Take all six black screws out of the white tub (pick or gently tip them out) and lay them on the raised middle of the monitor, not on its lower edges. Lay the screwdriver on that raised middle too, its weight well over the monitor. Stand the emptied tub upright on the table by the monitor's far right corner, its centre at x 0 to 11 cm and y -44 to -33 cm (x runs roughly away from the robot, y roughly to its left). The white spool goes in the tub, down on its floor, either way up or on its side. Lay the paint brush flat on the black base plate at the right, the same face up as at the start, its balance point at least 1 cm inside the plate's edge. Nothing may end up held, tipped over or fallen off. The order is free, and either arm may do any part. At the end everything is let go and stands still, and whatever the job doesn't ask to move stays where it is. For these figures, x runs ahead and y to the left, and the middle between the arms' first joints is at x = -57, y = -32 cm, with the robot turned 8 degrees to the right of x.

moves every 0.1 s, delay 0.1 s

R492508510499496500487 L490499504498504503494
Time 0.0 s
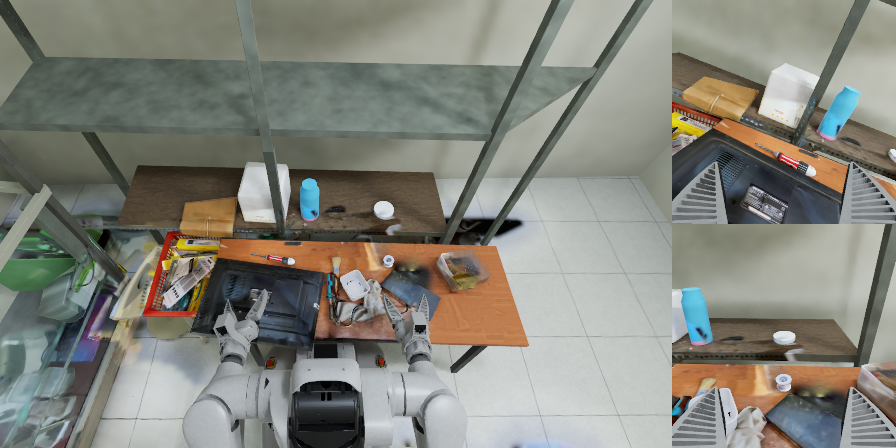C555 R563791382500537593600500500119e547746221 L433786383497538592594469516119e454747218

R485515520497492501487 L480498507496508506494
R476523533496488501469 L479494513496510506489e456540525
R470526541496485501477 L479492515496510507493e446540532
R468528545495483501461 L477493515495511509489
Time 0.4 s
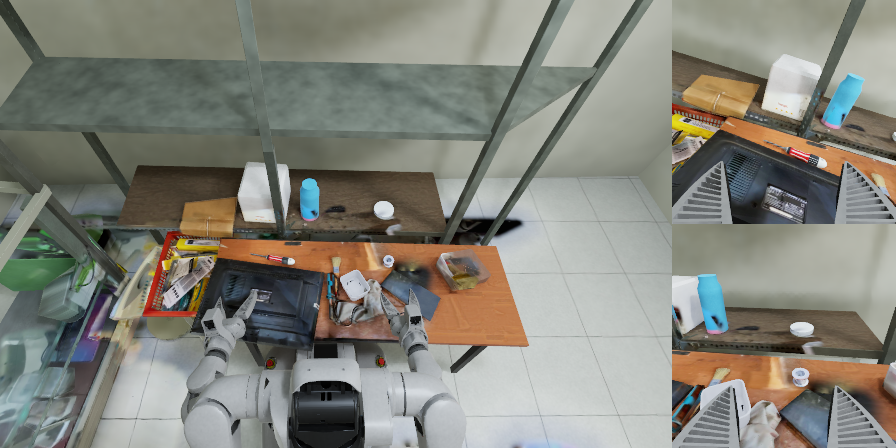C555 R556799389488542590599502512085e553760231 L424787385503544590597476509107e443756224

R469527547495483501474 L478494515495512508493
R470526547496484501471 L477493515495511507489e435513538
R470526547496484501486 L476493515495511508493e431495531
R471527542496485501493 L472496513495511509489
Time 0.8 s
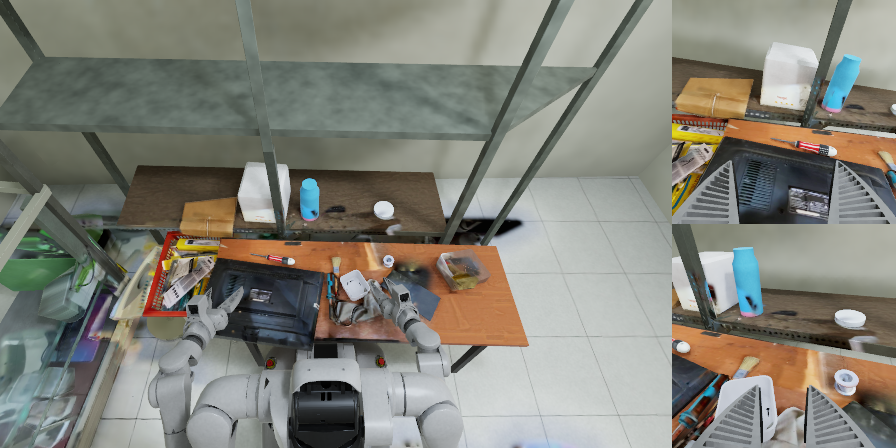C555 R543812405467549581594505535039e566779256 L415785389511552585599486496092e420764238

R476526539497488501500 L473497512494511508493
R485523527498493500500 L473497511494511508489
R492518518 L473496511494511509493e445448516
R496510509 L475497510495509508491e455446510
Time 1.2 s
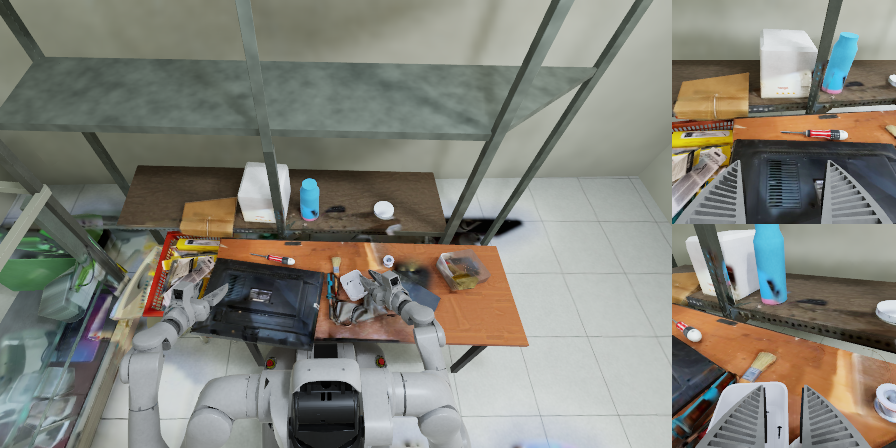C555 R534823417456552573588508547034e572785274 L404785393517560578598496482077e398755247

R499503504 L480500507495508507495
R500499502 L491500503497505503500
L496500501
hold
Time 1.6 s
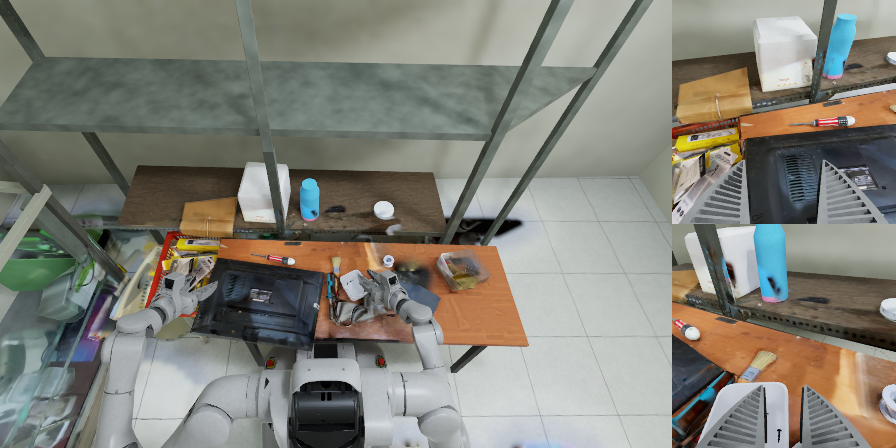C555 R533824418456552573588508547034e572785275 L398784396519566573596501473069e386741250

hold
L499499501
L499499501
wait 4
R498510503
R496520507498501500500
R497524507
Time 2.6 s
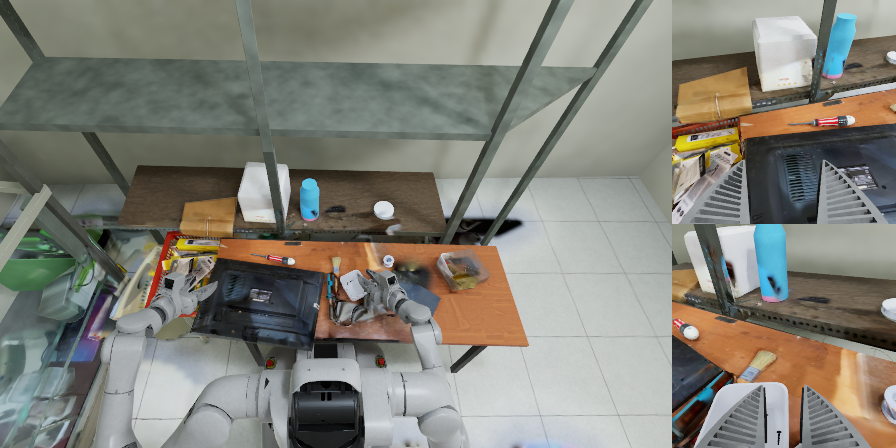C555 R533827419456552573588508547034e572785276 L398784396519566573596501473069e386741250

R498521506
R500515502
R500509501
R500504500500500500476
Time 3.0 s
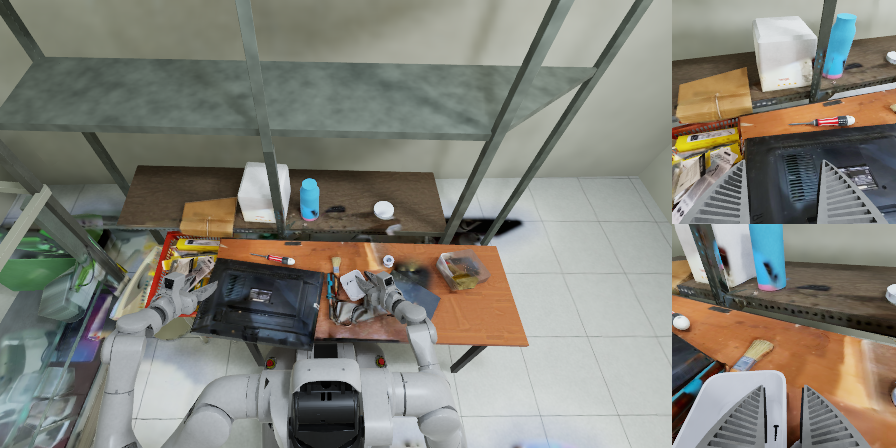C555 R532834421457553573588508546034e570786277 L398784396519566573596501473069e386741250

R500502500500500500476
R501501500500500500478
R501501499500500500492
hold
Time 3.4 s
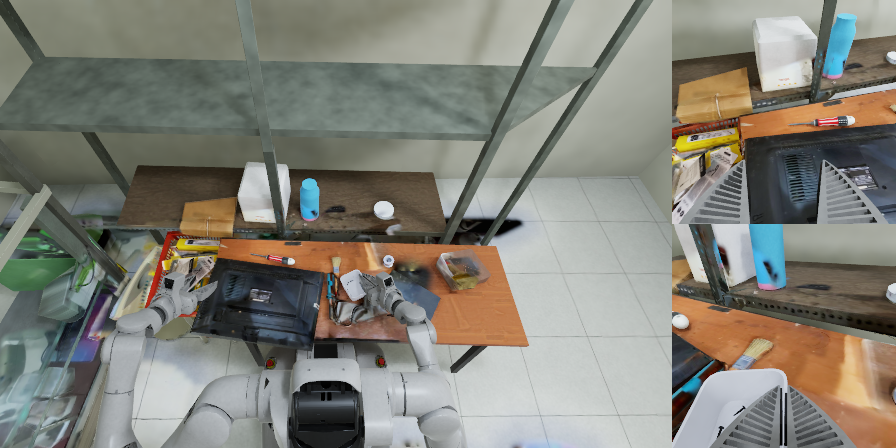C555 R532834421457553573588508546003e570786277 L398784396519566573596501473069e386741250

hold
R501493499
R501484499
R501475499
R499471499
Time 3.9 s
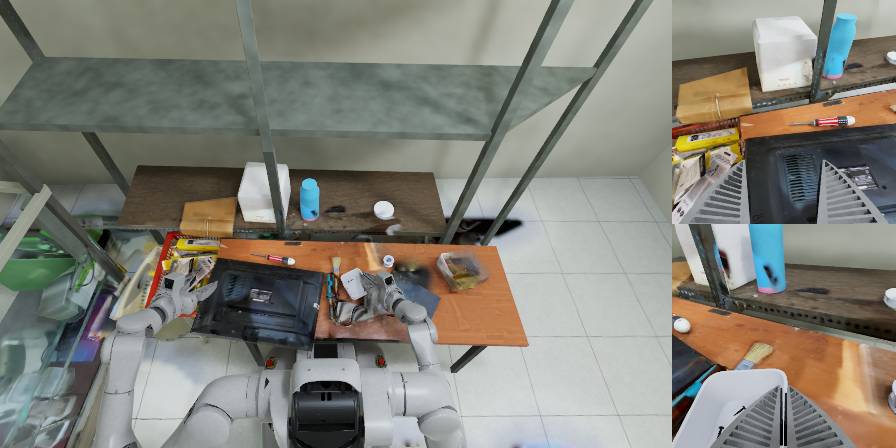C555 R532830421457553573588508546002e570786278 L398784396519566573596501473069e386741250

R499475500
R499482500
R499491500
R499496500
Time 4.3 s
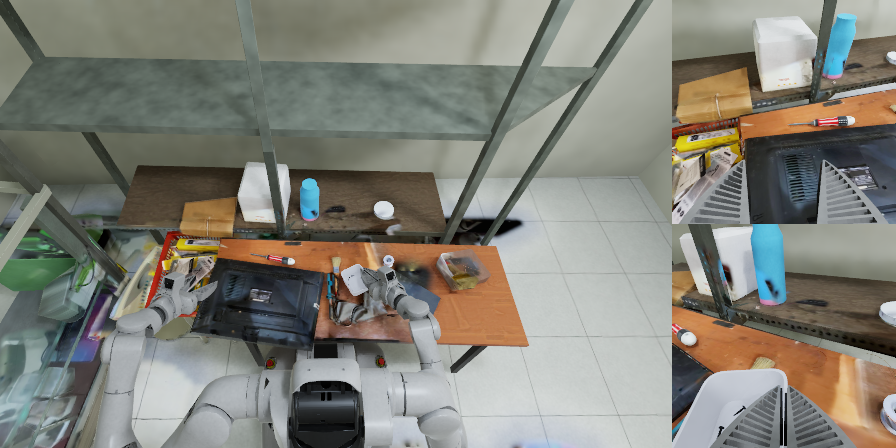C555 R532822421457553573588508546002e571786279 L398784396519566573596501473069e386741250

hold
hold
hold
hold
hold
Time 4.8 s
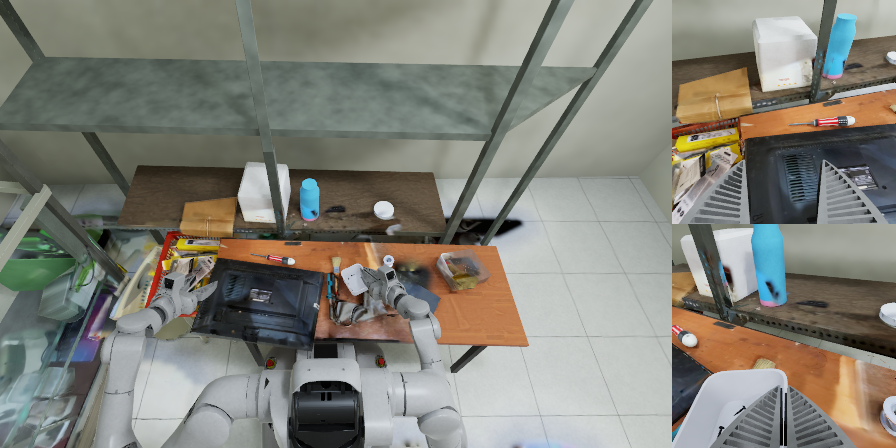C555 R532822421457553573588508546002e571786280 L398784396519566573596501473069e386741250

hold
hold
R491496498504495497498
R483491497508490493498
R473488494513484489498
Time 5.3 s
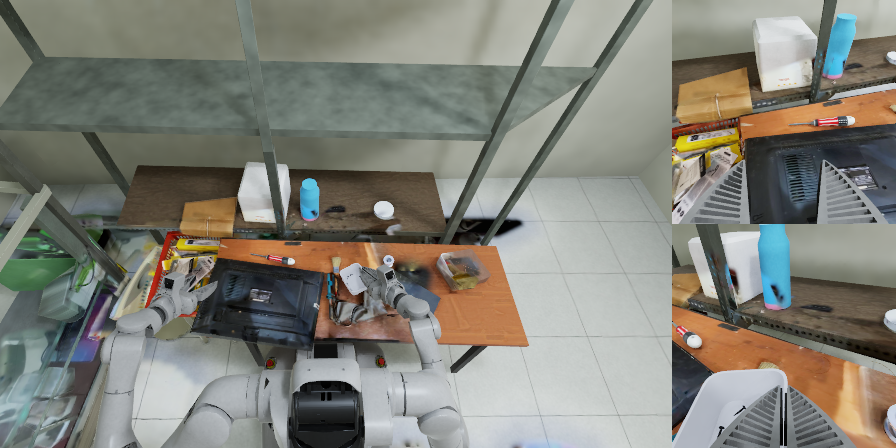C555 R530820421455551573586504551002e573786279 L398784396519566573596501473069e386741250

R467485493517481486498
R464487492518479485498
R463488492518479485498
R464489493519479485498
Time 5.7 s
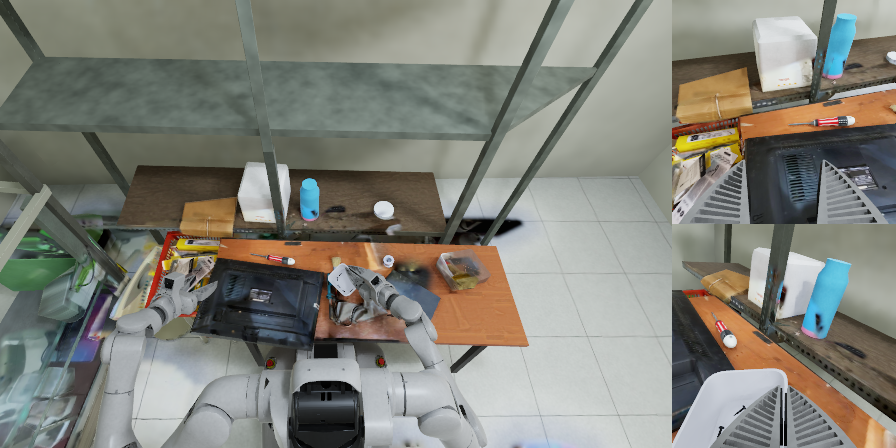C555 R517814418444543571568476569002e583782278 L398784396519566573596501473069e386741250

R463488494519478485498
R464490494519478485498
R465490496520479485498
R464491495520479485498
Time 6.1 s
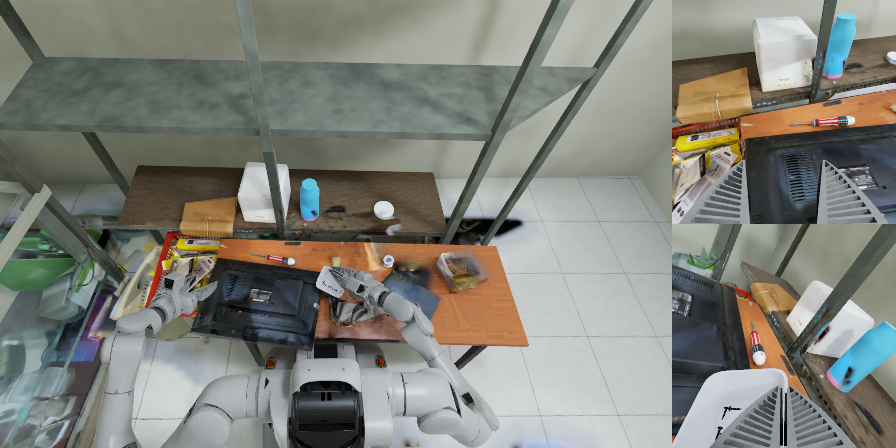C555 R502810416431537562538446575002e592779284 L398784396519566573596501473069e386741250

R464490495519479485498
R464490496519478485498
R464491497520478485498
R464492498520479485498
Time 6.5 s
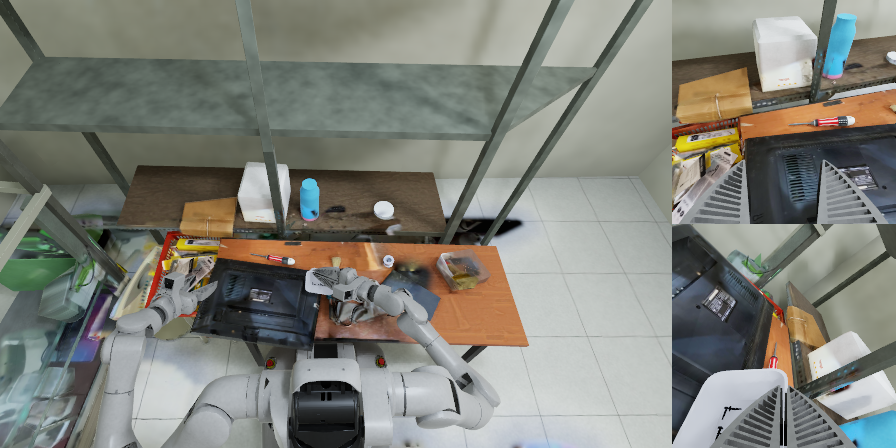C555 R487808413421537549503423564002e595778297 L398784396519566573596501473069e386741250

R463492498520479486498
R463494498520479486498
R463496497520478486498
R465497496520480487498
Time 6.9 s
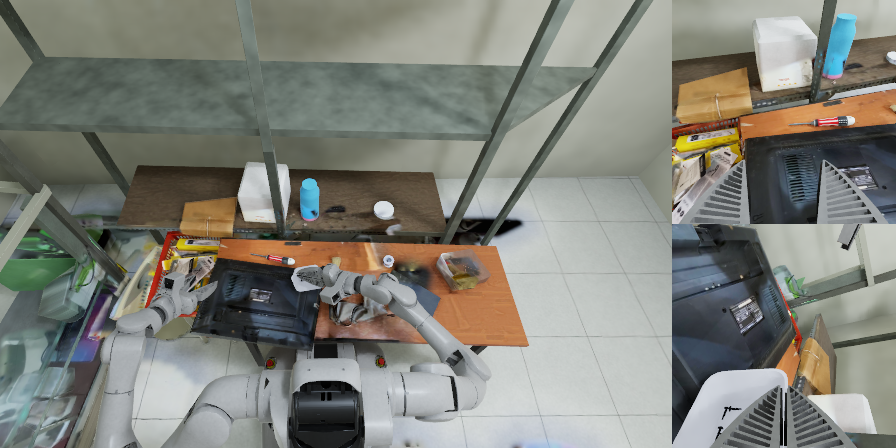C555 R473807411416542535471412537002e592777312 L398784396519566573596501473069e386741250

R469497496521483489498
R473499491521486492498
R477501487521487494498
R479503484520488495498
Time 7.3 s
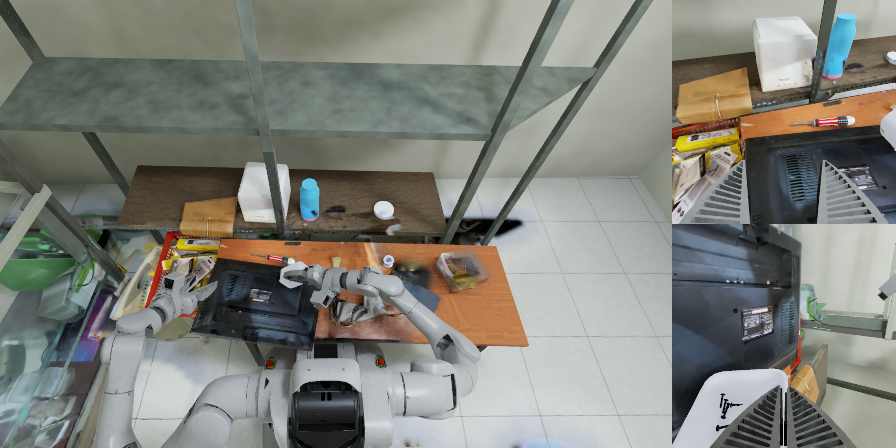C555 R462806409416545530454411501002e588776322 L398784396519566573596501473069e386741250

R479504484520489496498
R481504486516491497498
R484503487512493497498
R485503490512494498498
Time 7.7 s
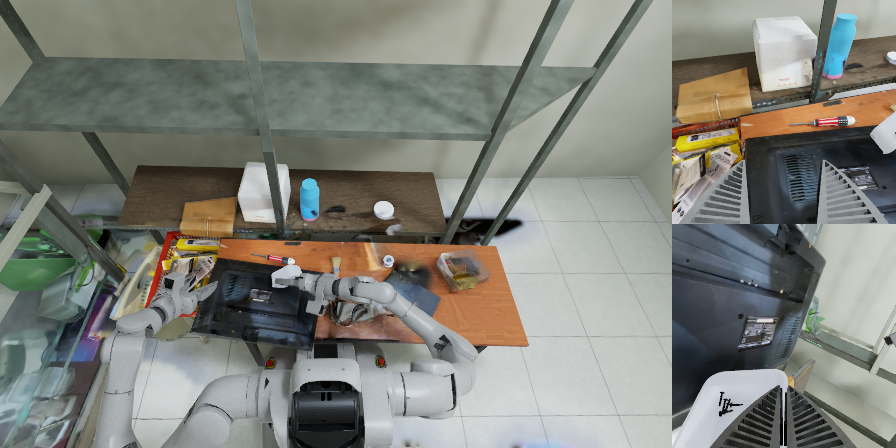C555 R455807405414542530451417473002e587776321 L398784396519566573596501473069e386741250

R484503490512493498498
R484504491511494498498
R484503492511494498498
R484503492511495498498
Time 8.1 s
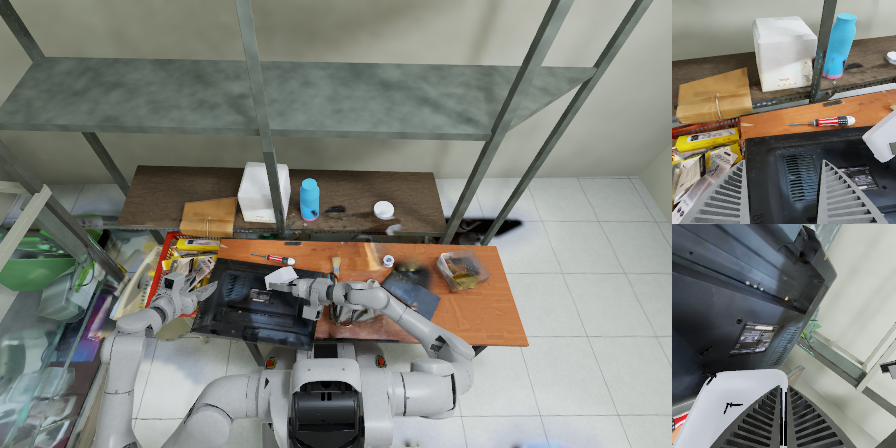C555 R449808402413539529451425456002e585777321 L398784396519566573596501473069e386741250

R485502494511495498498
R486502492512495498498
R488503493513495499498
R490505491513494499498
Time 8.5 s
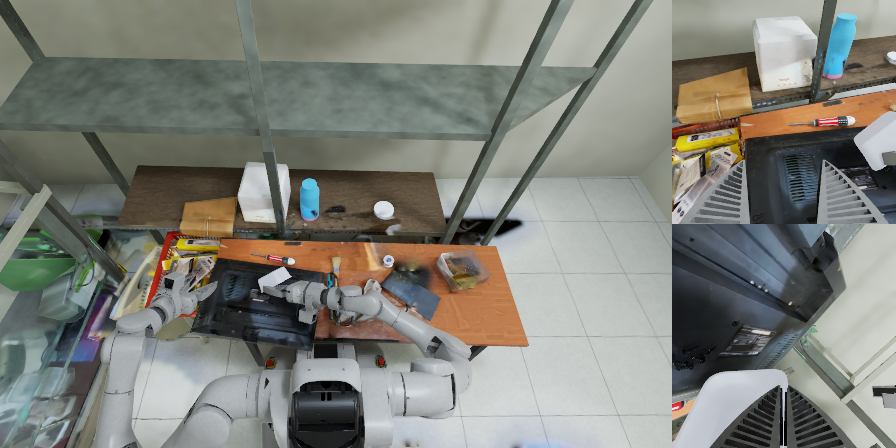C555 R444808400412537530453435440002e584778321 L398784396519566573596501473069e386741250

R492508491513494499498
R494509491514495499498
R495509491514495500498
R496509491512496500498
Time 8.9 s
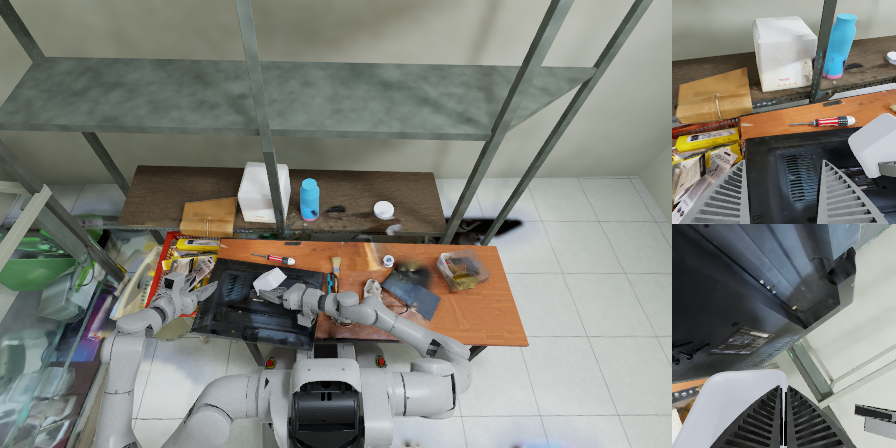C555 R440809397410531530458449425002e585778319 L398784396519566573596501473069e386741250

R497509493510497500498
R498506494505498500498
R499505496
R499504497
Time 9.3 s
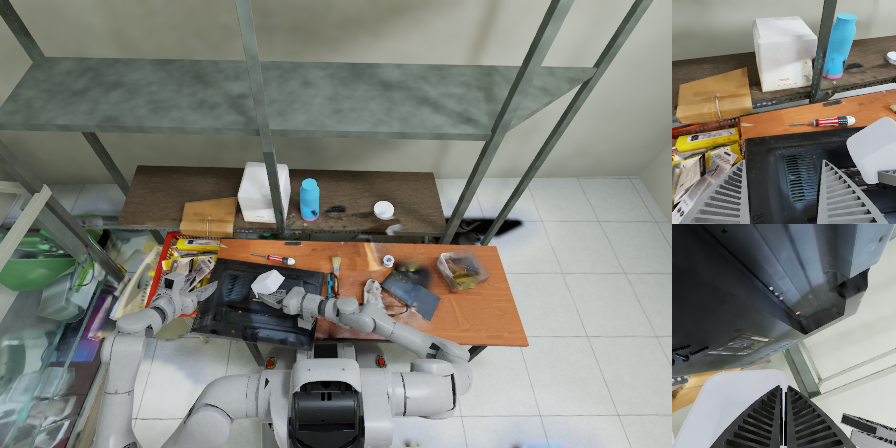C555 R439811395408527530461457418002e585779317 L398784396519566573596501473069e386741250

R499503497
R499503496
R499503496
R499503496
R499503497
R499503497
R499502498
R499502497
R499502497
R500501498
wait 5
R503498505494502500498
R506494511489505501498
R511487521481509503498
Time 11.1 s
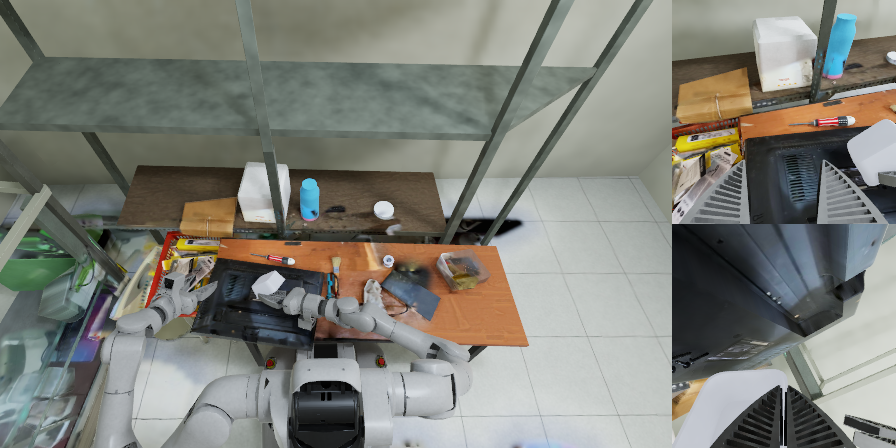C555 R440811396409529530459453422002e585779317 L398784396519566573596501473069e386741250

R513483525475510504498
R514483526472511505498
R515483528471513506498
R517486528471515509498
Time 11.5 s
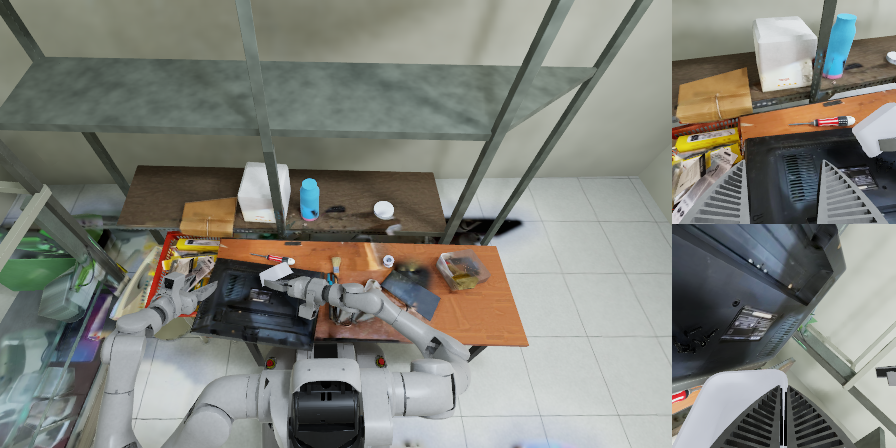C555 R446806406412535533453427451002e582778320 L398784396519566573596501473069e386741250

R517487527473515511498
R519494524475517515498
R520496524478519518498
R521503520479520519498
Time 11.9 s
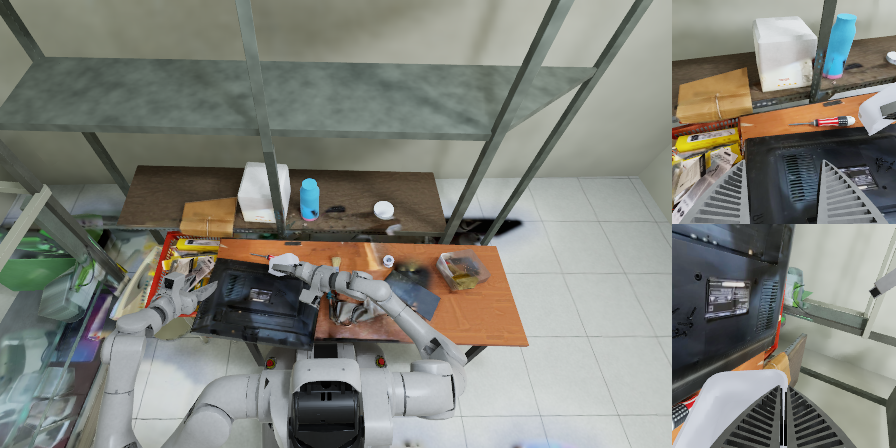C555 R454801417414533540461408492002e579780318 L398784396519566573596501473069e386741250

R521505519479521519498
R520507518480521520498
R519508518480521521498
R520509518480521521498
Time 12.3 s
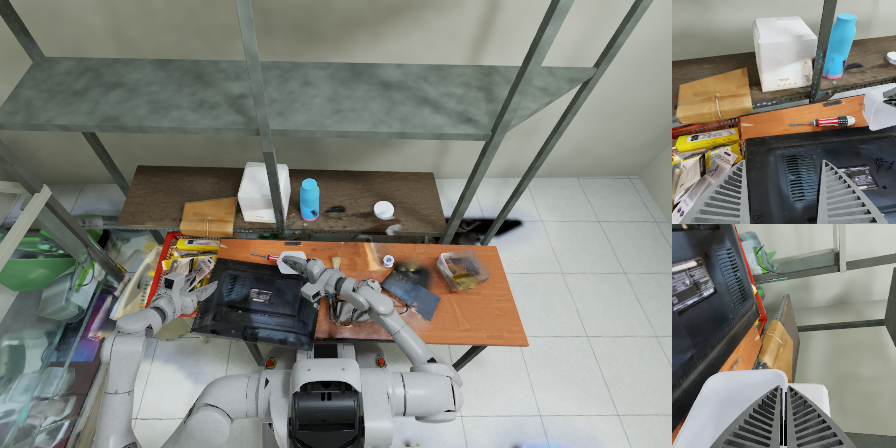C555 R462803425421524556490404526002e573785305 L398784396519566573596501473069e386741250

R520509518480521521498
R520508518481522521498
R519508518481522521498
R519509518480521522498
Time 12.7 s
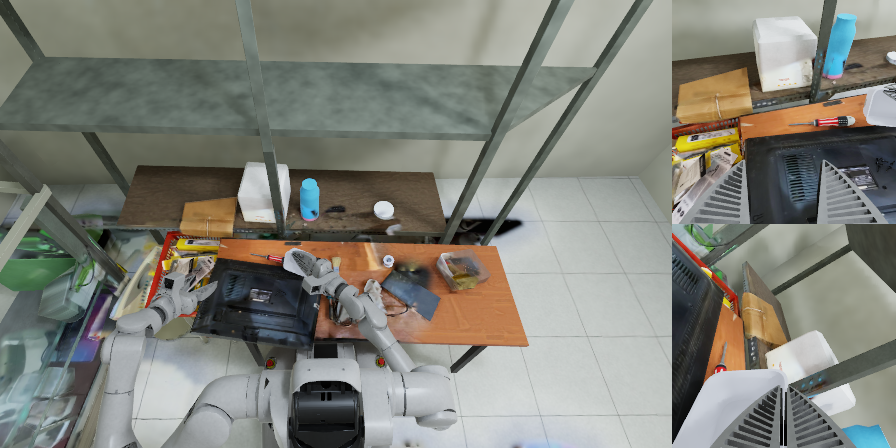C555 R470806432434521572527417549002e562788293 L398784396519566573596501473069e386741250

R520509519481521522498
R520509520481522522498
R520510519481522522498
R520510519481521522498
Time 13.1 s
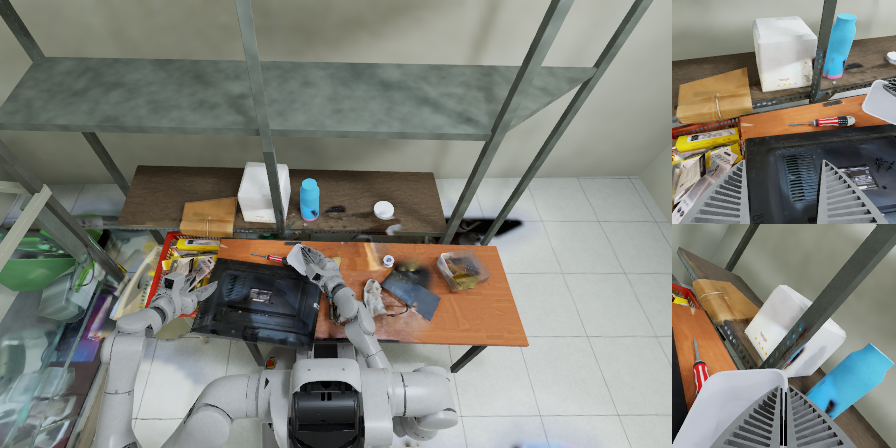C555 R478810440451526583563444554002e545786288 L398784396519566573596501473069e386741250

R519512520481521521498
R519513520481521521498
R518514520481521522498e466485522
R514512517485519519498e476487522
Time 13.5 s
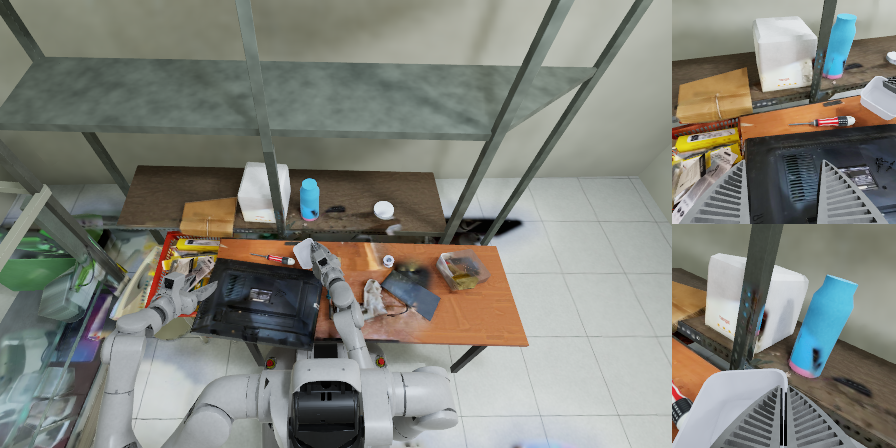C555 R486816447468538587589480541002e527781290 L398784396519566573596501473069e386741250

R514512515488517514498
R510511511491516512498
R506509509493515510498
R504509505495513507498e494495508
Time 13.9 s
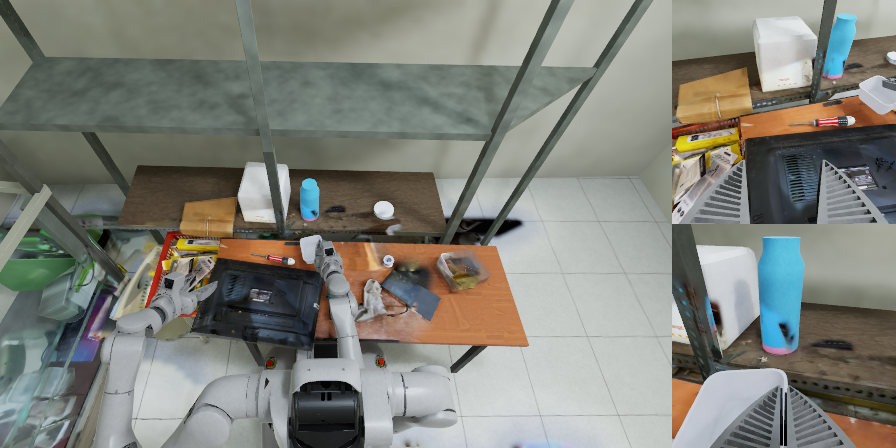C555 R492821452482547586598502519002e518775296 L398784396519566573596501473069e386741250

R506509503497513504498e501500505
R505510501499512502498
R505510502500512501498
R503512501500512501498
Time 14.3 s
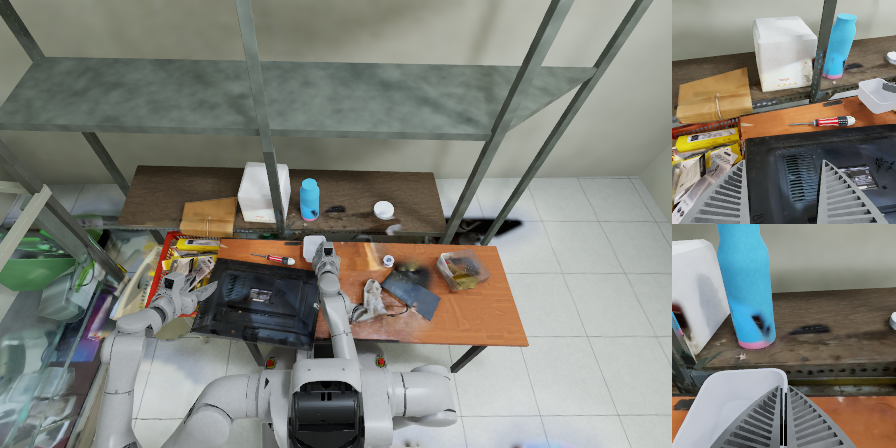C555 R495825454497550586600507500002e516774298 L398784396519566573596501473069e386741250

R503513501500513501498
R501514501500508501498
R498515502
R499512502e515510506
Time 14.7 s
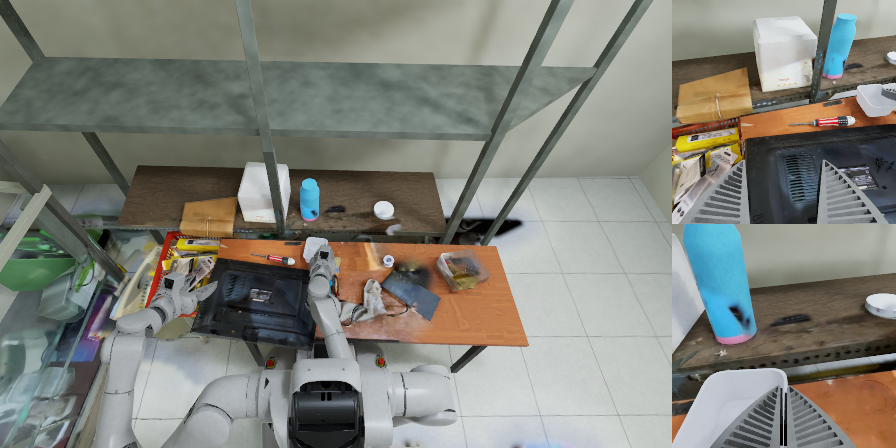C555 R496831454508550586599507486002e516773300 L398784396519566573596501473069e386741250

R500509501e519512506
R504502503
R502500502
hold
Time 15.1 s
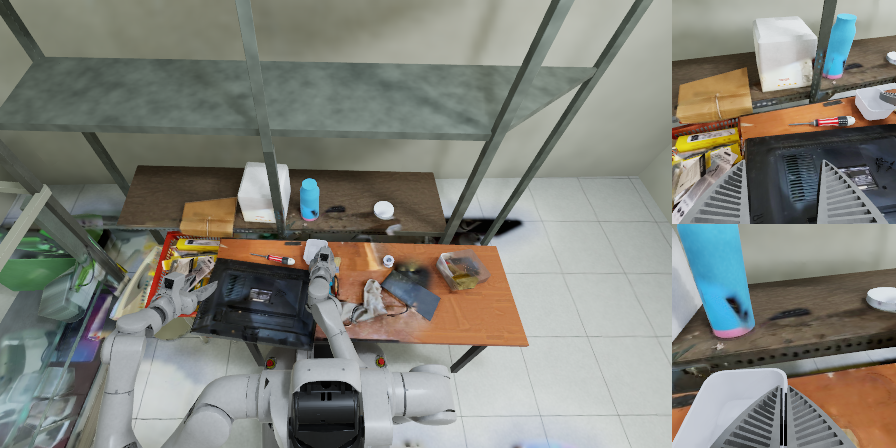C555 R496834454509550586599507486002e520776301 L398784396519566573596501473069e386741250

R498499501
R498499501
R498499501
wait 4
R500500500500500500522
R500500500500500500522
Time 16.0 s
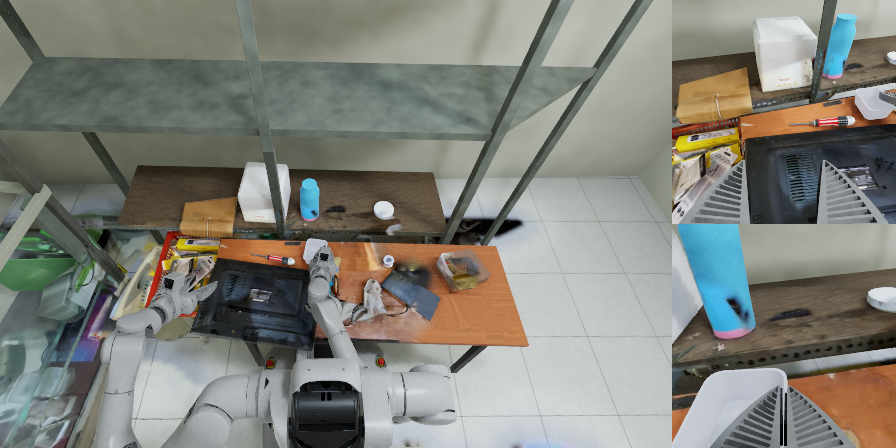C555 R496834454508550586599508486005e520776302 L398784396519566573596501473069e386741250

R500488500500500500517
R500476500e512507502
R506476489496498499508e520512499
R520482481493495496508
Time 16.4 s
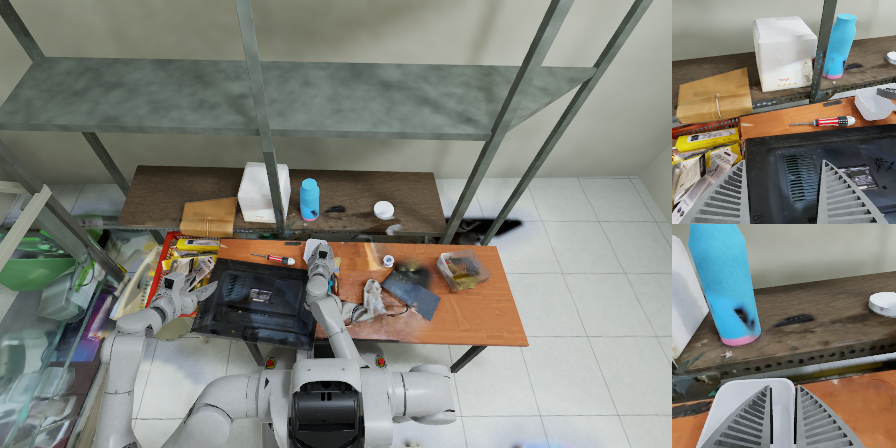C555 R495828453507552585599509486024e522777301 L398784396519566573596501473069e386741250

R525491468488492496516
R529502458484491496513
R522518466488493496508
R514532478492496497500e520509497
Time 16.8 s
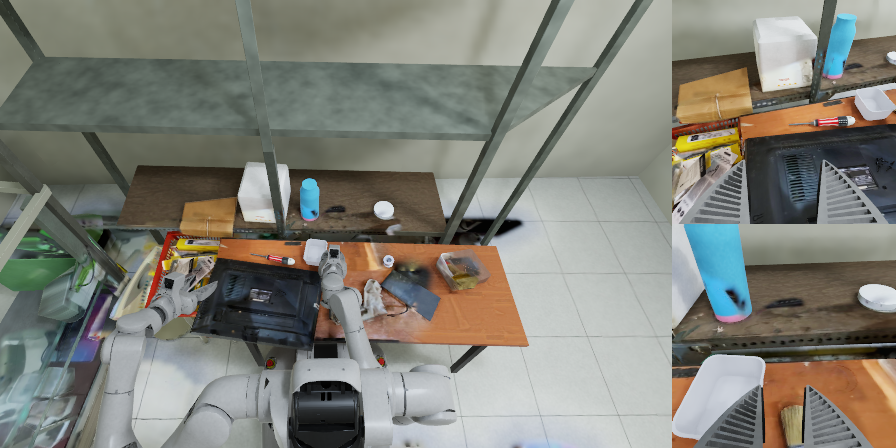C555 R504826441502564577600502496039e528781301 L398784396519566573596501473069e386741250

R508534488495498499500e520509498
R509526497
R504513500
R501506499
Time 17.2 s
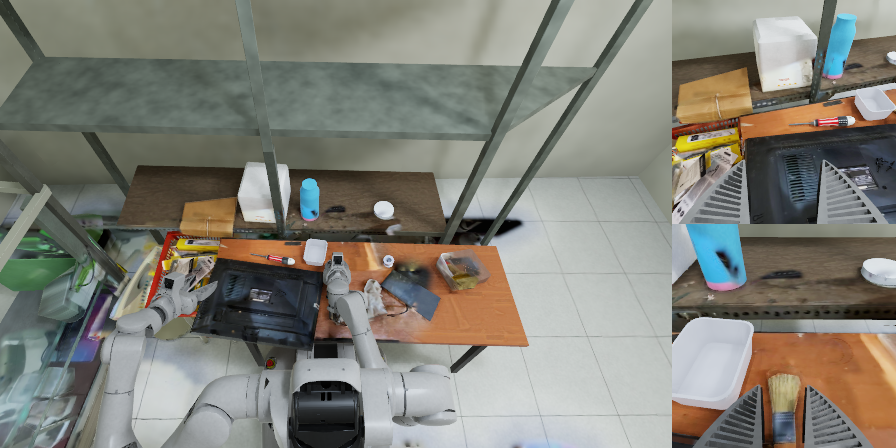C555 R507836437501568573600500498040e534783300 L398784396519566573596501473069e386741250

R499502499
R499502499
hold
hold
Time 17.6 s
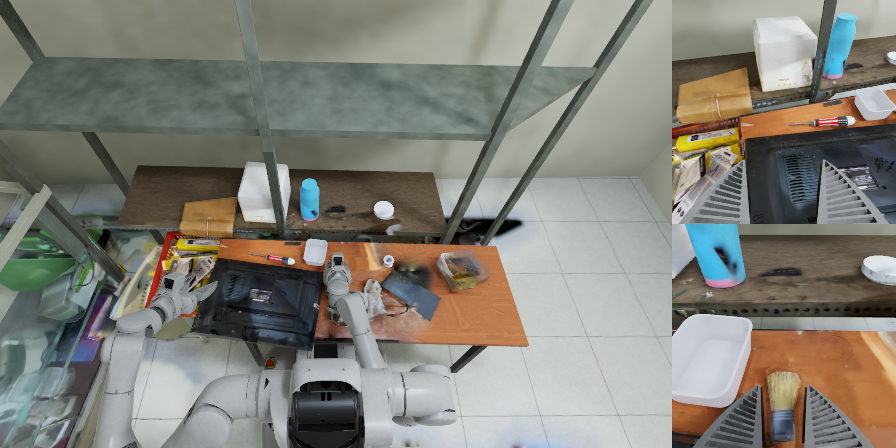C555 R507837437501568573600500498040e534783300 L398784396519566573596501473069e386741250

hold
R500503499
R500505499500499500500
R501507498
R501505499
R501505499500499499500
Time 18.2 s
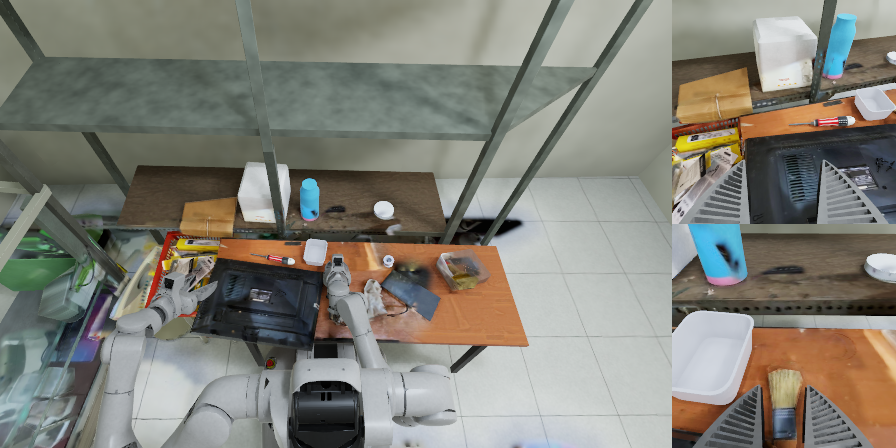C555 R507838437500568573600500499040e535784300 L398784396519566573596501473069e386741250

R501505499e511503500
R502505499e511503501
R504503501500499499500
R502501501
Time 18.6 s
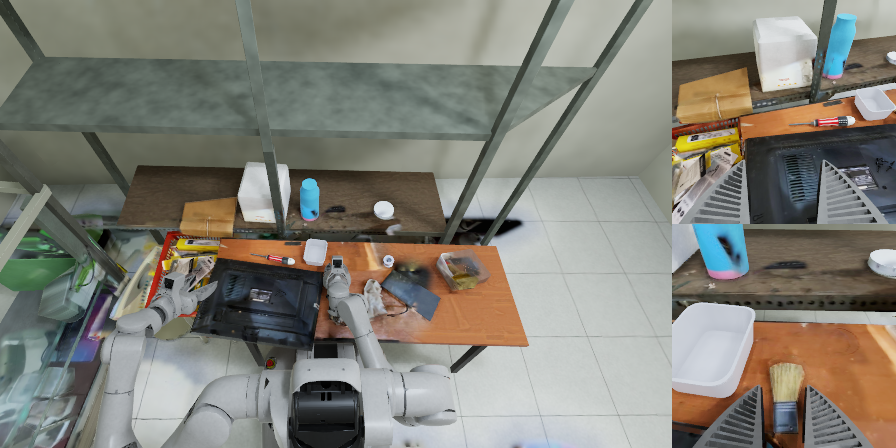C555 R507840436500568573600500500040e538785300 L398784396519566573596501473069e386741250

R501501501
hold
R500501500
R500501500
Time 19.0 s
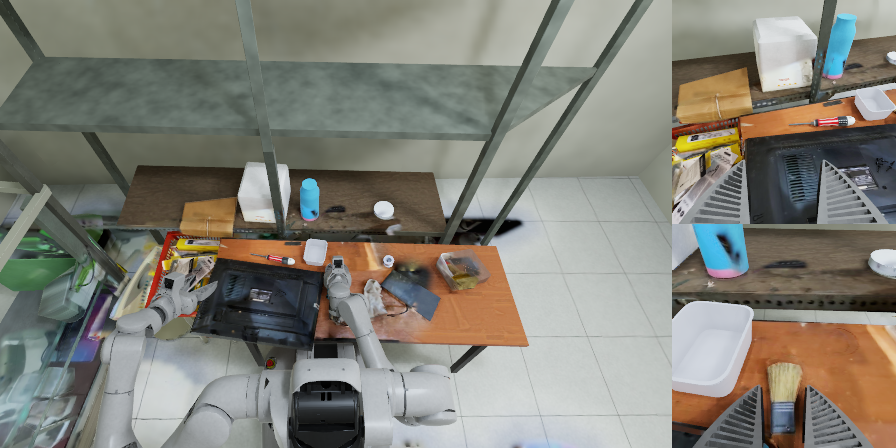C555 R507841436500568573600499501040e538785300 L398784396519566573596501473069e386741250

R500501501
R499501500
R499501500
R500501501
hold
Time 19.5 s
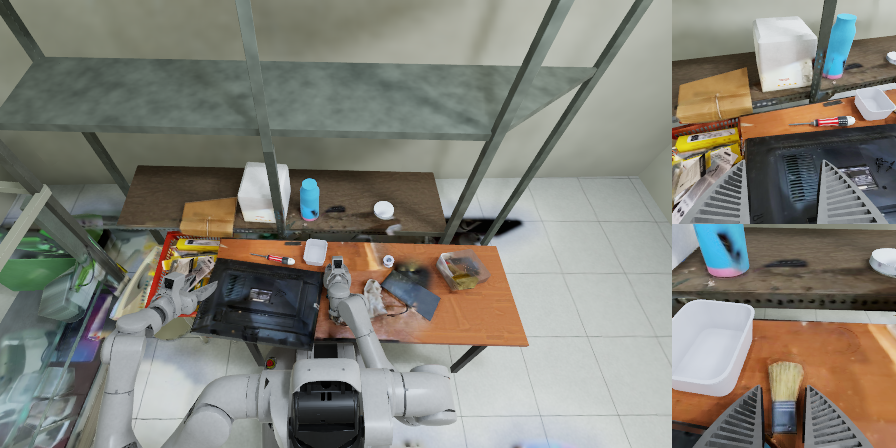C555 R507841436500568573600499501040e539785300 L398784396519566573596501473069e386741250

R501501501
hold
R501502500
R500500500
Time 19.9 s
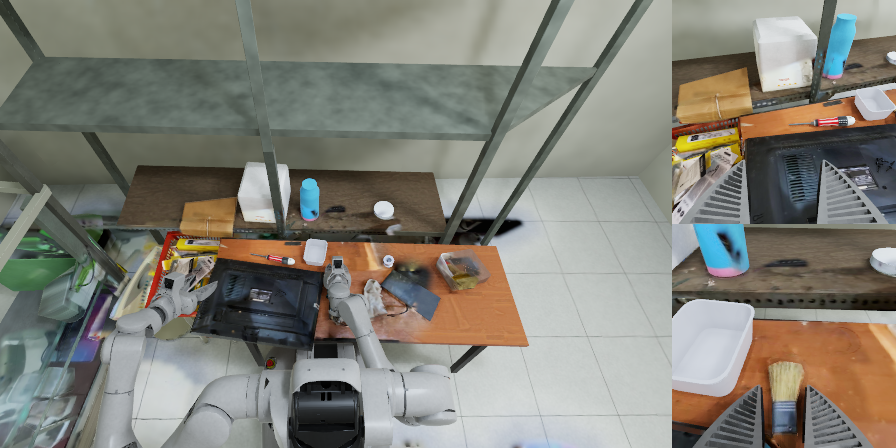C555 R507841436499568573600500501040e539785300 L398784396519566573596501473069e386741250

hold
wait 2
R500499500500500500492
R500498500500500500492
R501498500500500500470
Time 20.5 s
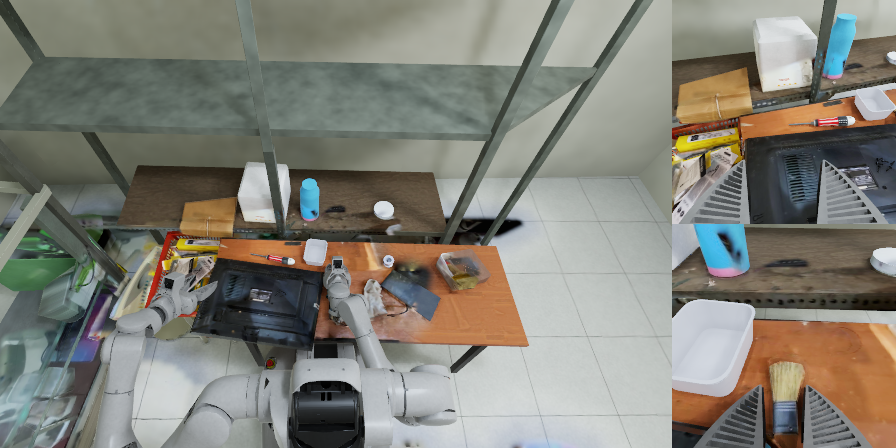C555 R507841436499568573600500501035e539785300 L398784396519566573596501473069e386741250

R501498500500500500476
R501499500500500500487
R501499501500500500487
R512499503500495500487
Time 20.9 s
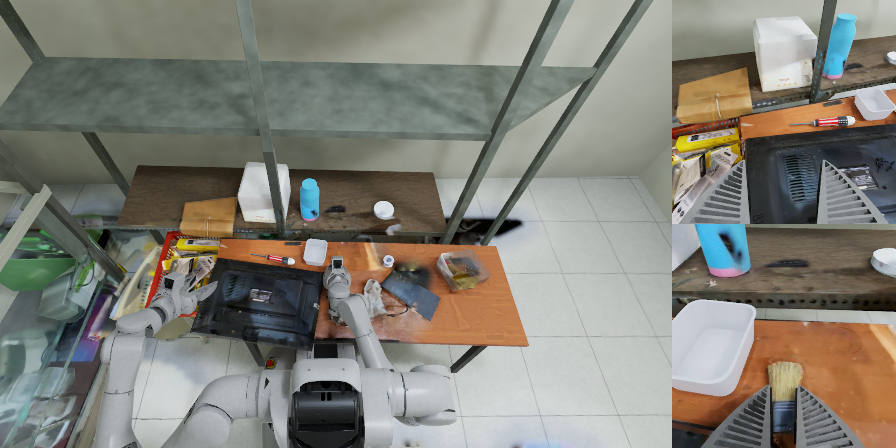C555 R507841436499568573600500501022e540785300 L398784396519566573596501473069e386741250

R522498505500489500490
R528485506501491499490
R523472505501495499490
R513470504
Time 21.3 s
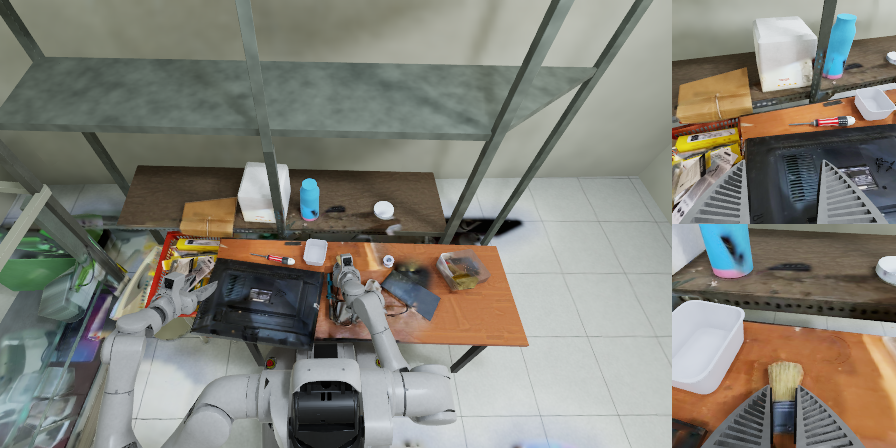C555 R513838437491569572599500512022e548787303 L398784396519566573596501473069e386741250

R508474503
R504485502
R502493501
R502498501
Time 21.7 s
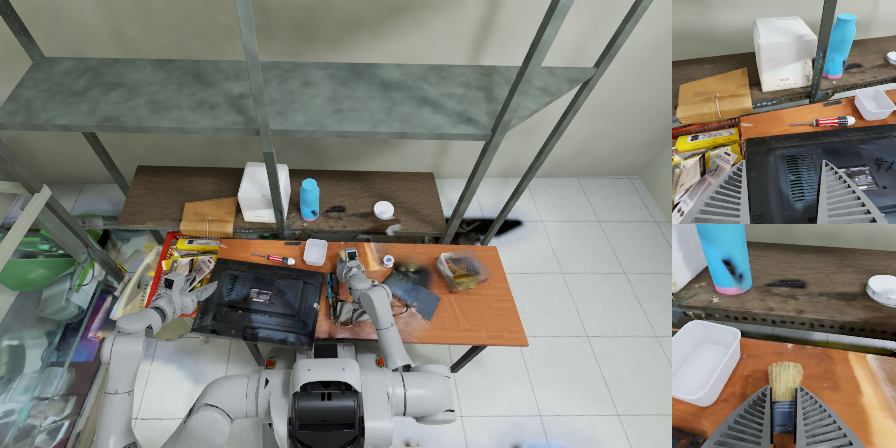C555 R516830438490568572599500514022e549786305 L398784396519566573596501473069e386741250

R502498501
R502499501
R502499501
R502499501
R502499501
R502499501
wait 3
R511499494500496500490
R522499489500492500490
R538502481499487498490
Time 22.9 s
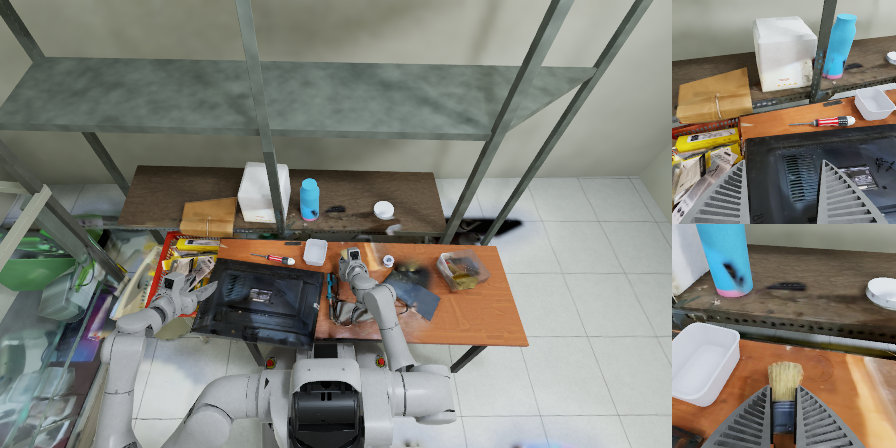C555 R518829438487568572599501517022e555786305 L398784396519566573596501473069e386741250

R545503475499484498490
R552503473500483498490
R552504472500482498490e595468475
R553505471499482497490e587458474
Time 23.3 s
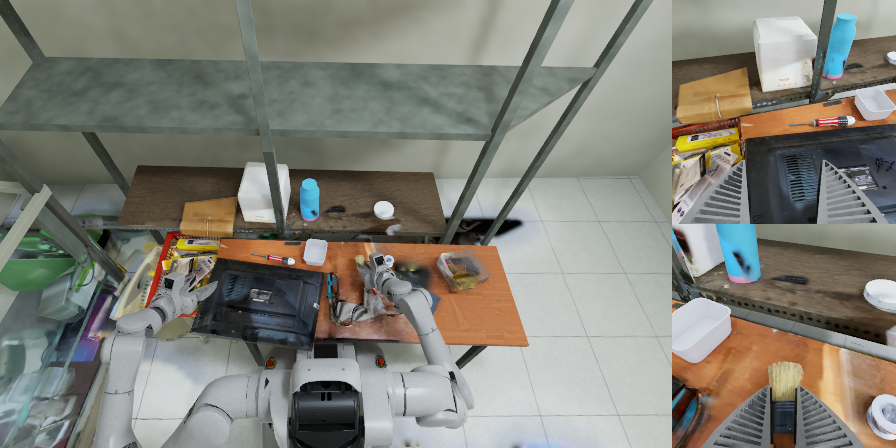C555 R535828429471567568592501539022e583782300 L398784396519566573596501473069e386741250

R555506471499482497490
R552507470499482498490
R553508470499482497490
R550509471499483498490
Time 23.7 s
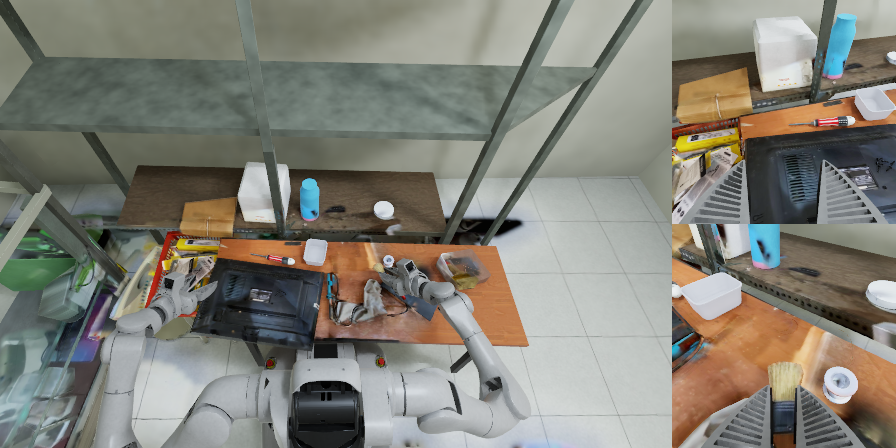C555 R556826420455567559579500561022e610766292 L398784396519566573596501473069e386741250

R548509472499484498490
R536514478499488498490
R525518485499492498490
R512519492499496499490
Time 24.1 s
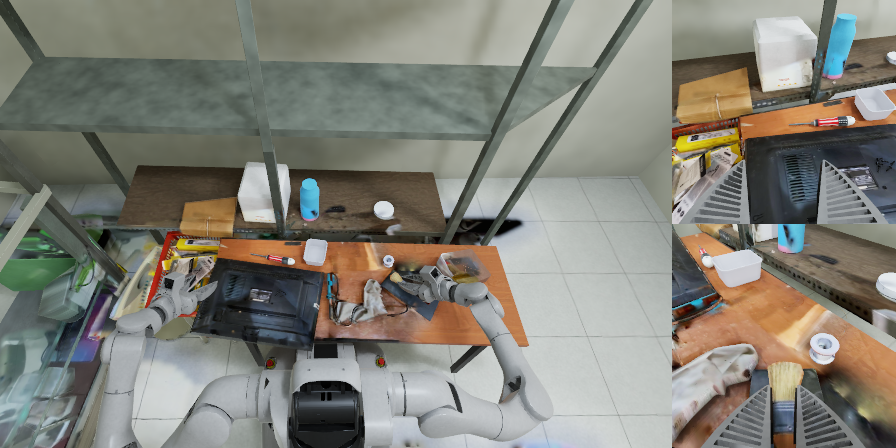C555 R572829411445568549566499575022e618756289 L398784396519566573596501473069e386741250

R505516498
R501512500
R501509500
R501505499
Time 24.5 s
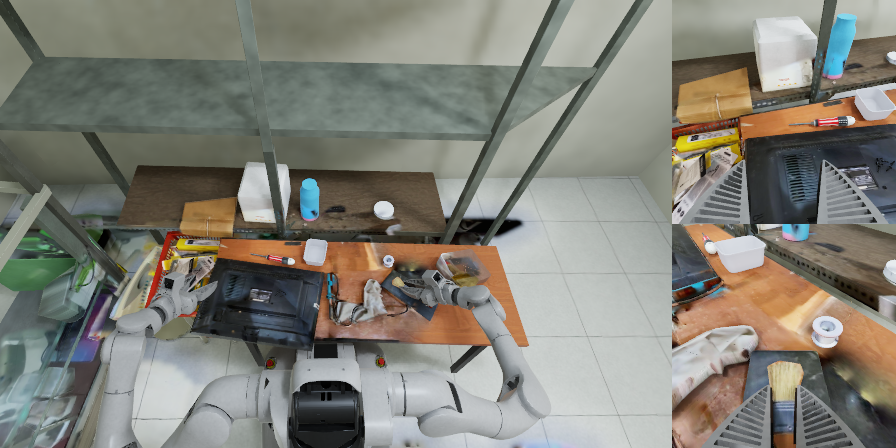C555 R574835410445569547565500576022e617757290 L398784396519566573596501473069e386741250

R500503498
R500503498
R500503498
R500503498
R500503498
R500503498
R500502498
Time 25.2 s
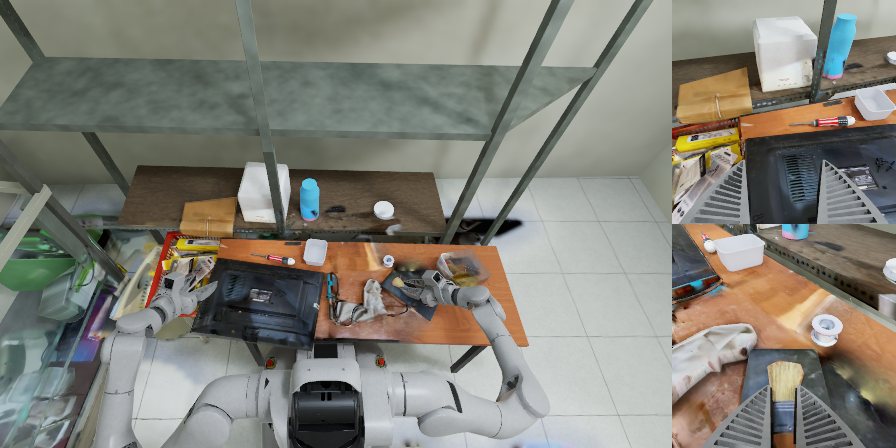C555 R574835410445569547565499576022e617758290 L398784396519566573596501473069e386741250

hold
hold
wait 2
R500501499500500500514
R500500499500500500514
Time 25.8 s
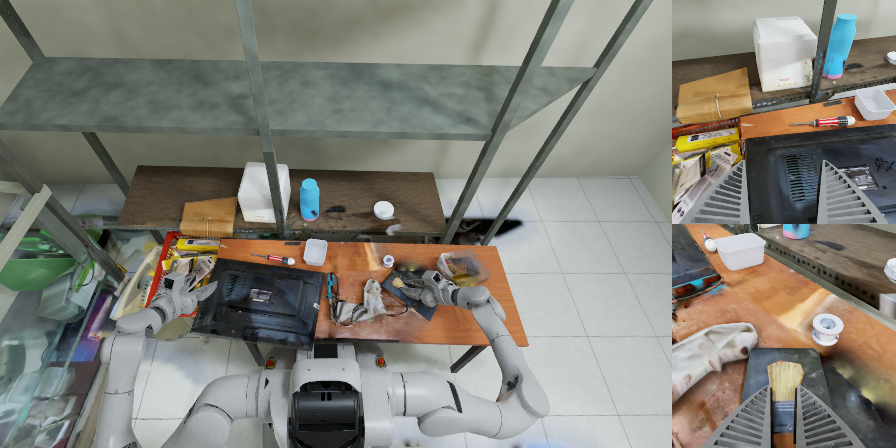C555 R574836410445569547564499577022e617757290 L398784396519566573596501473069e386741250

R499487502500500500512
R499474505
R491478523496497496518
R485488540493494493518
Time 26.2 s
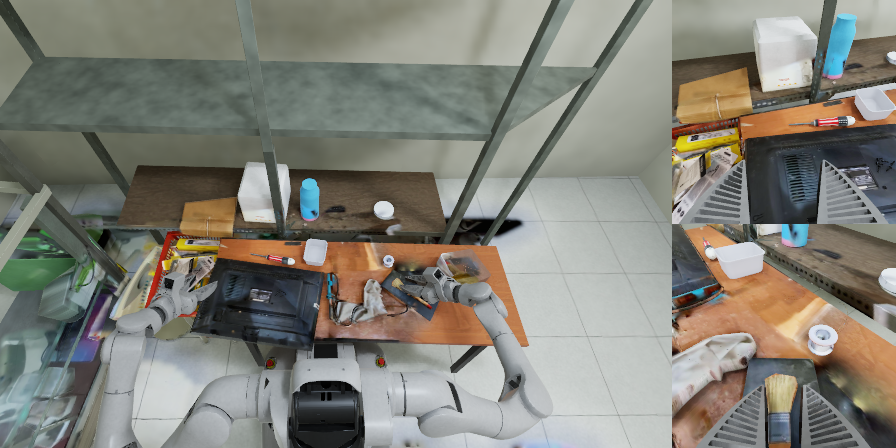C555 R573832411445570545564500577037e618756293 L398784396519566573596501473069e386741250

R489477562497493491529
R496473554501496494521e488502556
R491473557500496494511e480502562
R485490551497495494500
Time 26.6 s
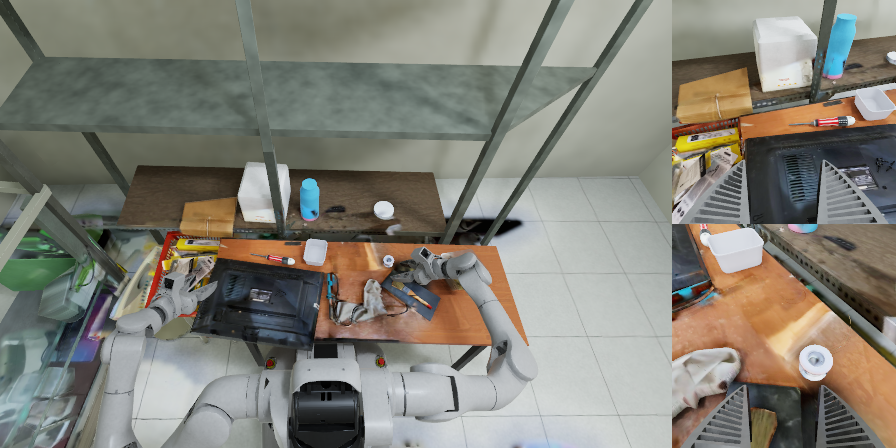C555 R569830424449579535556500583067e614756315 L398784396519566573596501473069e386741250

R482486560498495495500
R486495542500498497500
R489502525
R495507507
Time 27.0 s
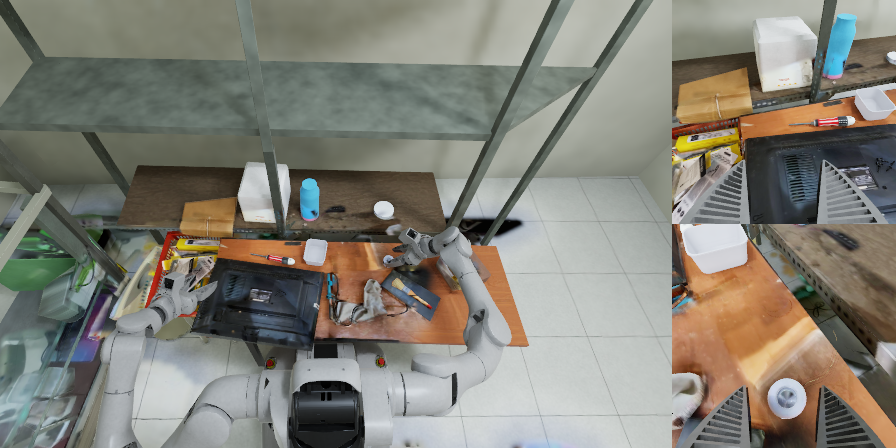C555 R563831440453583529552500585067e604756334 L398784396519566573596501473069e386741250

R498503502
R500499502
R500499502
hold
hold
R501499502
R501499502
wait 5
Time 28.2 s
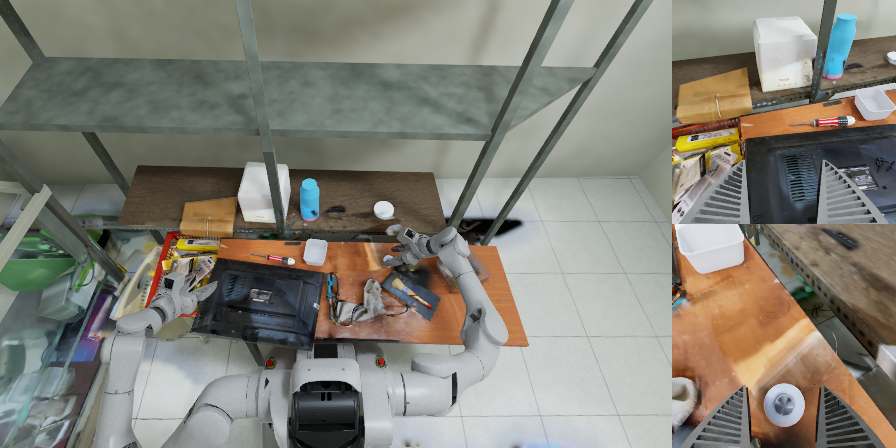C555 R563832441453583529552499585067e602757335 L398784396519566573596501473069e386741250

hold
R501507500
R501515500
R500516500
R498513499
R498509499
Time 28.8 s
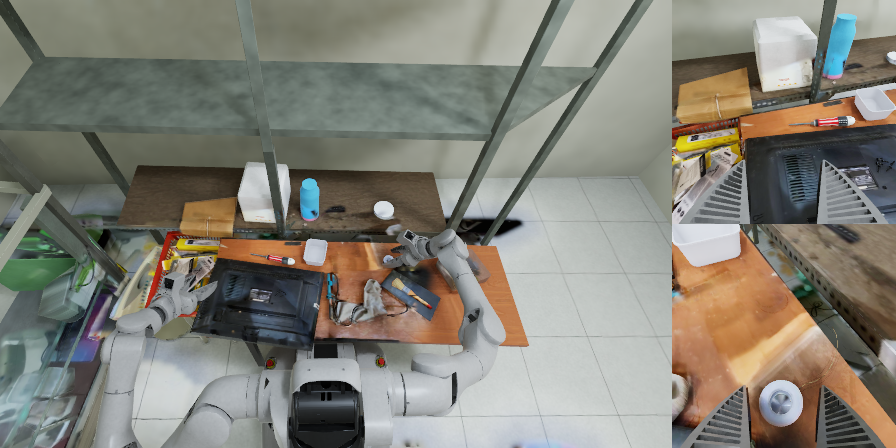C555 R563836442453583530552499585067e601758335 L398784396519566573596501473069e386741250

R499507499
R500505498500500500486
R500502498500500500486
R500501498500500500466e505495500
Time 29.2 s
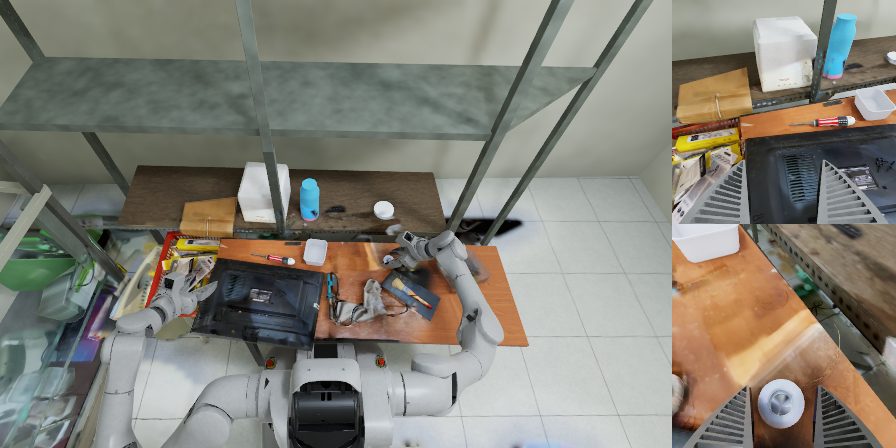C555 R563839442453583530552499585057e600759335 L398784396519566573596501473069e386741250

R500500499500500500475e505494501
R501497501500500501484
R500497501500500501484
R498489500499500501484
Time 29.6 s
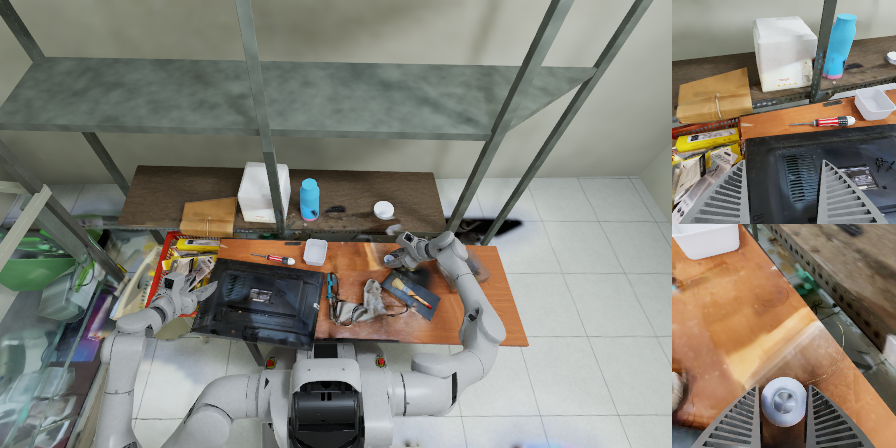C555 R563839441453583530552498585044e602758335 L398784396519566573596501473069e386741250

R497479499
R498470499
R500465500
R500471500
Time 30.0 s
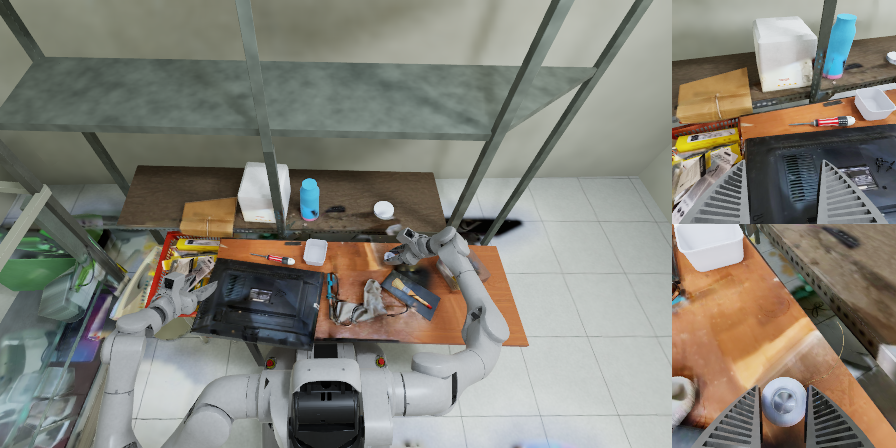C555 R563831441453583529552499586044e603755336 L398784396519566573596501473069e386741250

R499479500
R499489500
R499494500e505495499
R499497499e504496499
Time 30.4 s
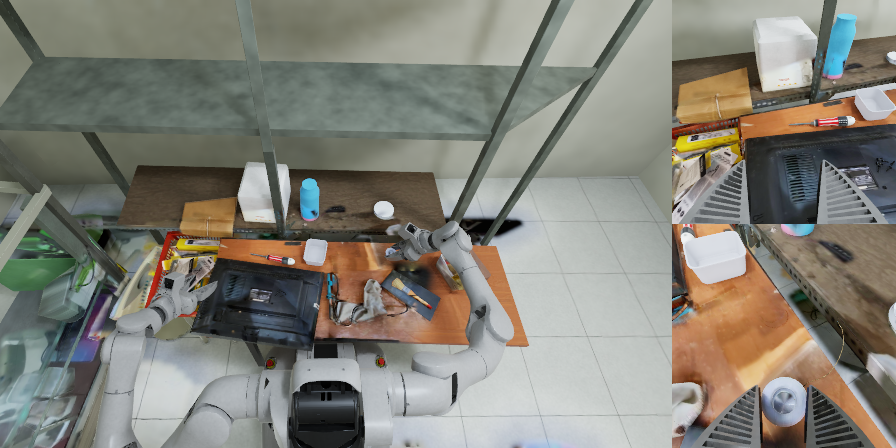C555 R563825441453583529552499585044e605753336 L398784396519566573596501473069e386741250

R500497501
R498497500
R498497500
R498498500
R499498500
R499498500
R498498500
R498498500
R499498500
R499498500
R498498500
R498498500
R499498500
R499498500
R498498500
R498498500
R499498500
R499498500
R498498500
R498498500
R499498500
R499498500
R485498501500498501490
R471497503500496501490
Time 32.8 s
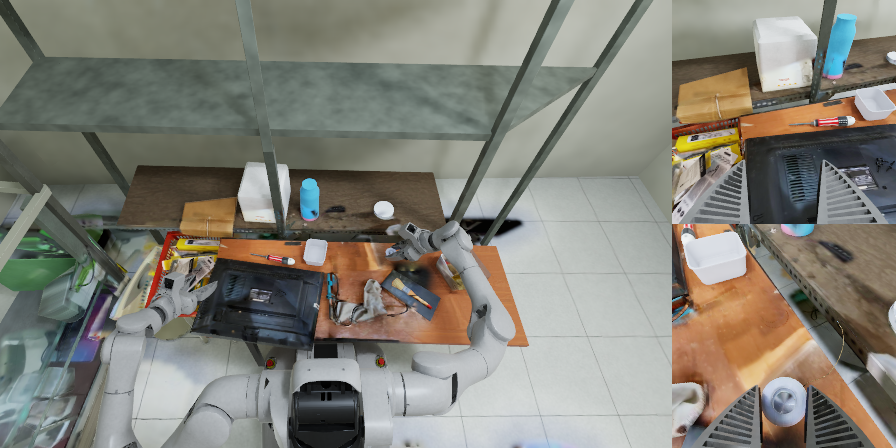C555 R562825441453583529552499586044e605752337 L398784396519566573596501473069e386741250

R454497505500494500490
R445496506500493500490
R439494507501492501490
R438494507501492501490
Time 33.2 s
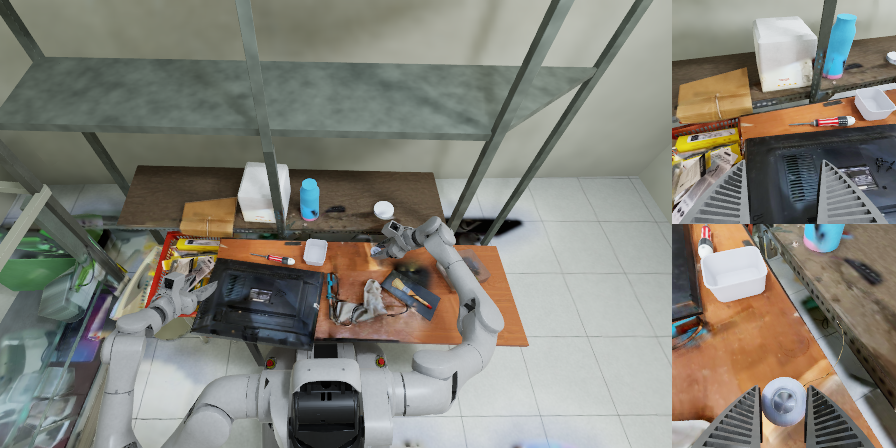C555 R545825443451584525544499590044e599753342 L398784396519566573596501473069e386741250

R439495507500492501490
R439494508500492501490
R440493508500492501490
R440494507500492501490
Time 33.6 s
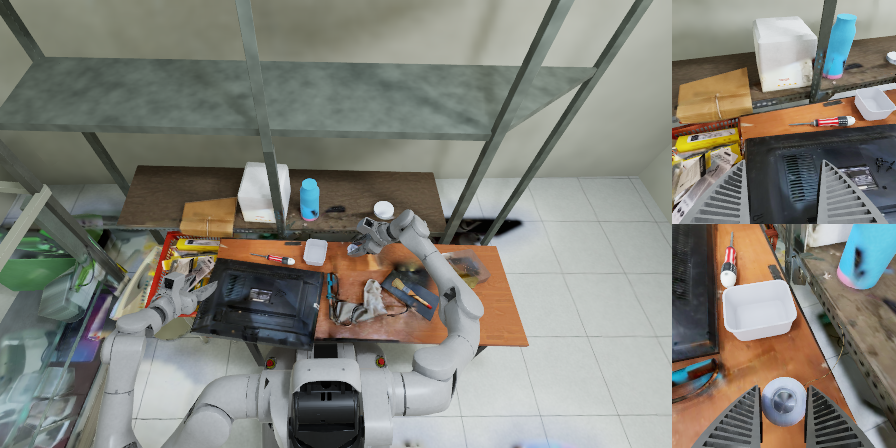C555 R522824445448583520534499594044e587754351 L398784396519566573596501473069e386741250

R448494506500493501490
R455494505500494501490e474489517
R461495505500495501490e476488515
R462492507501495501490
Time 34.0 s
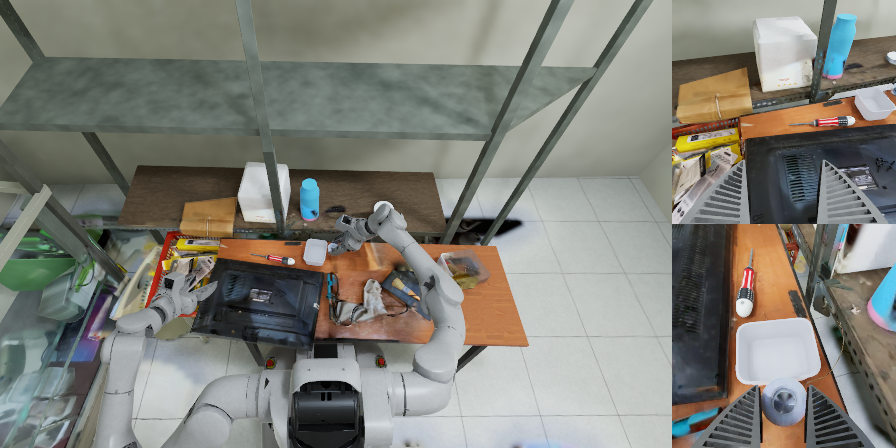C555 R504824446447584514525499597044e574751358 L398784396519566573596501473069e386741250

R460494505500495501490
R460496503500495501490
R471506502500496501490
R482516501
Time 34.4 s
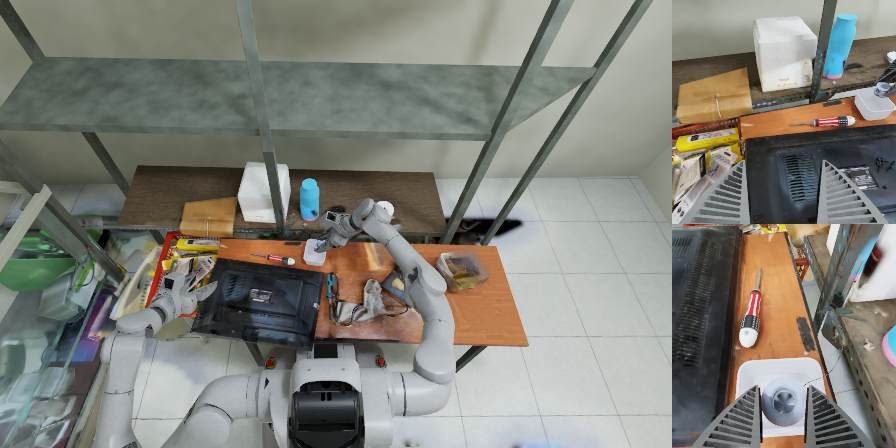C555 R490823448445583512519499598044e563748362 L398784396519566573596501473069e386741250

R493523500
R497524499
R499524497
R498522497
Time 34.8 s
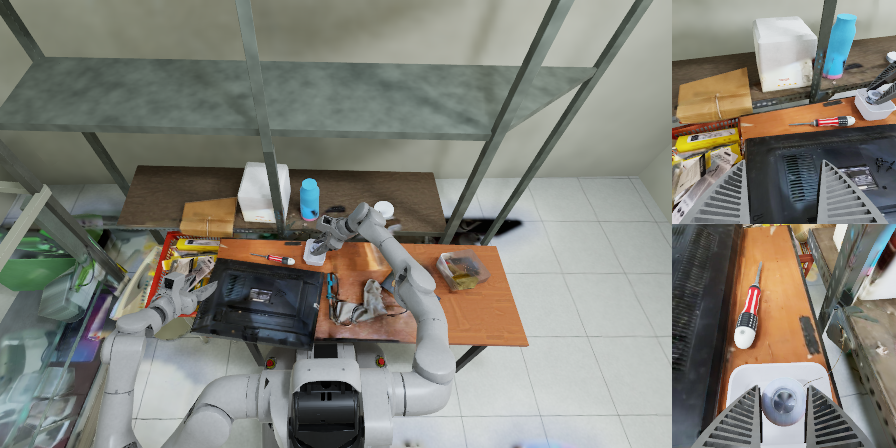C555 R487831449445583511518499598044e556748362 L398784396519566573596501473069e386741250

R498516498
R499511498
R499505498
R499502498
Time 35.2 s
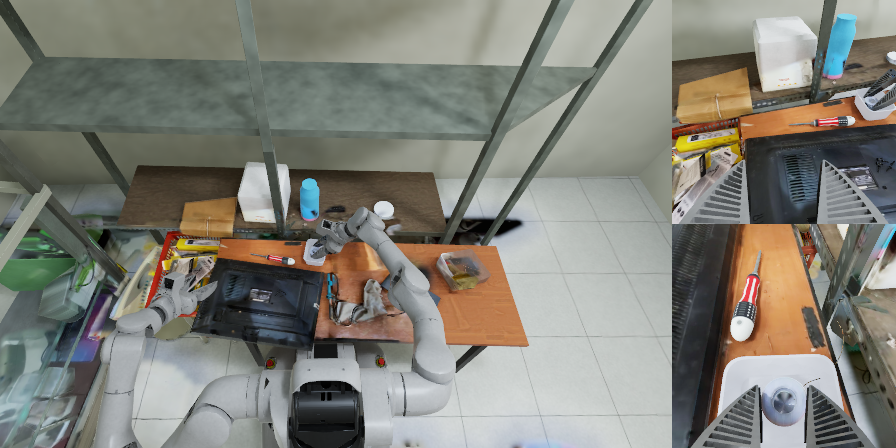C555 R487836449445583511518499598044e553749361 L398784396519566573596501473069e386741250

R499502498
R501502499
R501502499
hold
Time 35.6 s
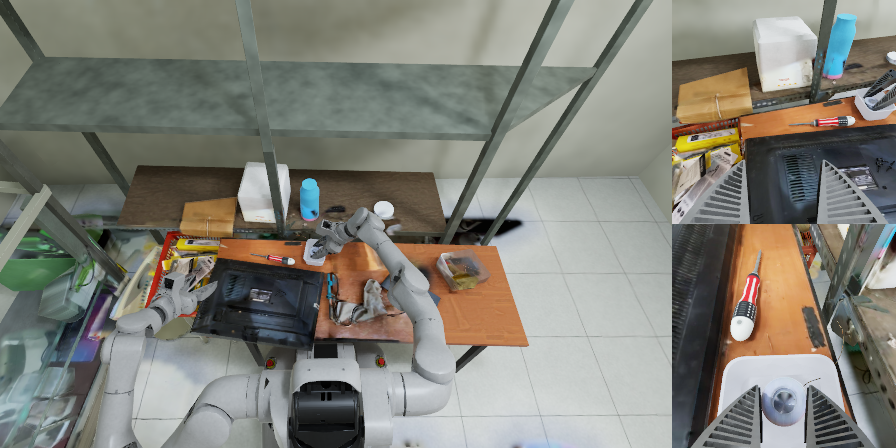C555 R487837449445583511518499598044e553749361 L398784396519566573596501473069e386741250

hold
hold
hold
R500501499500500500514
R500500499500500500509
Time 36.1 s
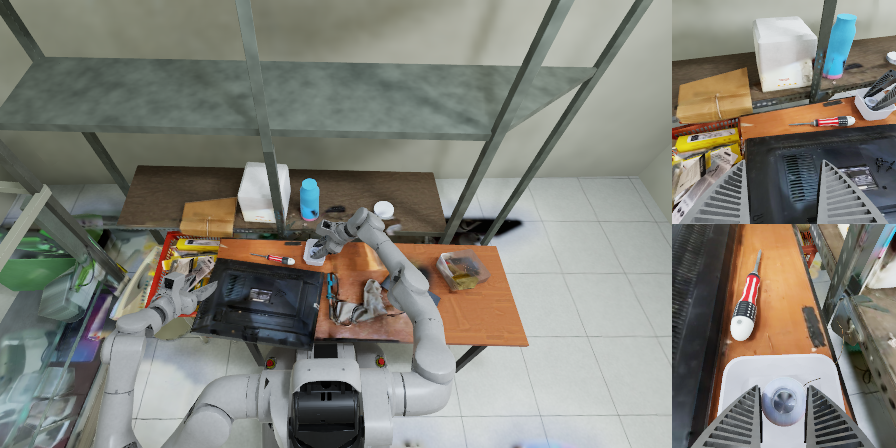C555 R487837448445583511518499598044e553749361 L398784396519566573596501473069e386741250

R501487499500500500507
R501475500
R493469499
R485468499501501502500
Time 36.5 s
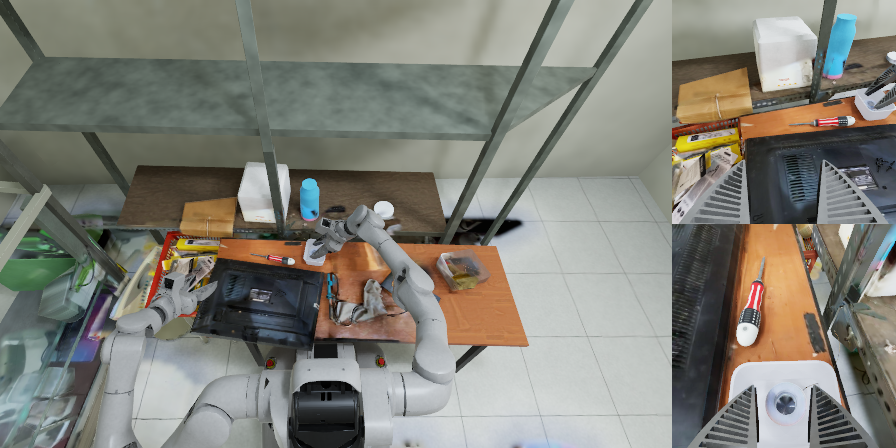C555 R486831448445583511518499598051e556749361 L398784396519566573596501473069e386741250

R464478496503502506491
R450492493503503508491
R441502487502502509488
R439501487503502509494
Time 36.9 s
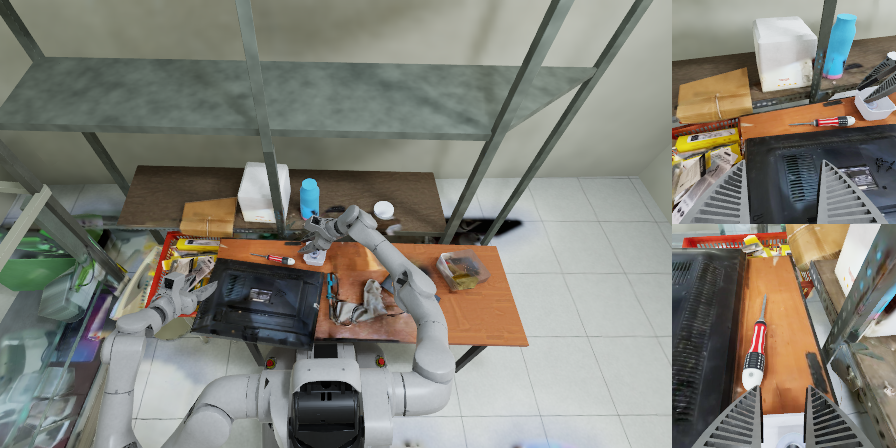C555 R472824447440578516520496598041e556752359 L398784396519566573596501473069e386741250

R444505488503502508500
R449510489502502507500
R466515493500501504500
R481518497
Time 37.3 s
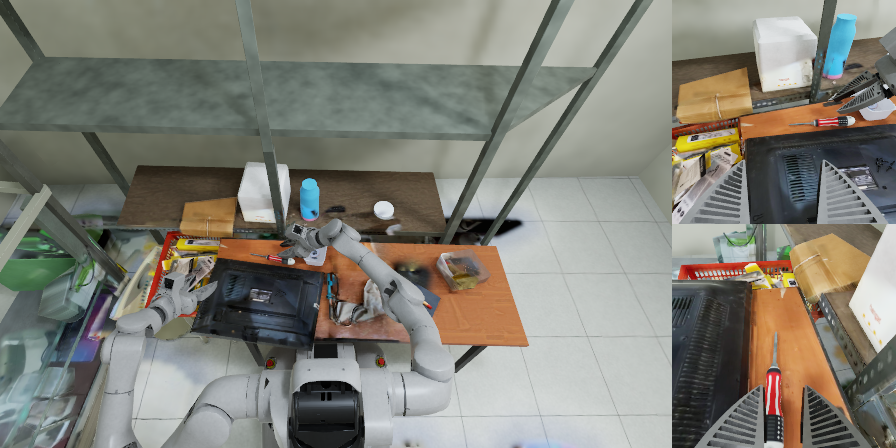C555 R452827443433572521524493597036e549757355 L398784396519566573596501473069e386741250

R493512500
R497502501
R499498501
hold
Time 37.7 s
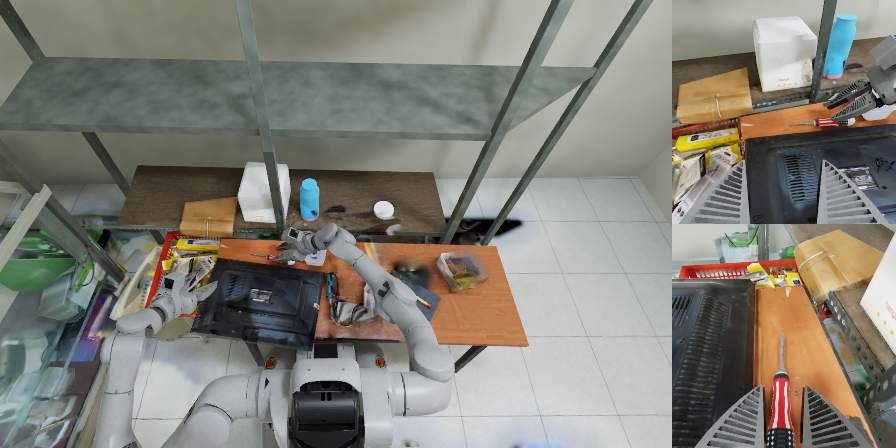C555 R448831443433571520524495597036e544757354 L398784396519566573596501473069e386741250

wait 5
R500502501
R499504501
R497505501
R496505500
R497503500
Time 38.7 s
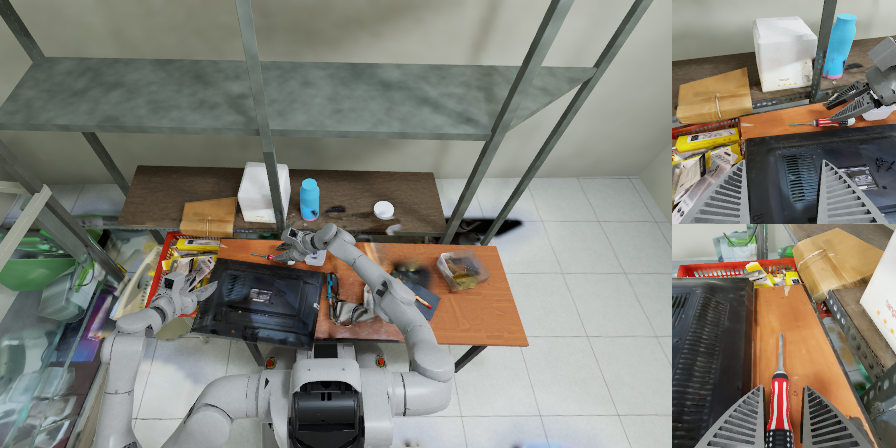C555 R448833443433571520524495597036e543756354 L398784396519566573596501473069e386741250

R498503500
R498504501
R497505501
R496505500
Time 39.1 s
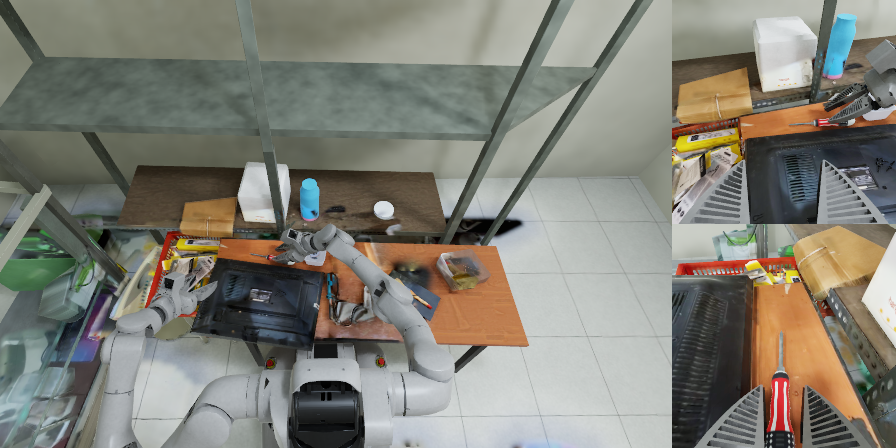C555 R447834443433571520524495597036e541756354 L398784396519566573596501473069e386741250

R497503500
R499503500
R499505501
R499506501
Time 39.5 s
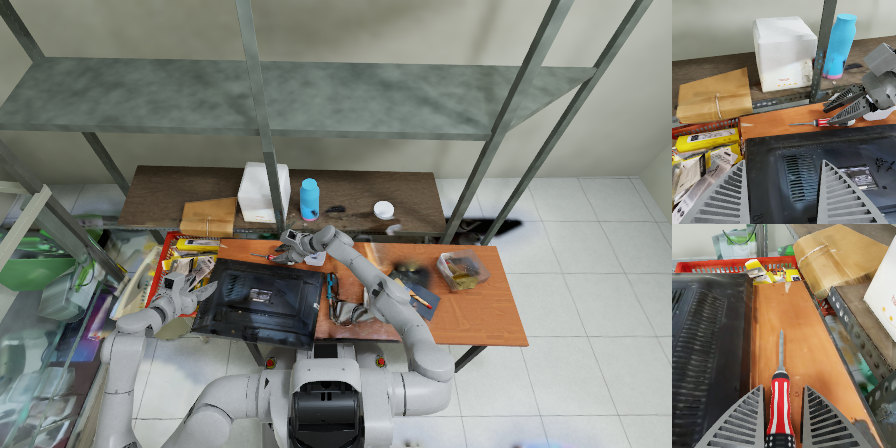C555 R447836443433571521524495597036e539755354 L398784396519566573596501473069e386741250

R499504500
R499504500
R500505501
R499503501
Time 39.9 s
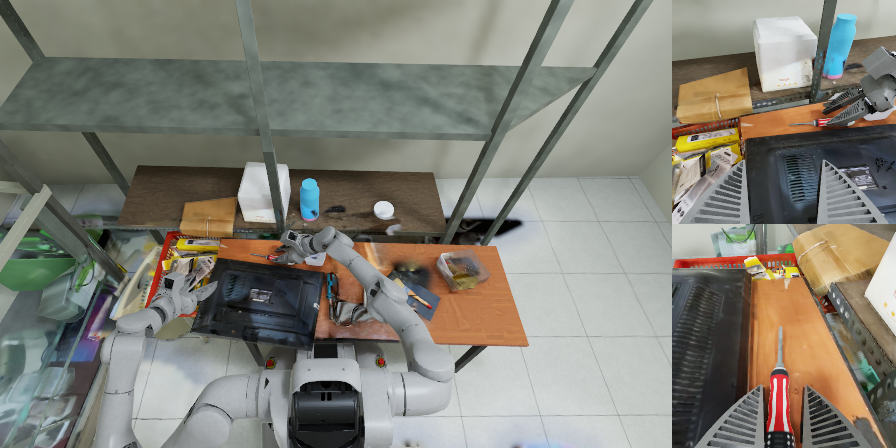C555 R447838444433571521524495597036e537754354 L398784396519566573596501473069e386741250

R499502500
R499503499
R499502499500500501492
R499500499500499501492
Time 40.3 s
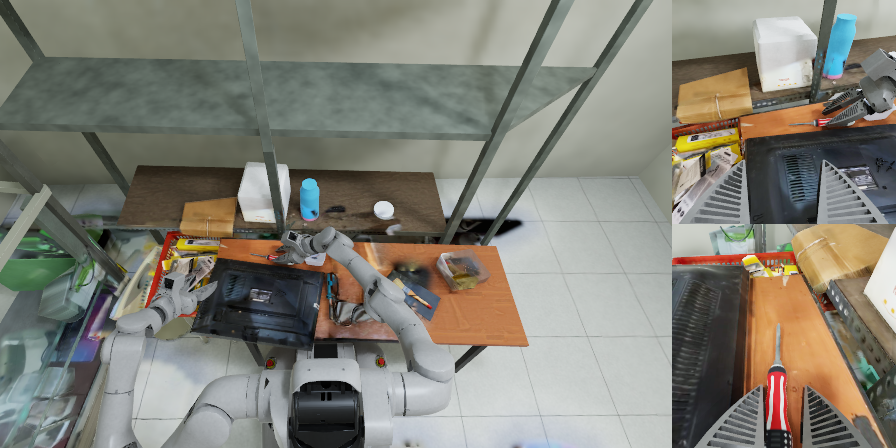C555 R447839444433571521524494597034e535754354 L398784396519566573596501473069e386741250

R499500499500500501474
R499500499500500500479
R499501499500500500489
R500501499500500500490
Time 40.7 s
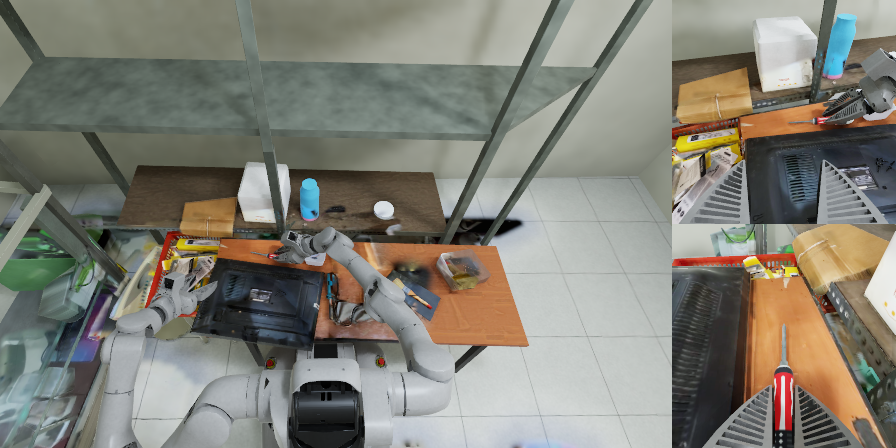C555 R447839444432571521524494597018e536754353 L398784396519566573596501473069e386741250

R500498499500500500490
R500497499
R501497499
R501496499
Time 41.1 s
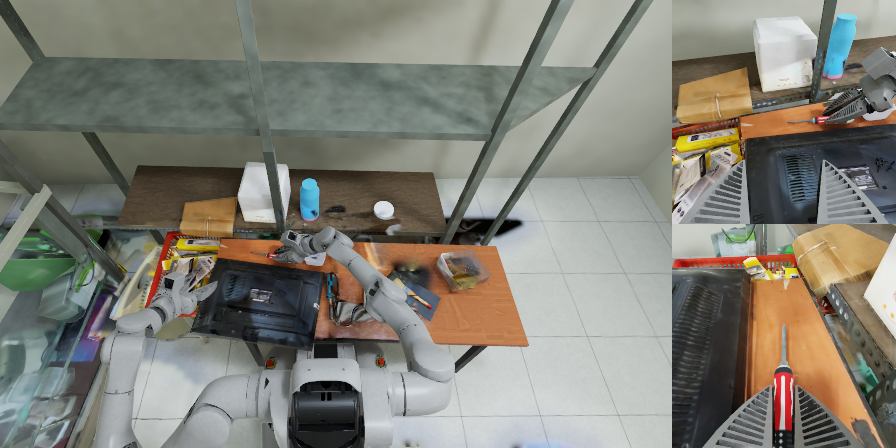C555 R446838444433571521524494597018e537754354 L398784396519566573596501473069e386741250

R501495499
R500495500
R500495500
R500495500
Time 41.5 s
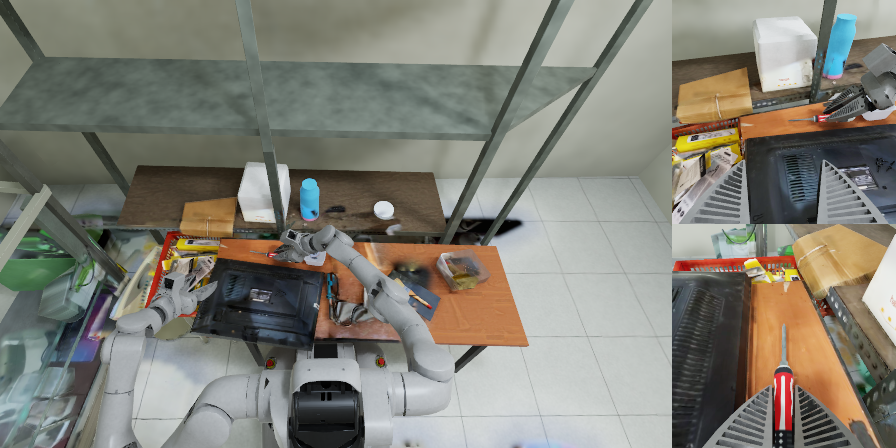C555 R447836444433571521524494597018e539755354 L398784396519566573596501473069e386741250

R500496500
R500496499
R499494499
R499494498
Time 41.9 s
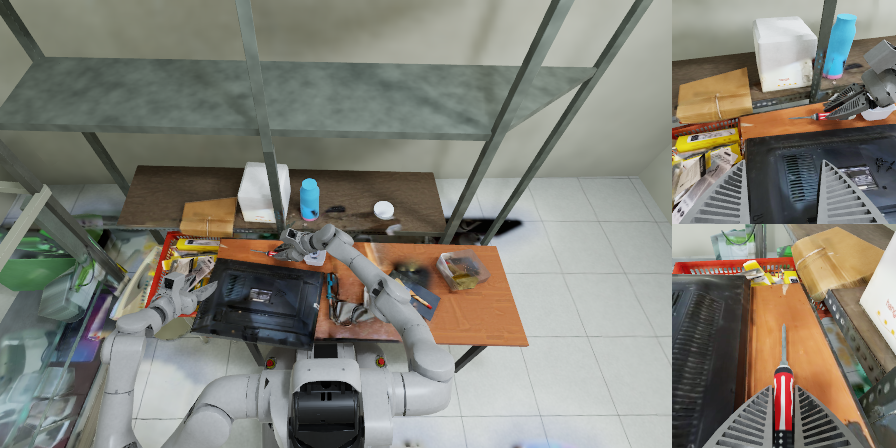C555 R447834445433571521524493597018e540755354 L398784396519566573596501473069e386741250

R499495498
R499495498
R499494498
R499494498
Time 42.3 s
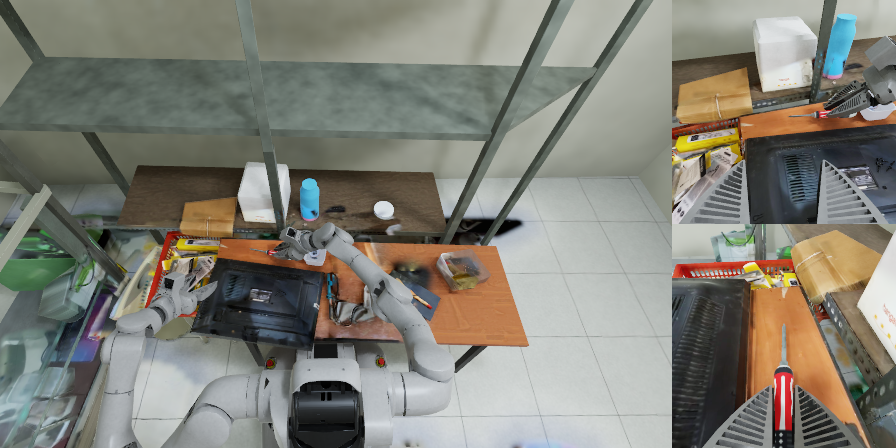C555 R447832445433571522524493597018e541755354 L398784396519566573596501473069e386741250

R499494498
R499494498
R499493498
R499493498
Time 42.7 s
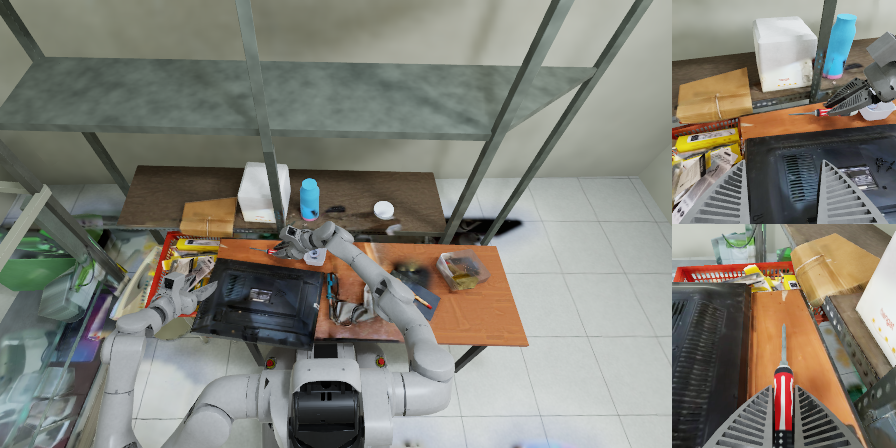C555 R447830444433571522524493597018e542755355 L398784396519566573596501473069e386741250

R499495499
R499495499
R499493499
R498492499
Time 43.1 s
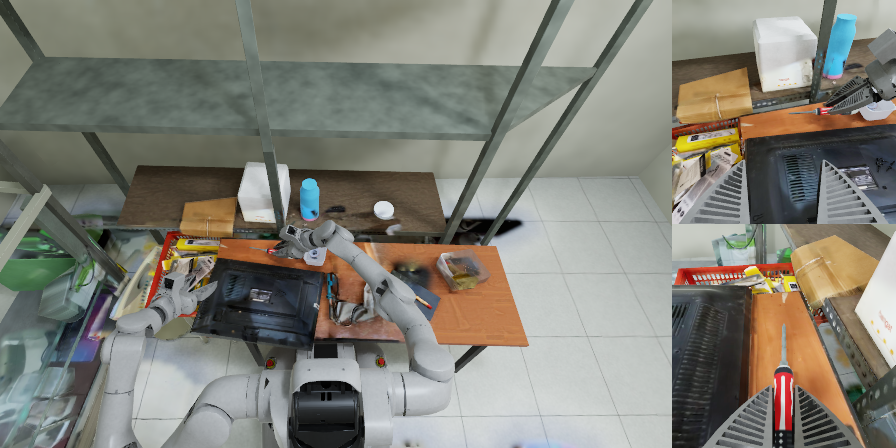C555 R447828444433571521524493597018e543755355 L398784396519566573596501473069e386741250

R498492499
R499492499
R499495499
R499497499
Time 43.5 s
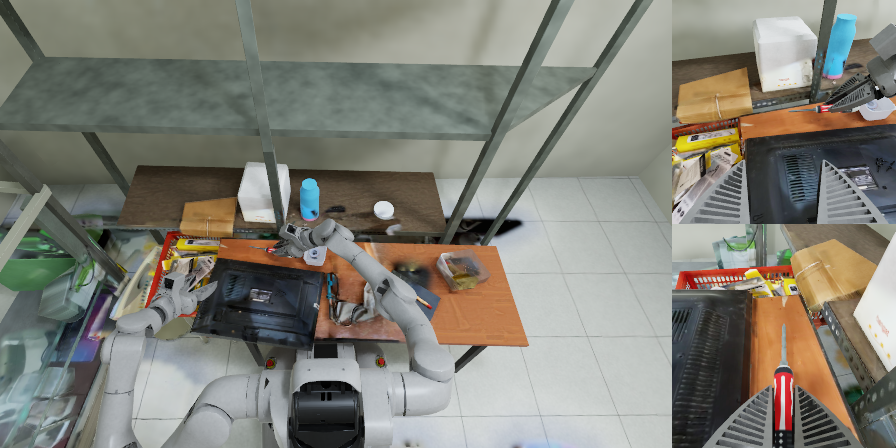C555 R447826444433571521524493597018e544755355 L398784396519566573596501473069e386741250

R499498499
R499498499
R498498499
R498498499
R498498499
R498498499
R498498499
R499498499
hold
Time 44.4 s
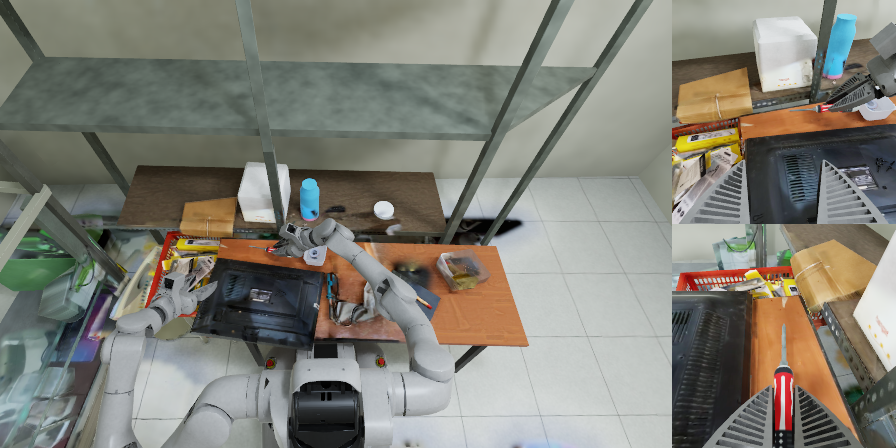C555 R447826444433571521524494597018e544755355 L398784396519566573596501473069e386741250

hold
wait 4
R494499489
R489496477500498500490
R482495463
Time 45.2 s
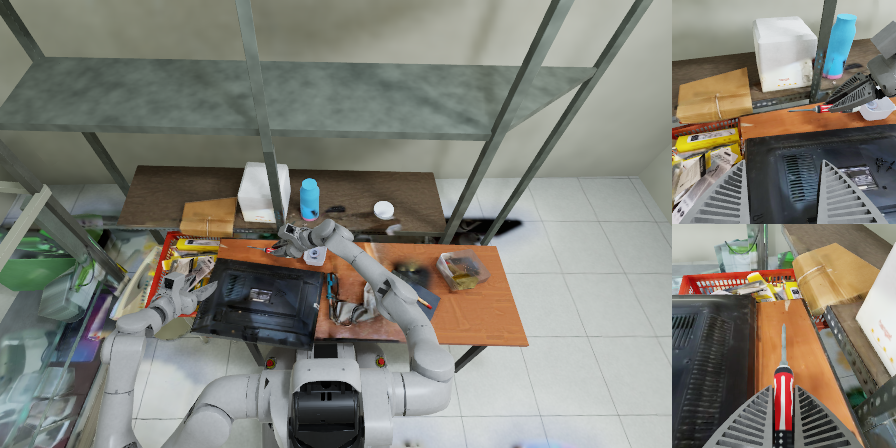C555 R445824441432571521523494597018e545756354 L398784396519566573596501473069e386741250

R479494456500497500490
R476494449499497500490
R477494450499497500490
R476494449499497500490
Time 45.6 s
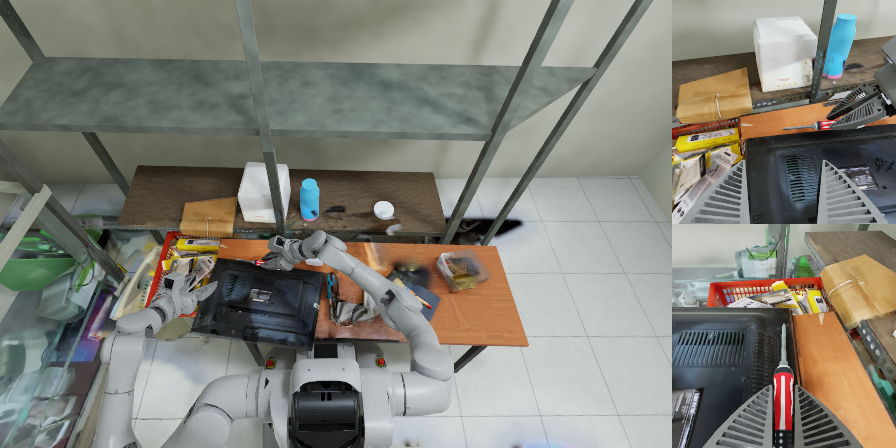C555 R437820424431570518520494598018e549763350 L398784396519566573596501473069e386741250

R477495451500497500490
R482502462
R486510472500498500490
R493516486
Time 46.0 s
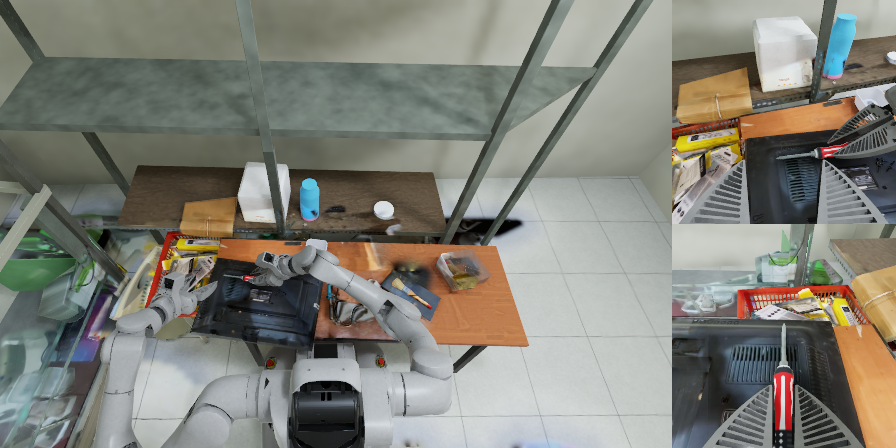C555 R429819408430570515517495598018e549768345 L398784396519566573596501473069e386741250

R498517495
R500514501
R500511501
R501507502
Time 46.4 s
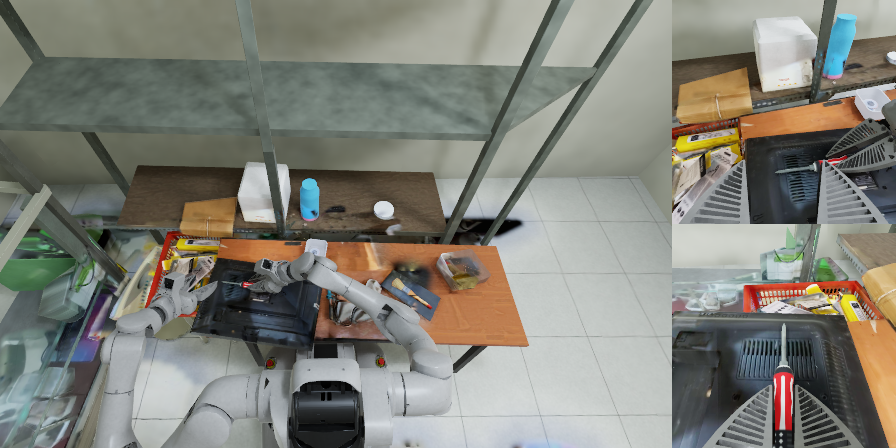C555 R428824405430570515516495599018e548769342 L398784396519566573596501473069e386741250

R500503501
R500502501
R500502501
R500502501
R500502501
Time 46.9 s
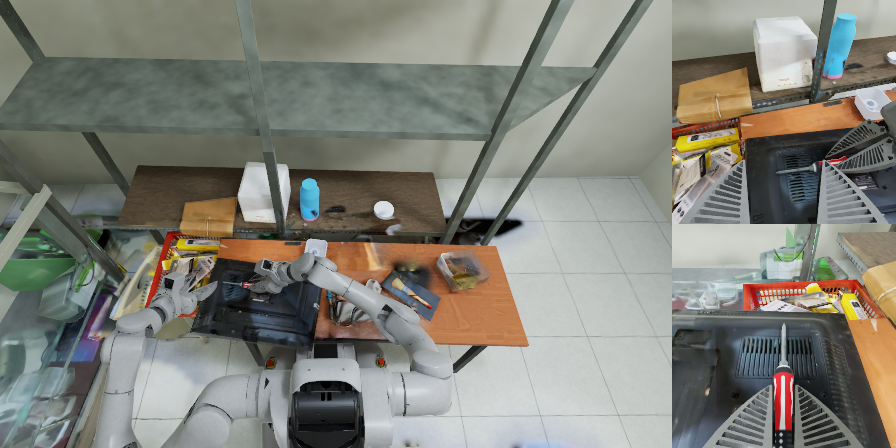C555 R428825405430570515516495599018e548770342 L398784396519566573596501473069e386741250

hold
hold
R500501500500500500520
R500501500500500500520
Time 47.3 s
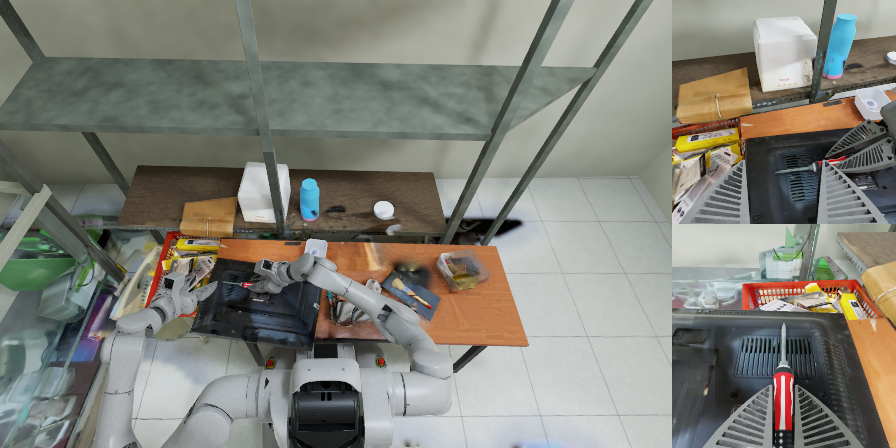C555 R428825405430570515516495599019e548770342 L398784396519566573596501473069e386741250

R500490500500500500516
R500478500
R504466501
R507462499
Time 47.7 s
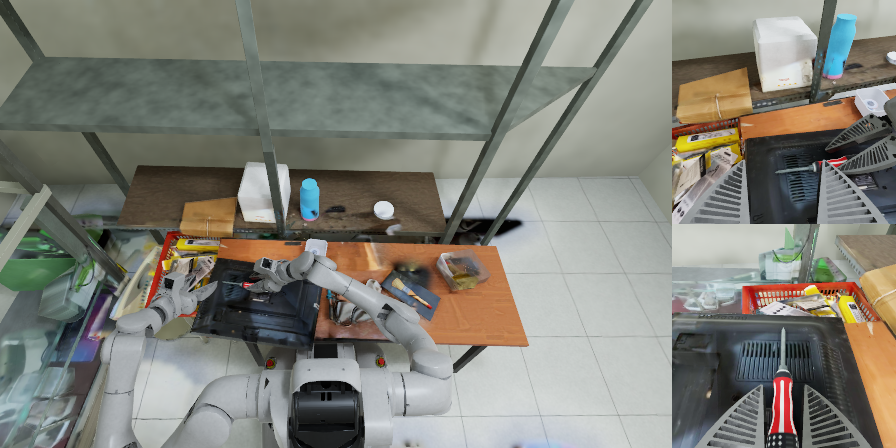C555 R429820405431570515516494599035e548769343 L398784396519566573596501473069e386741250

R510470499
R509478499
R506489499
R502495500
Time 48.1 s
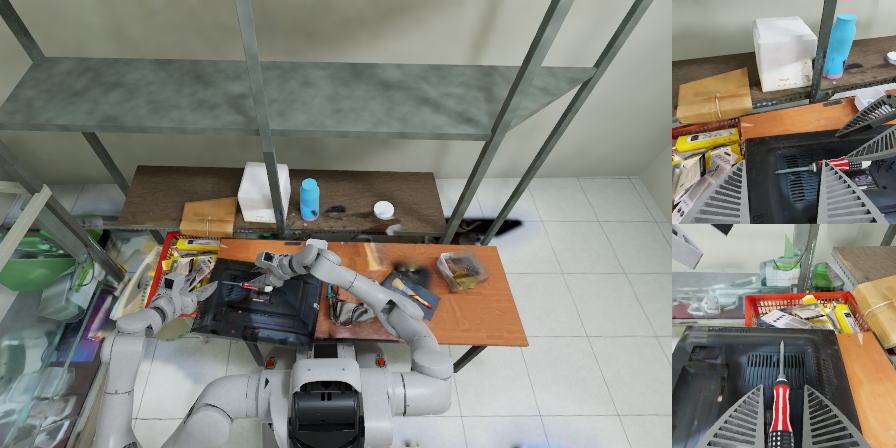C555 R431810405431570515516494599035e550767346 L398784396519566573596501473069e386741250

hold
hold
hold
hold
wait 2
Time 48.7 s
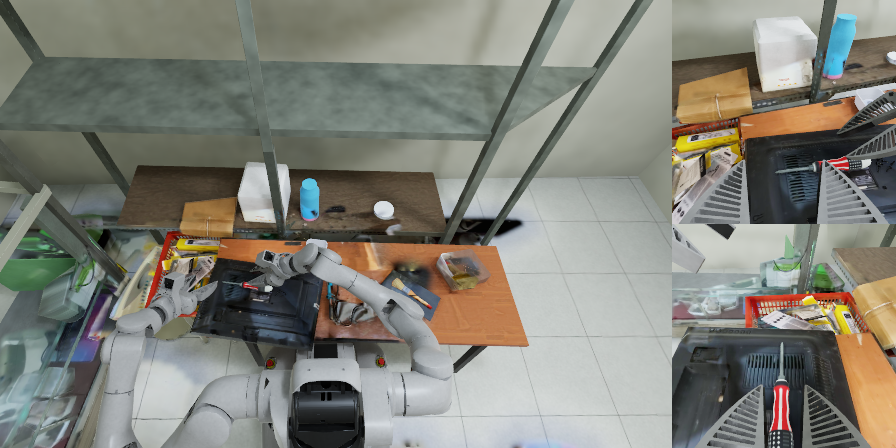C555 R432809405430570515516494599035e550766346 L398784396519566573596501473069e386741250

hold
hold
hold
hold
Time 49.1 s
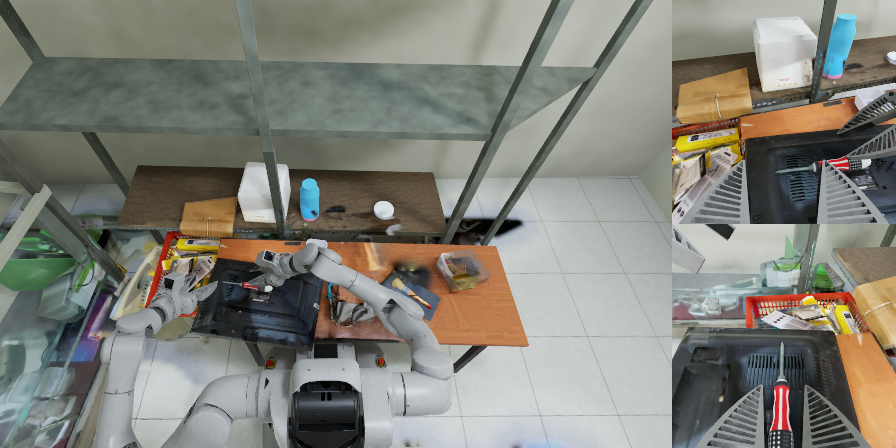C555 R432809405430570515516495599035e550766346 L398784396519566573596501473069e386741250

hold
hold
hold
hold
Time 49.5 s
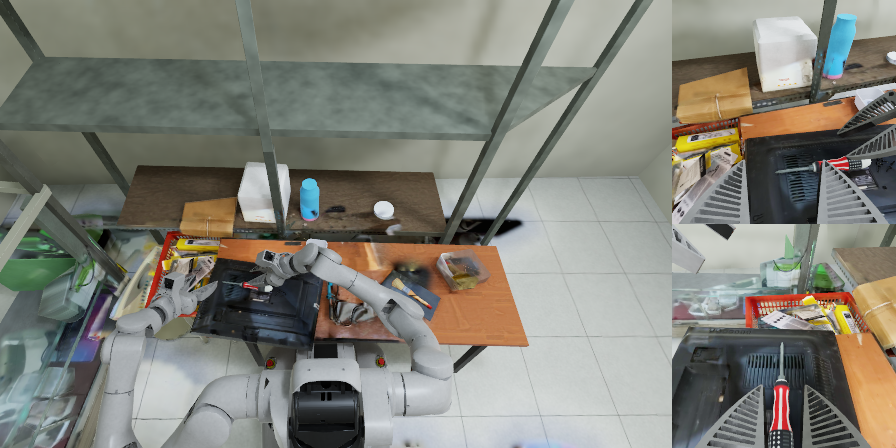C555 R432809405430570515516495599035e550766346 L398784396519566573596501473069e386741250

hold
hold
hold
hold
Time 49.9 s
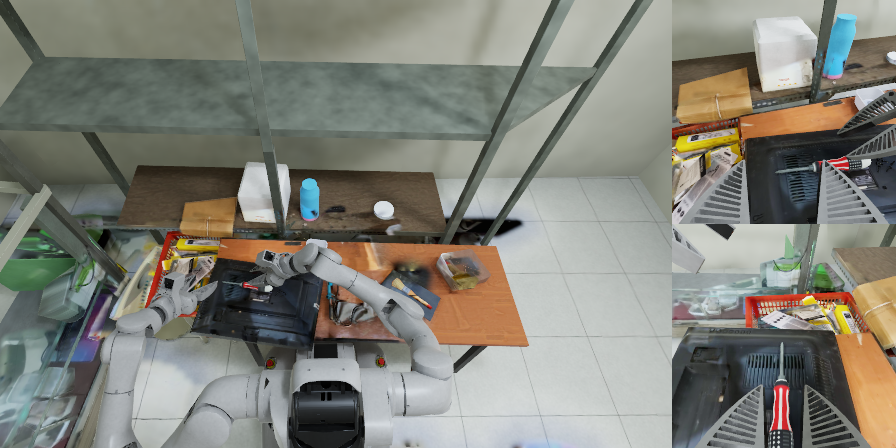C555 R432809405430570515516495599035e550766346 L398784396519566573596501473069e386741250

done
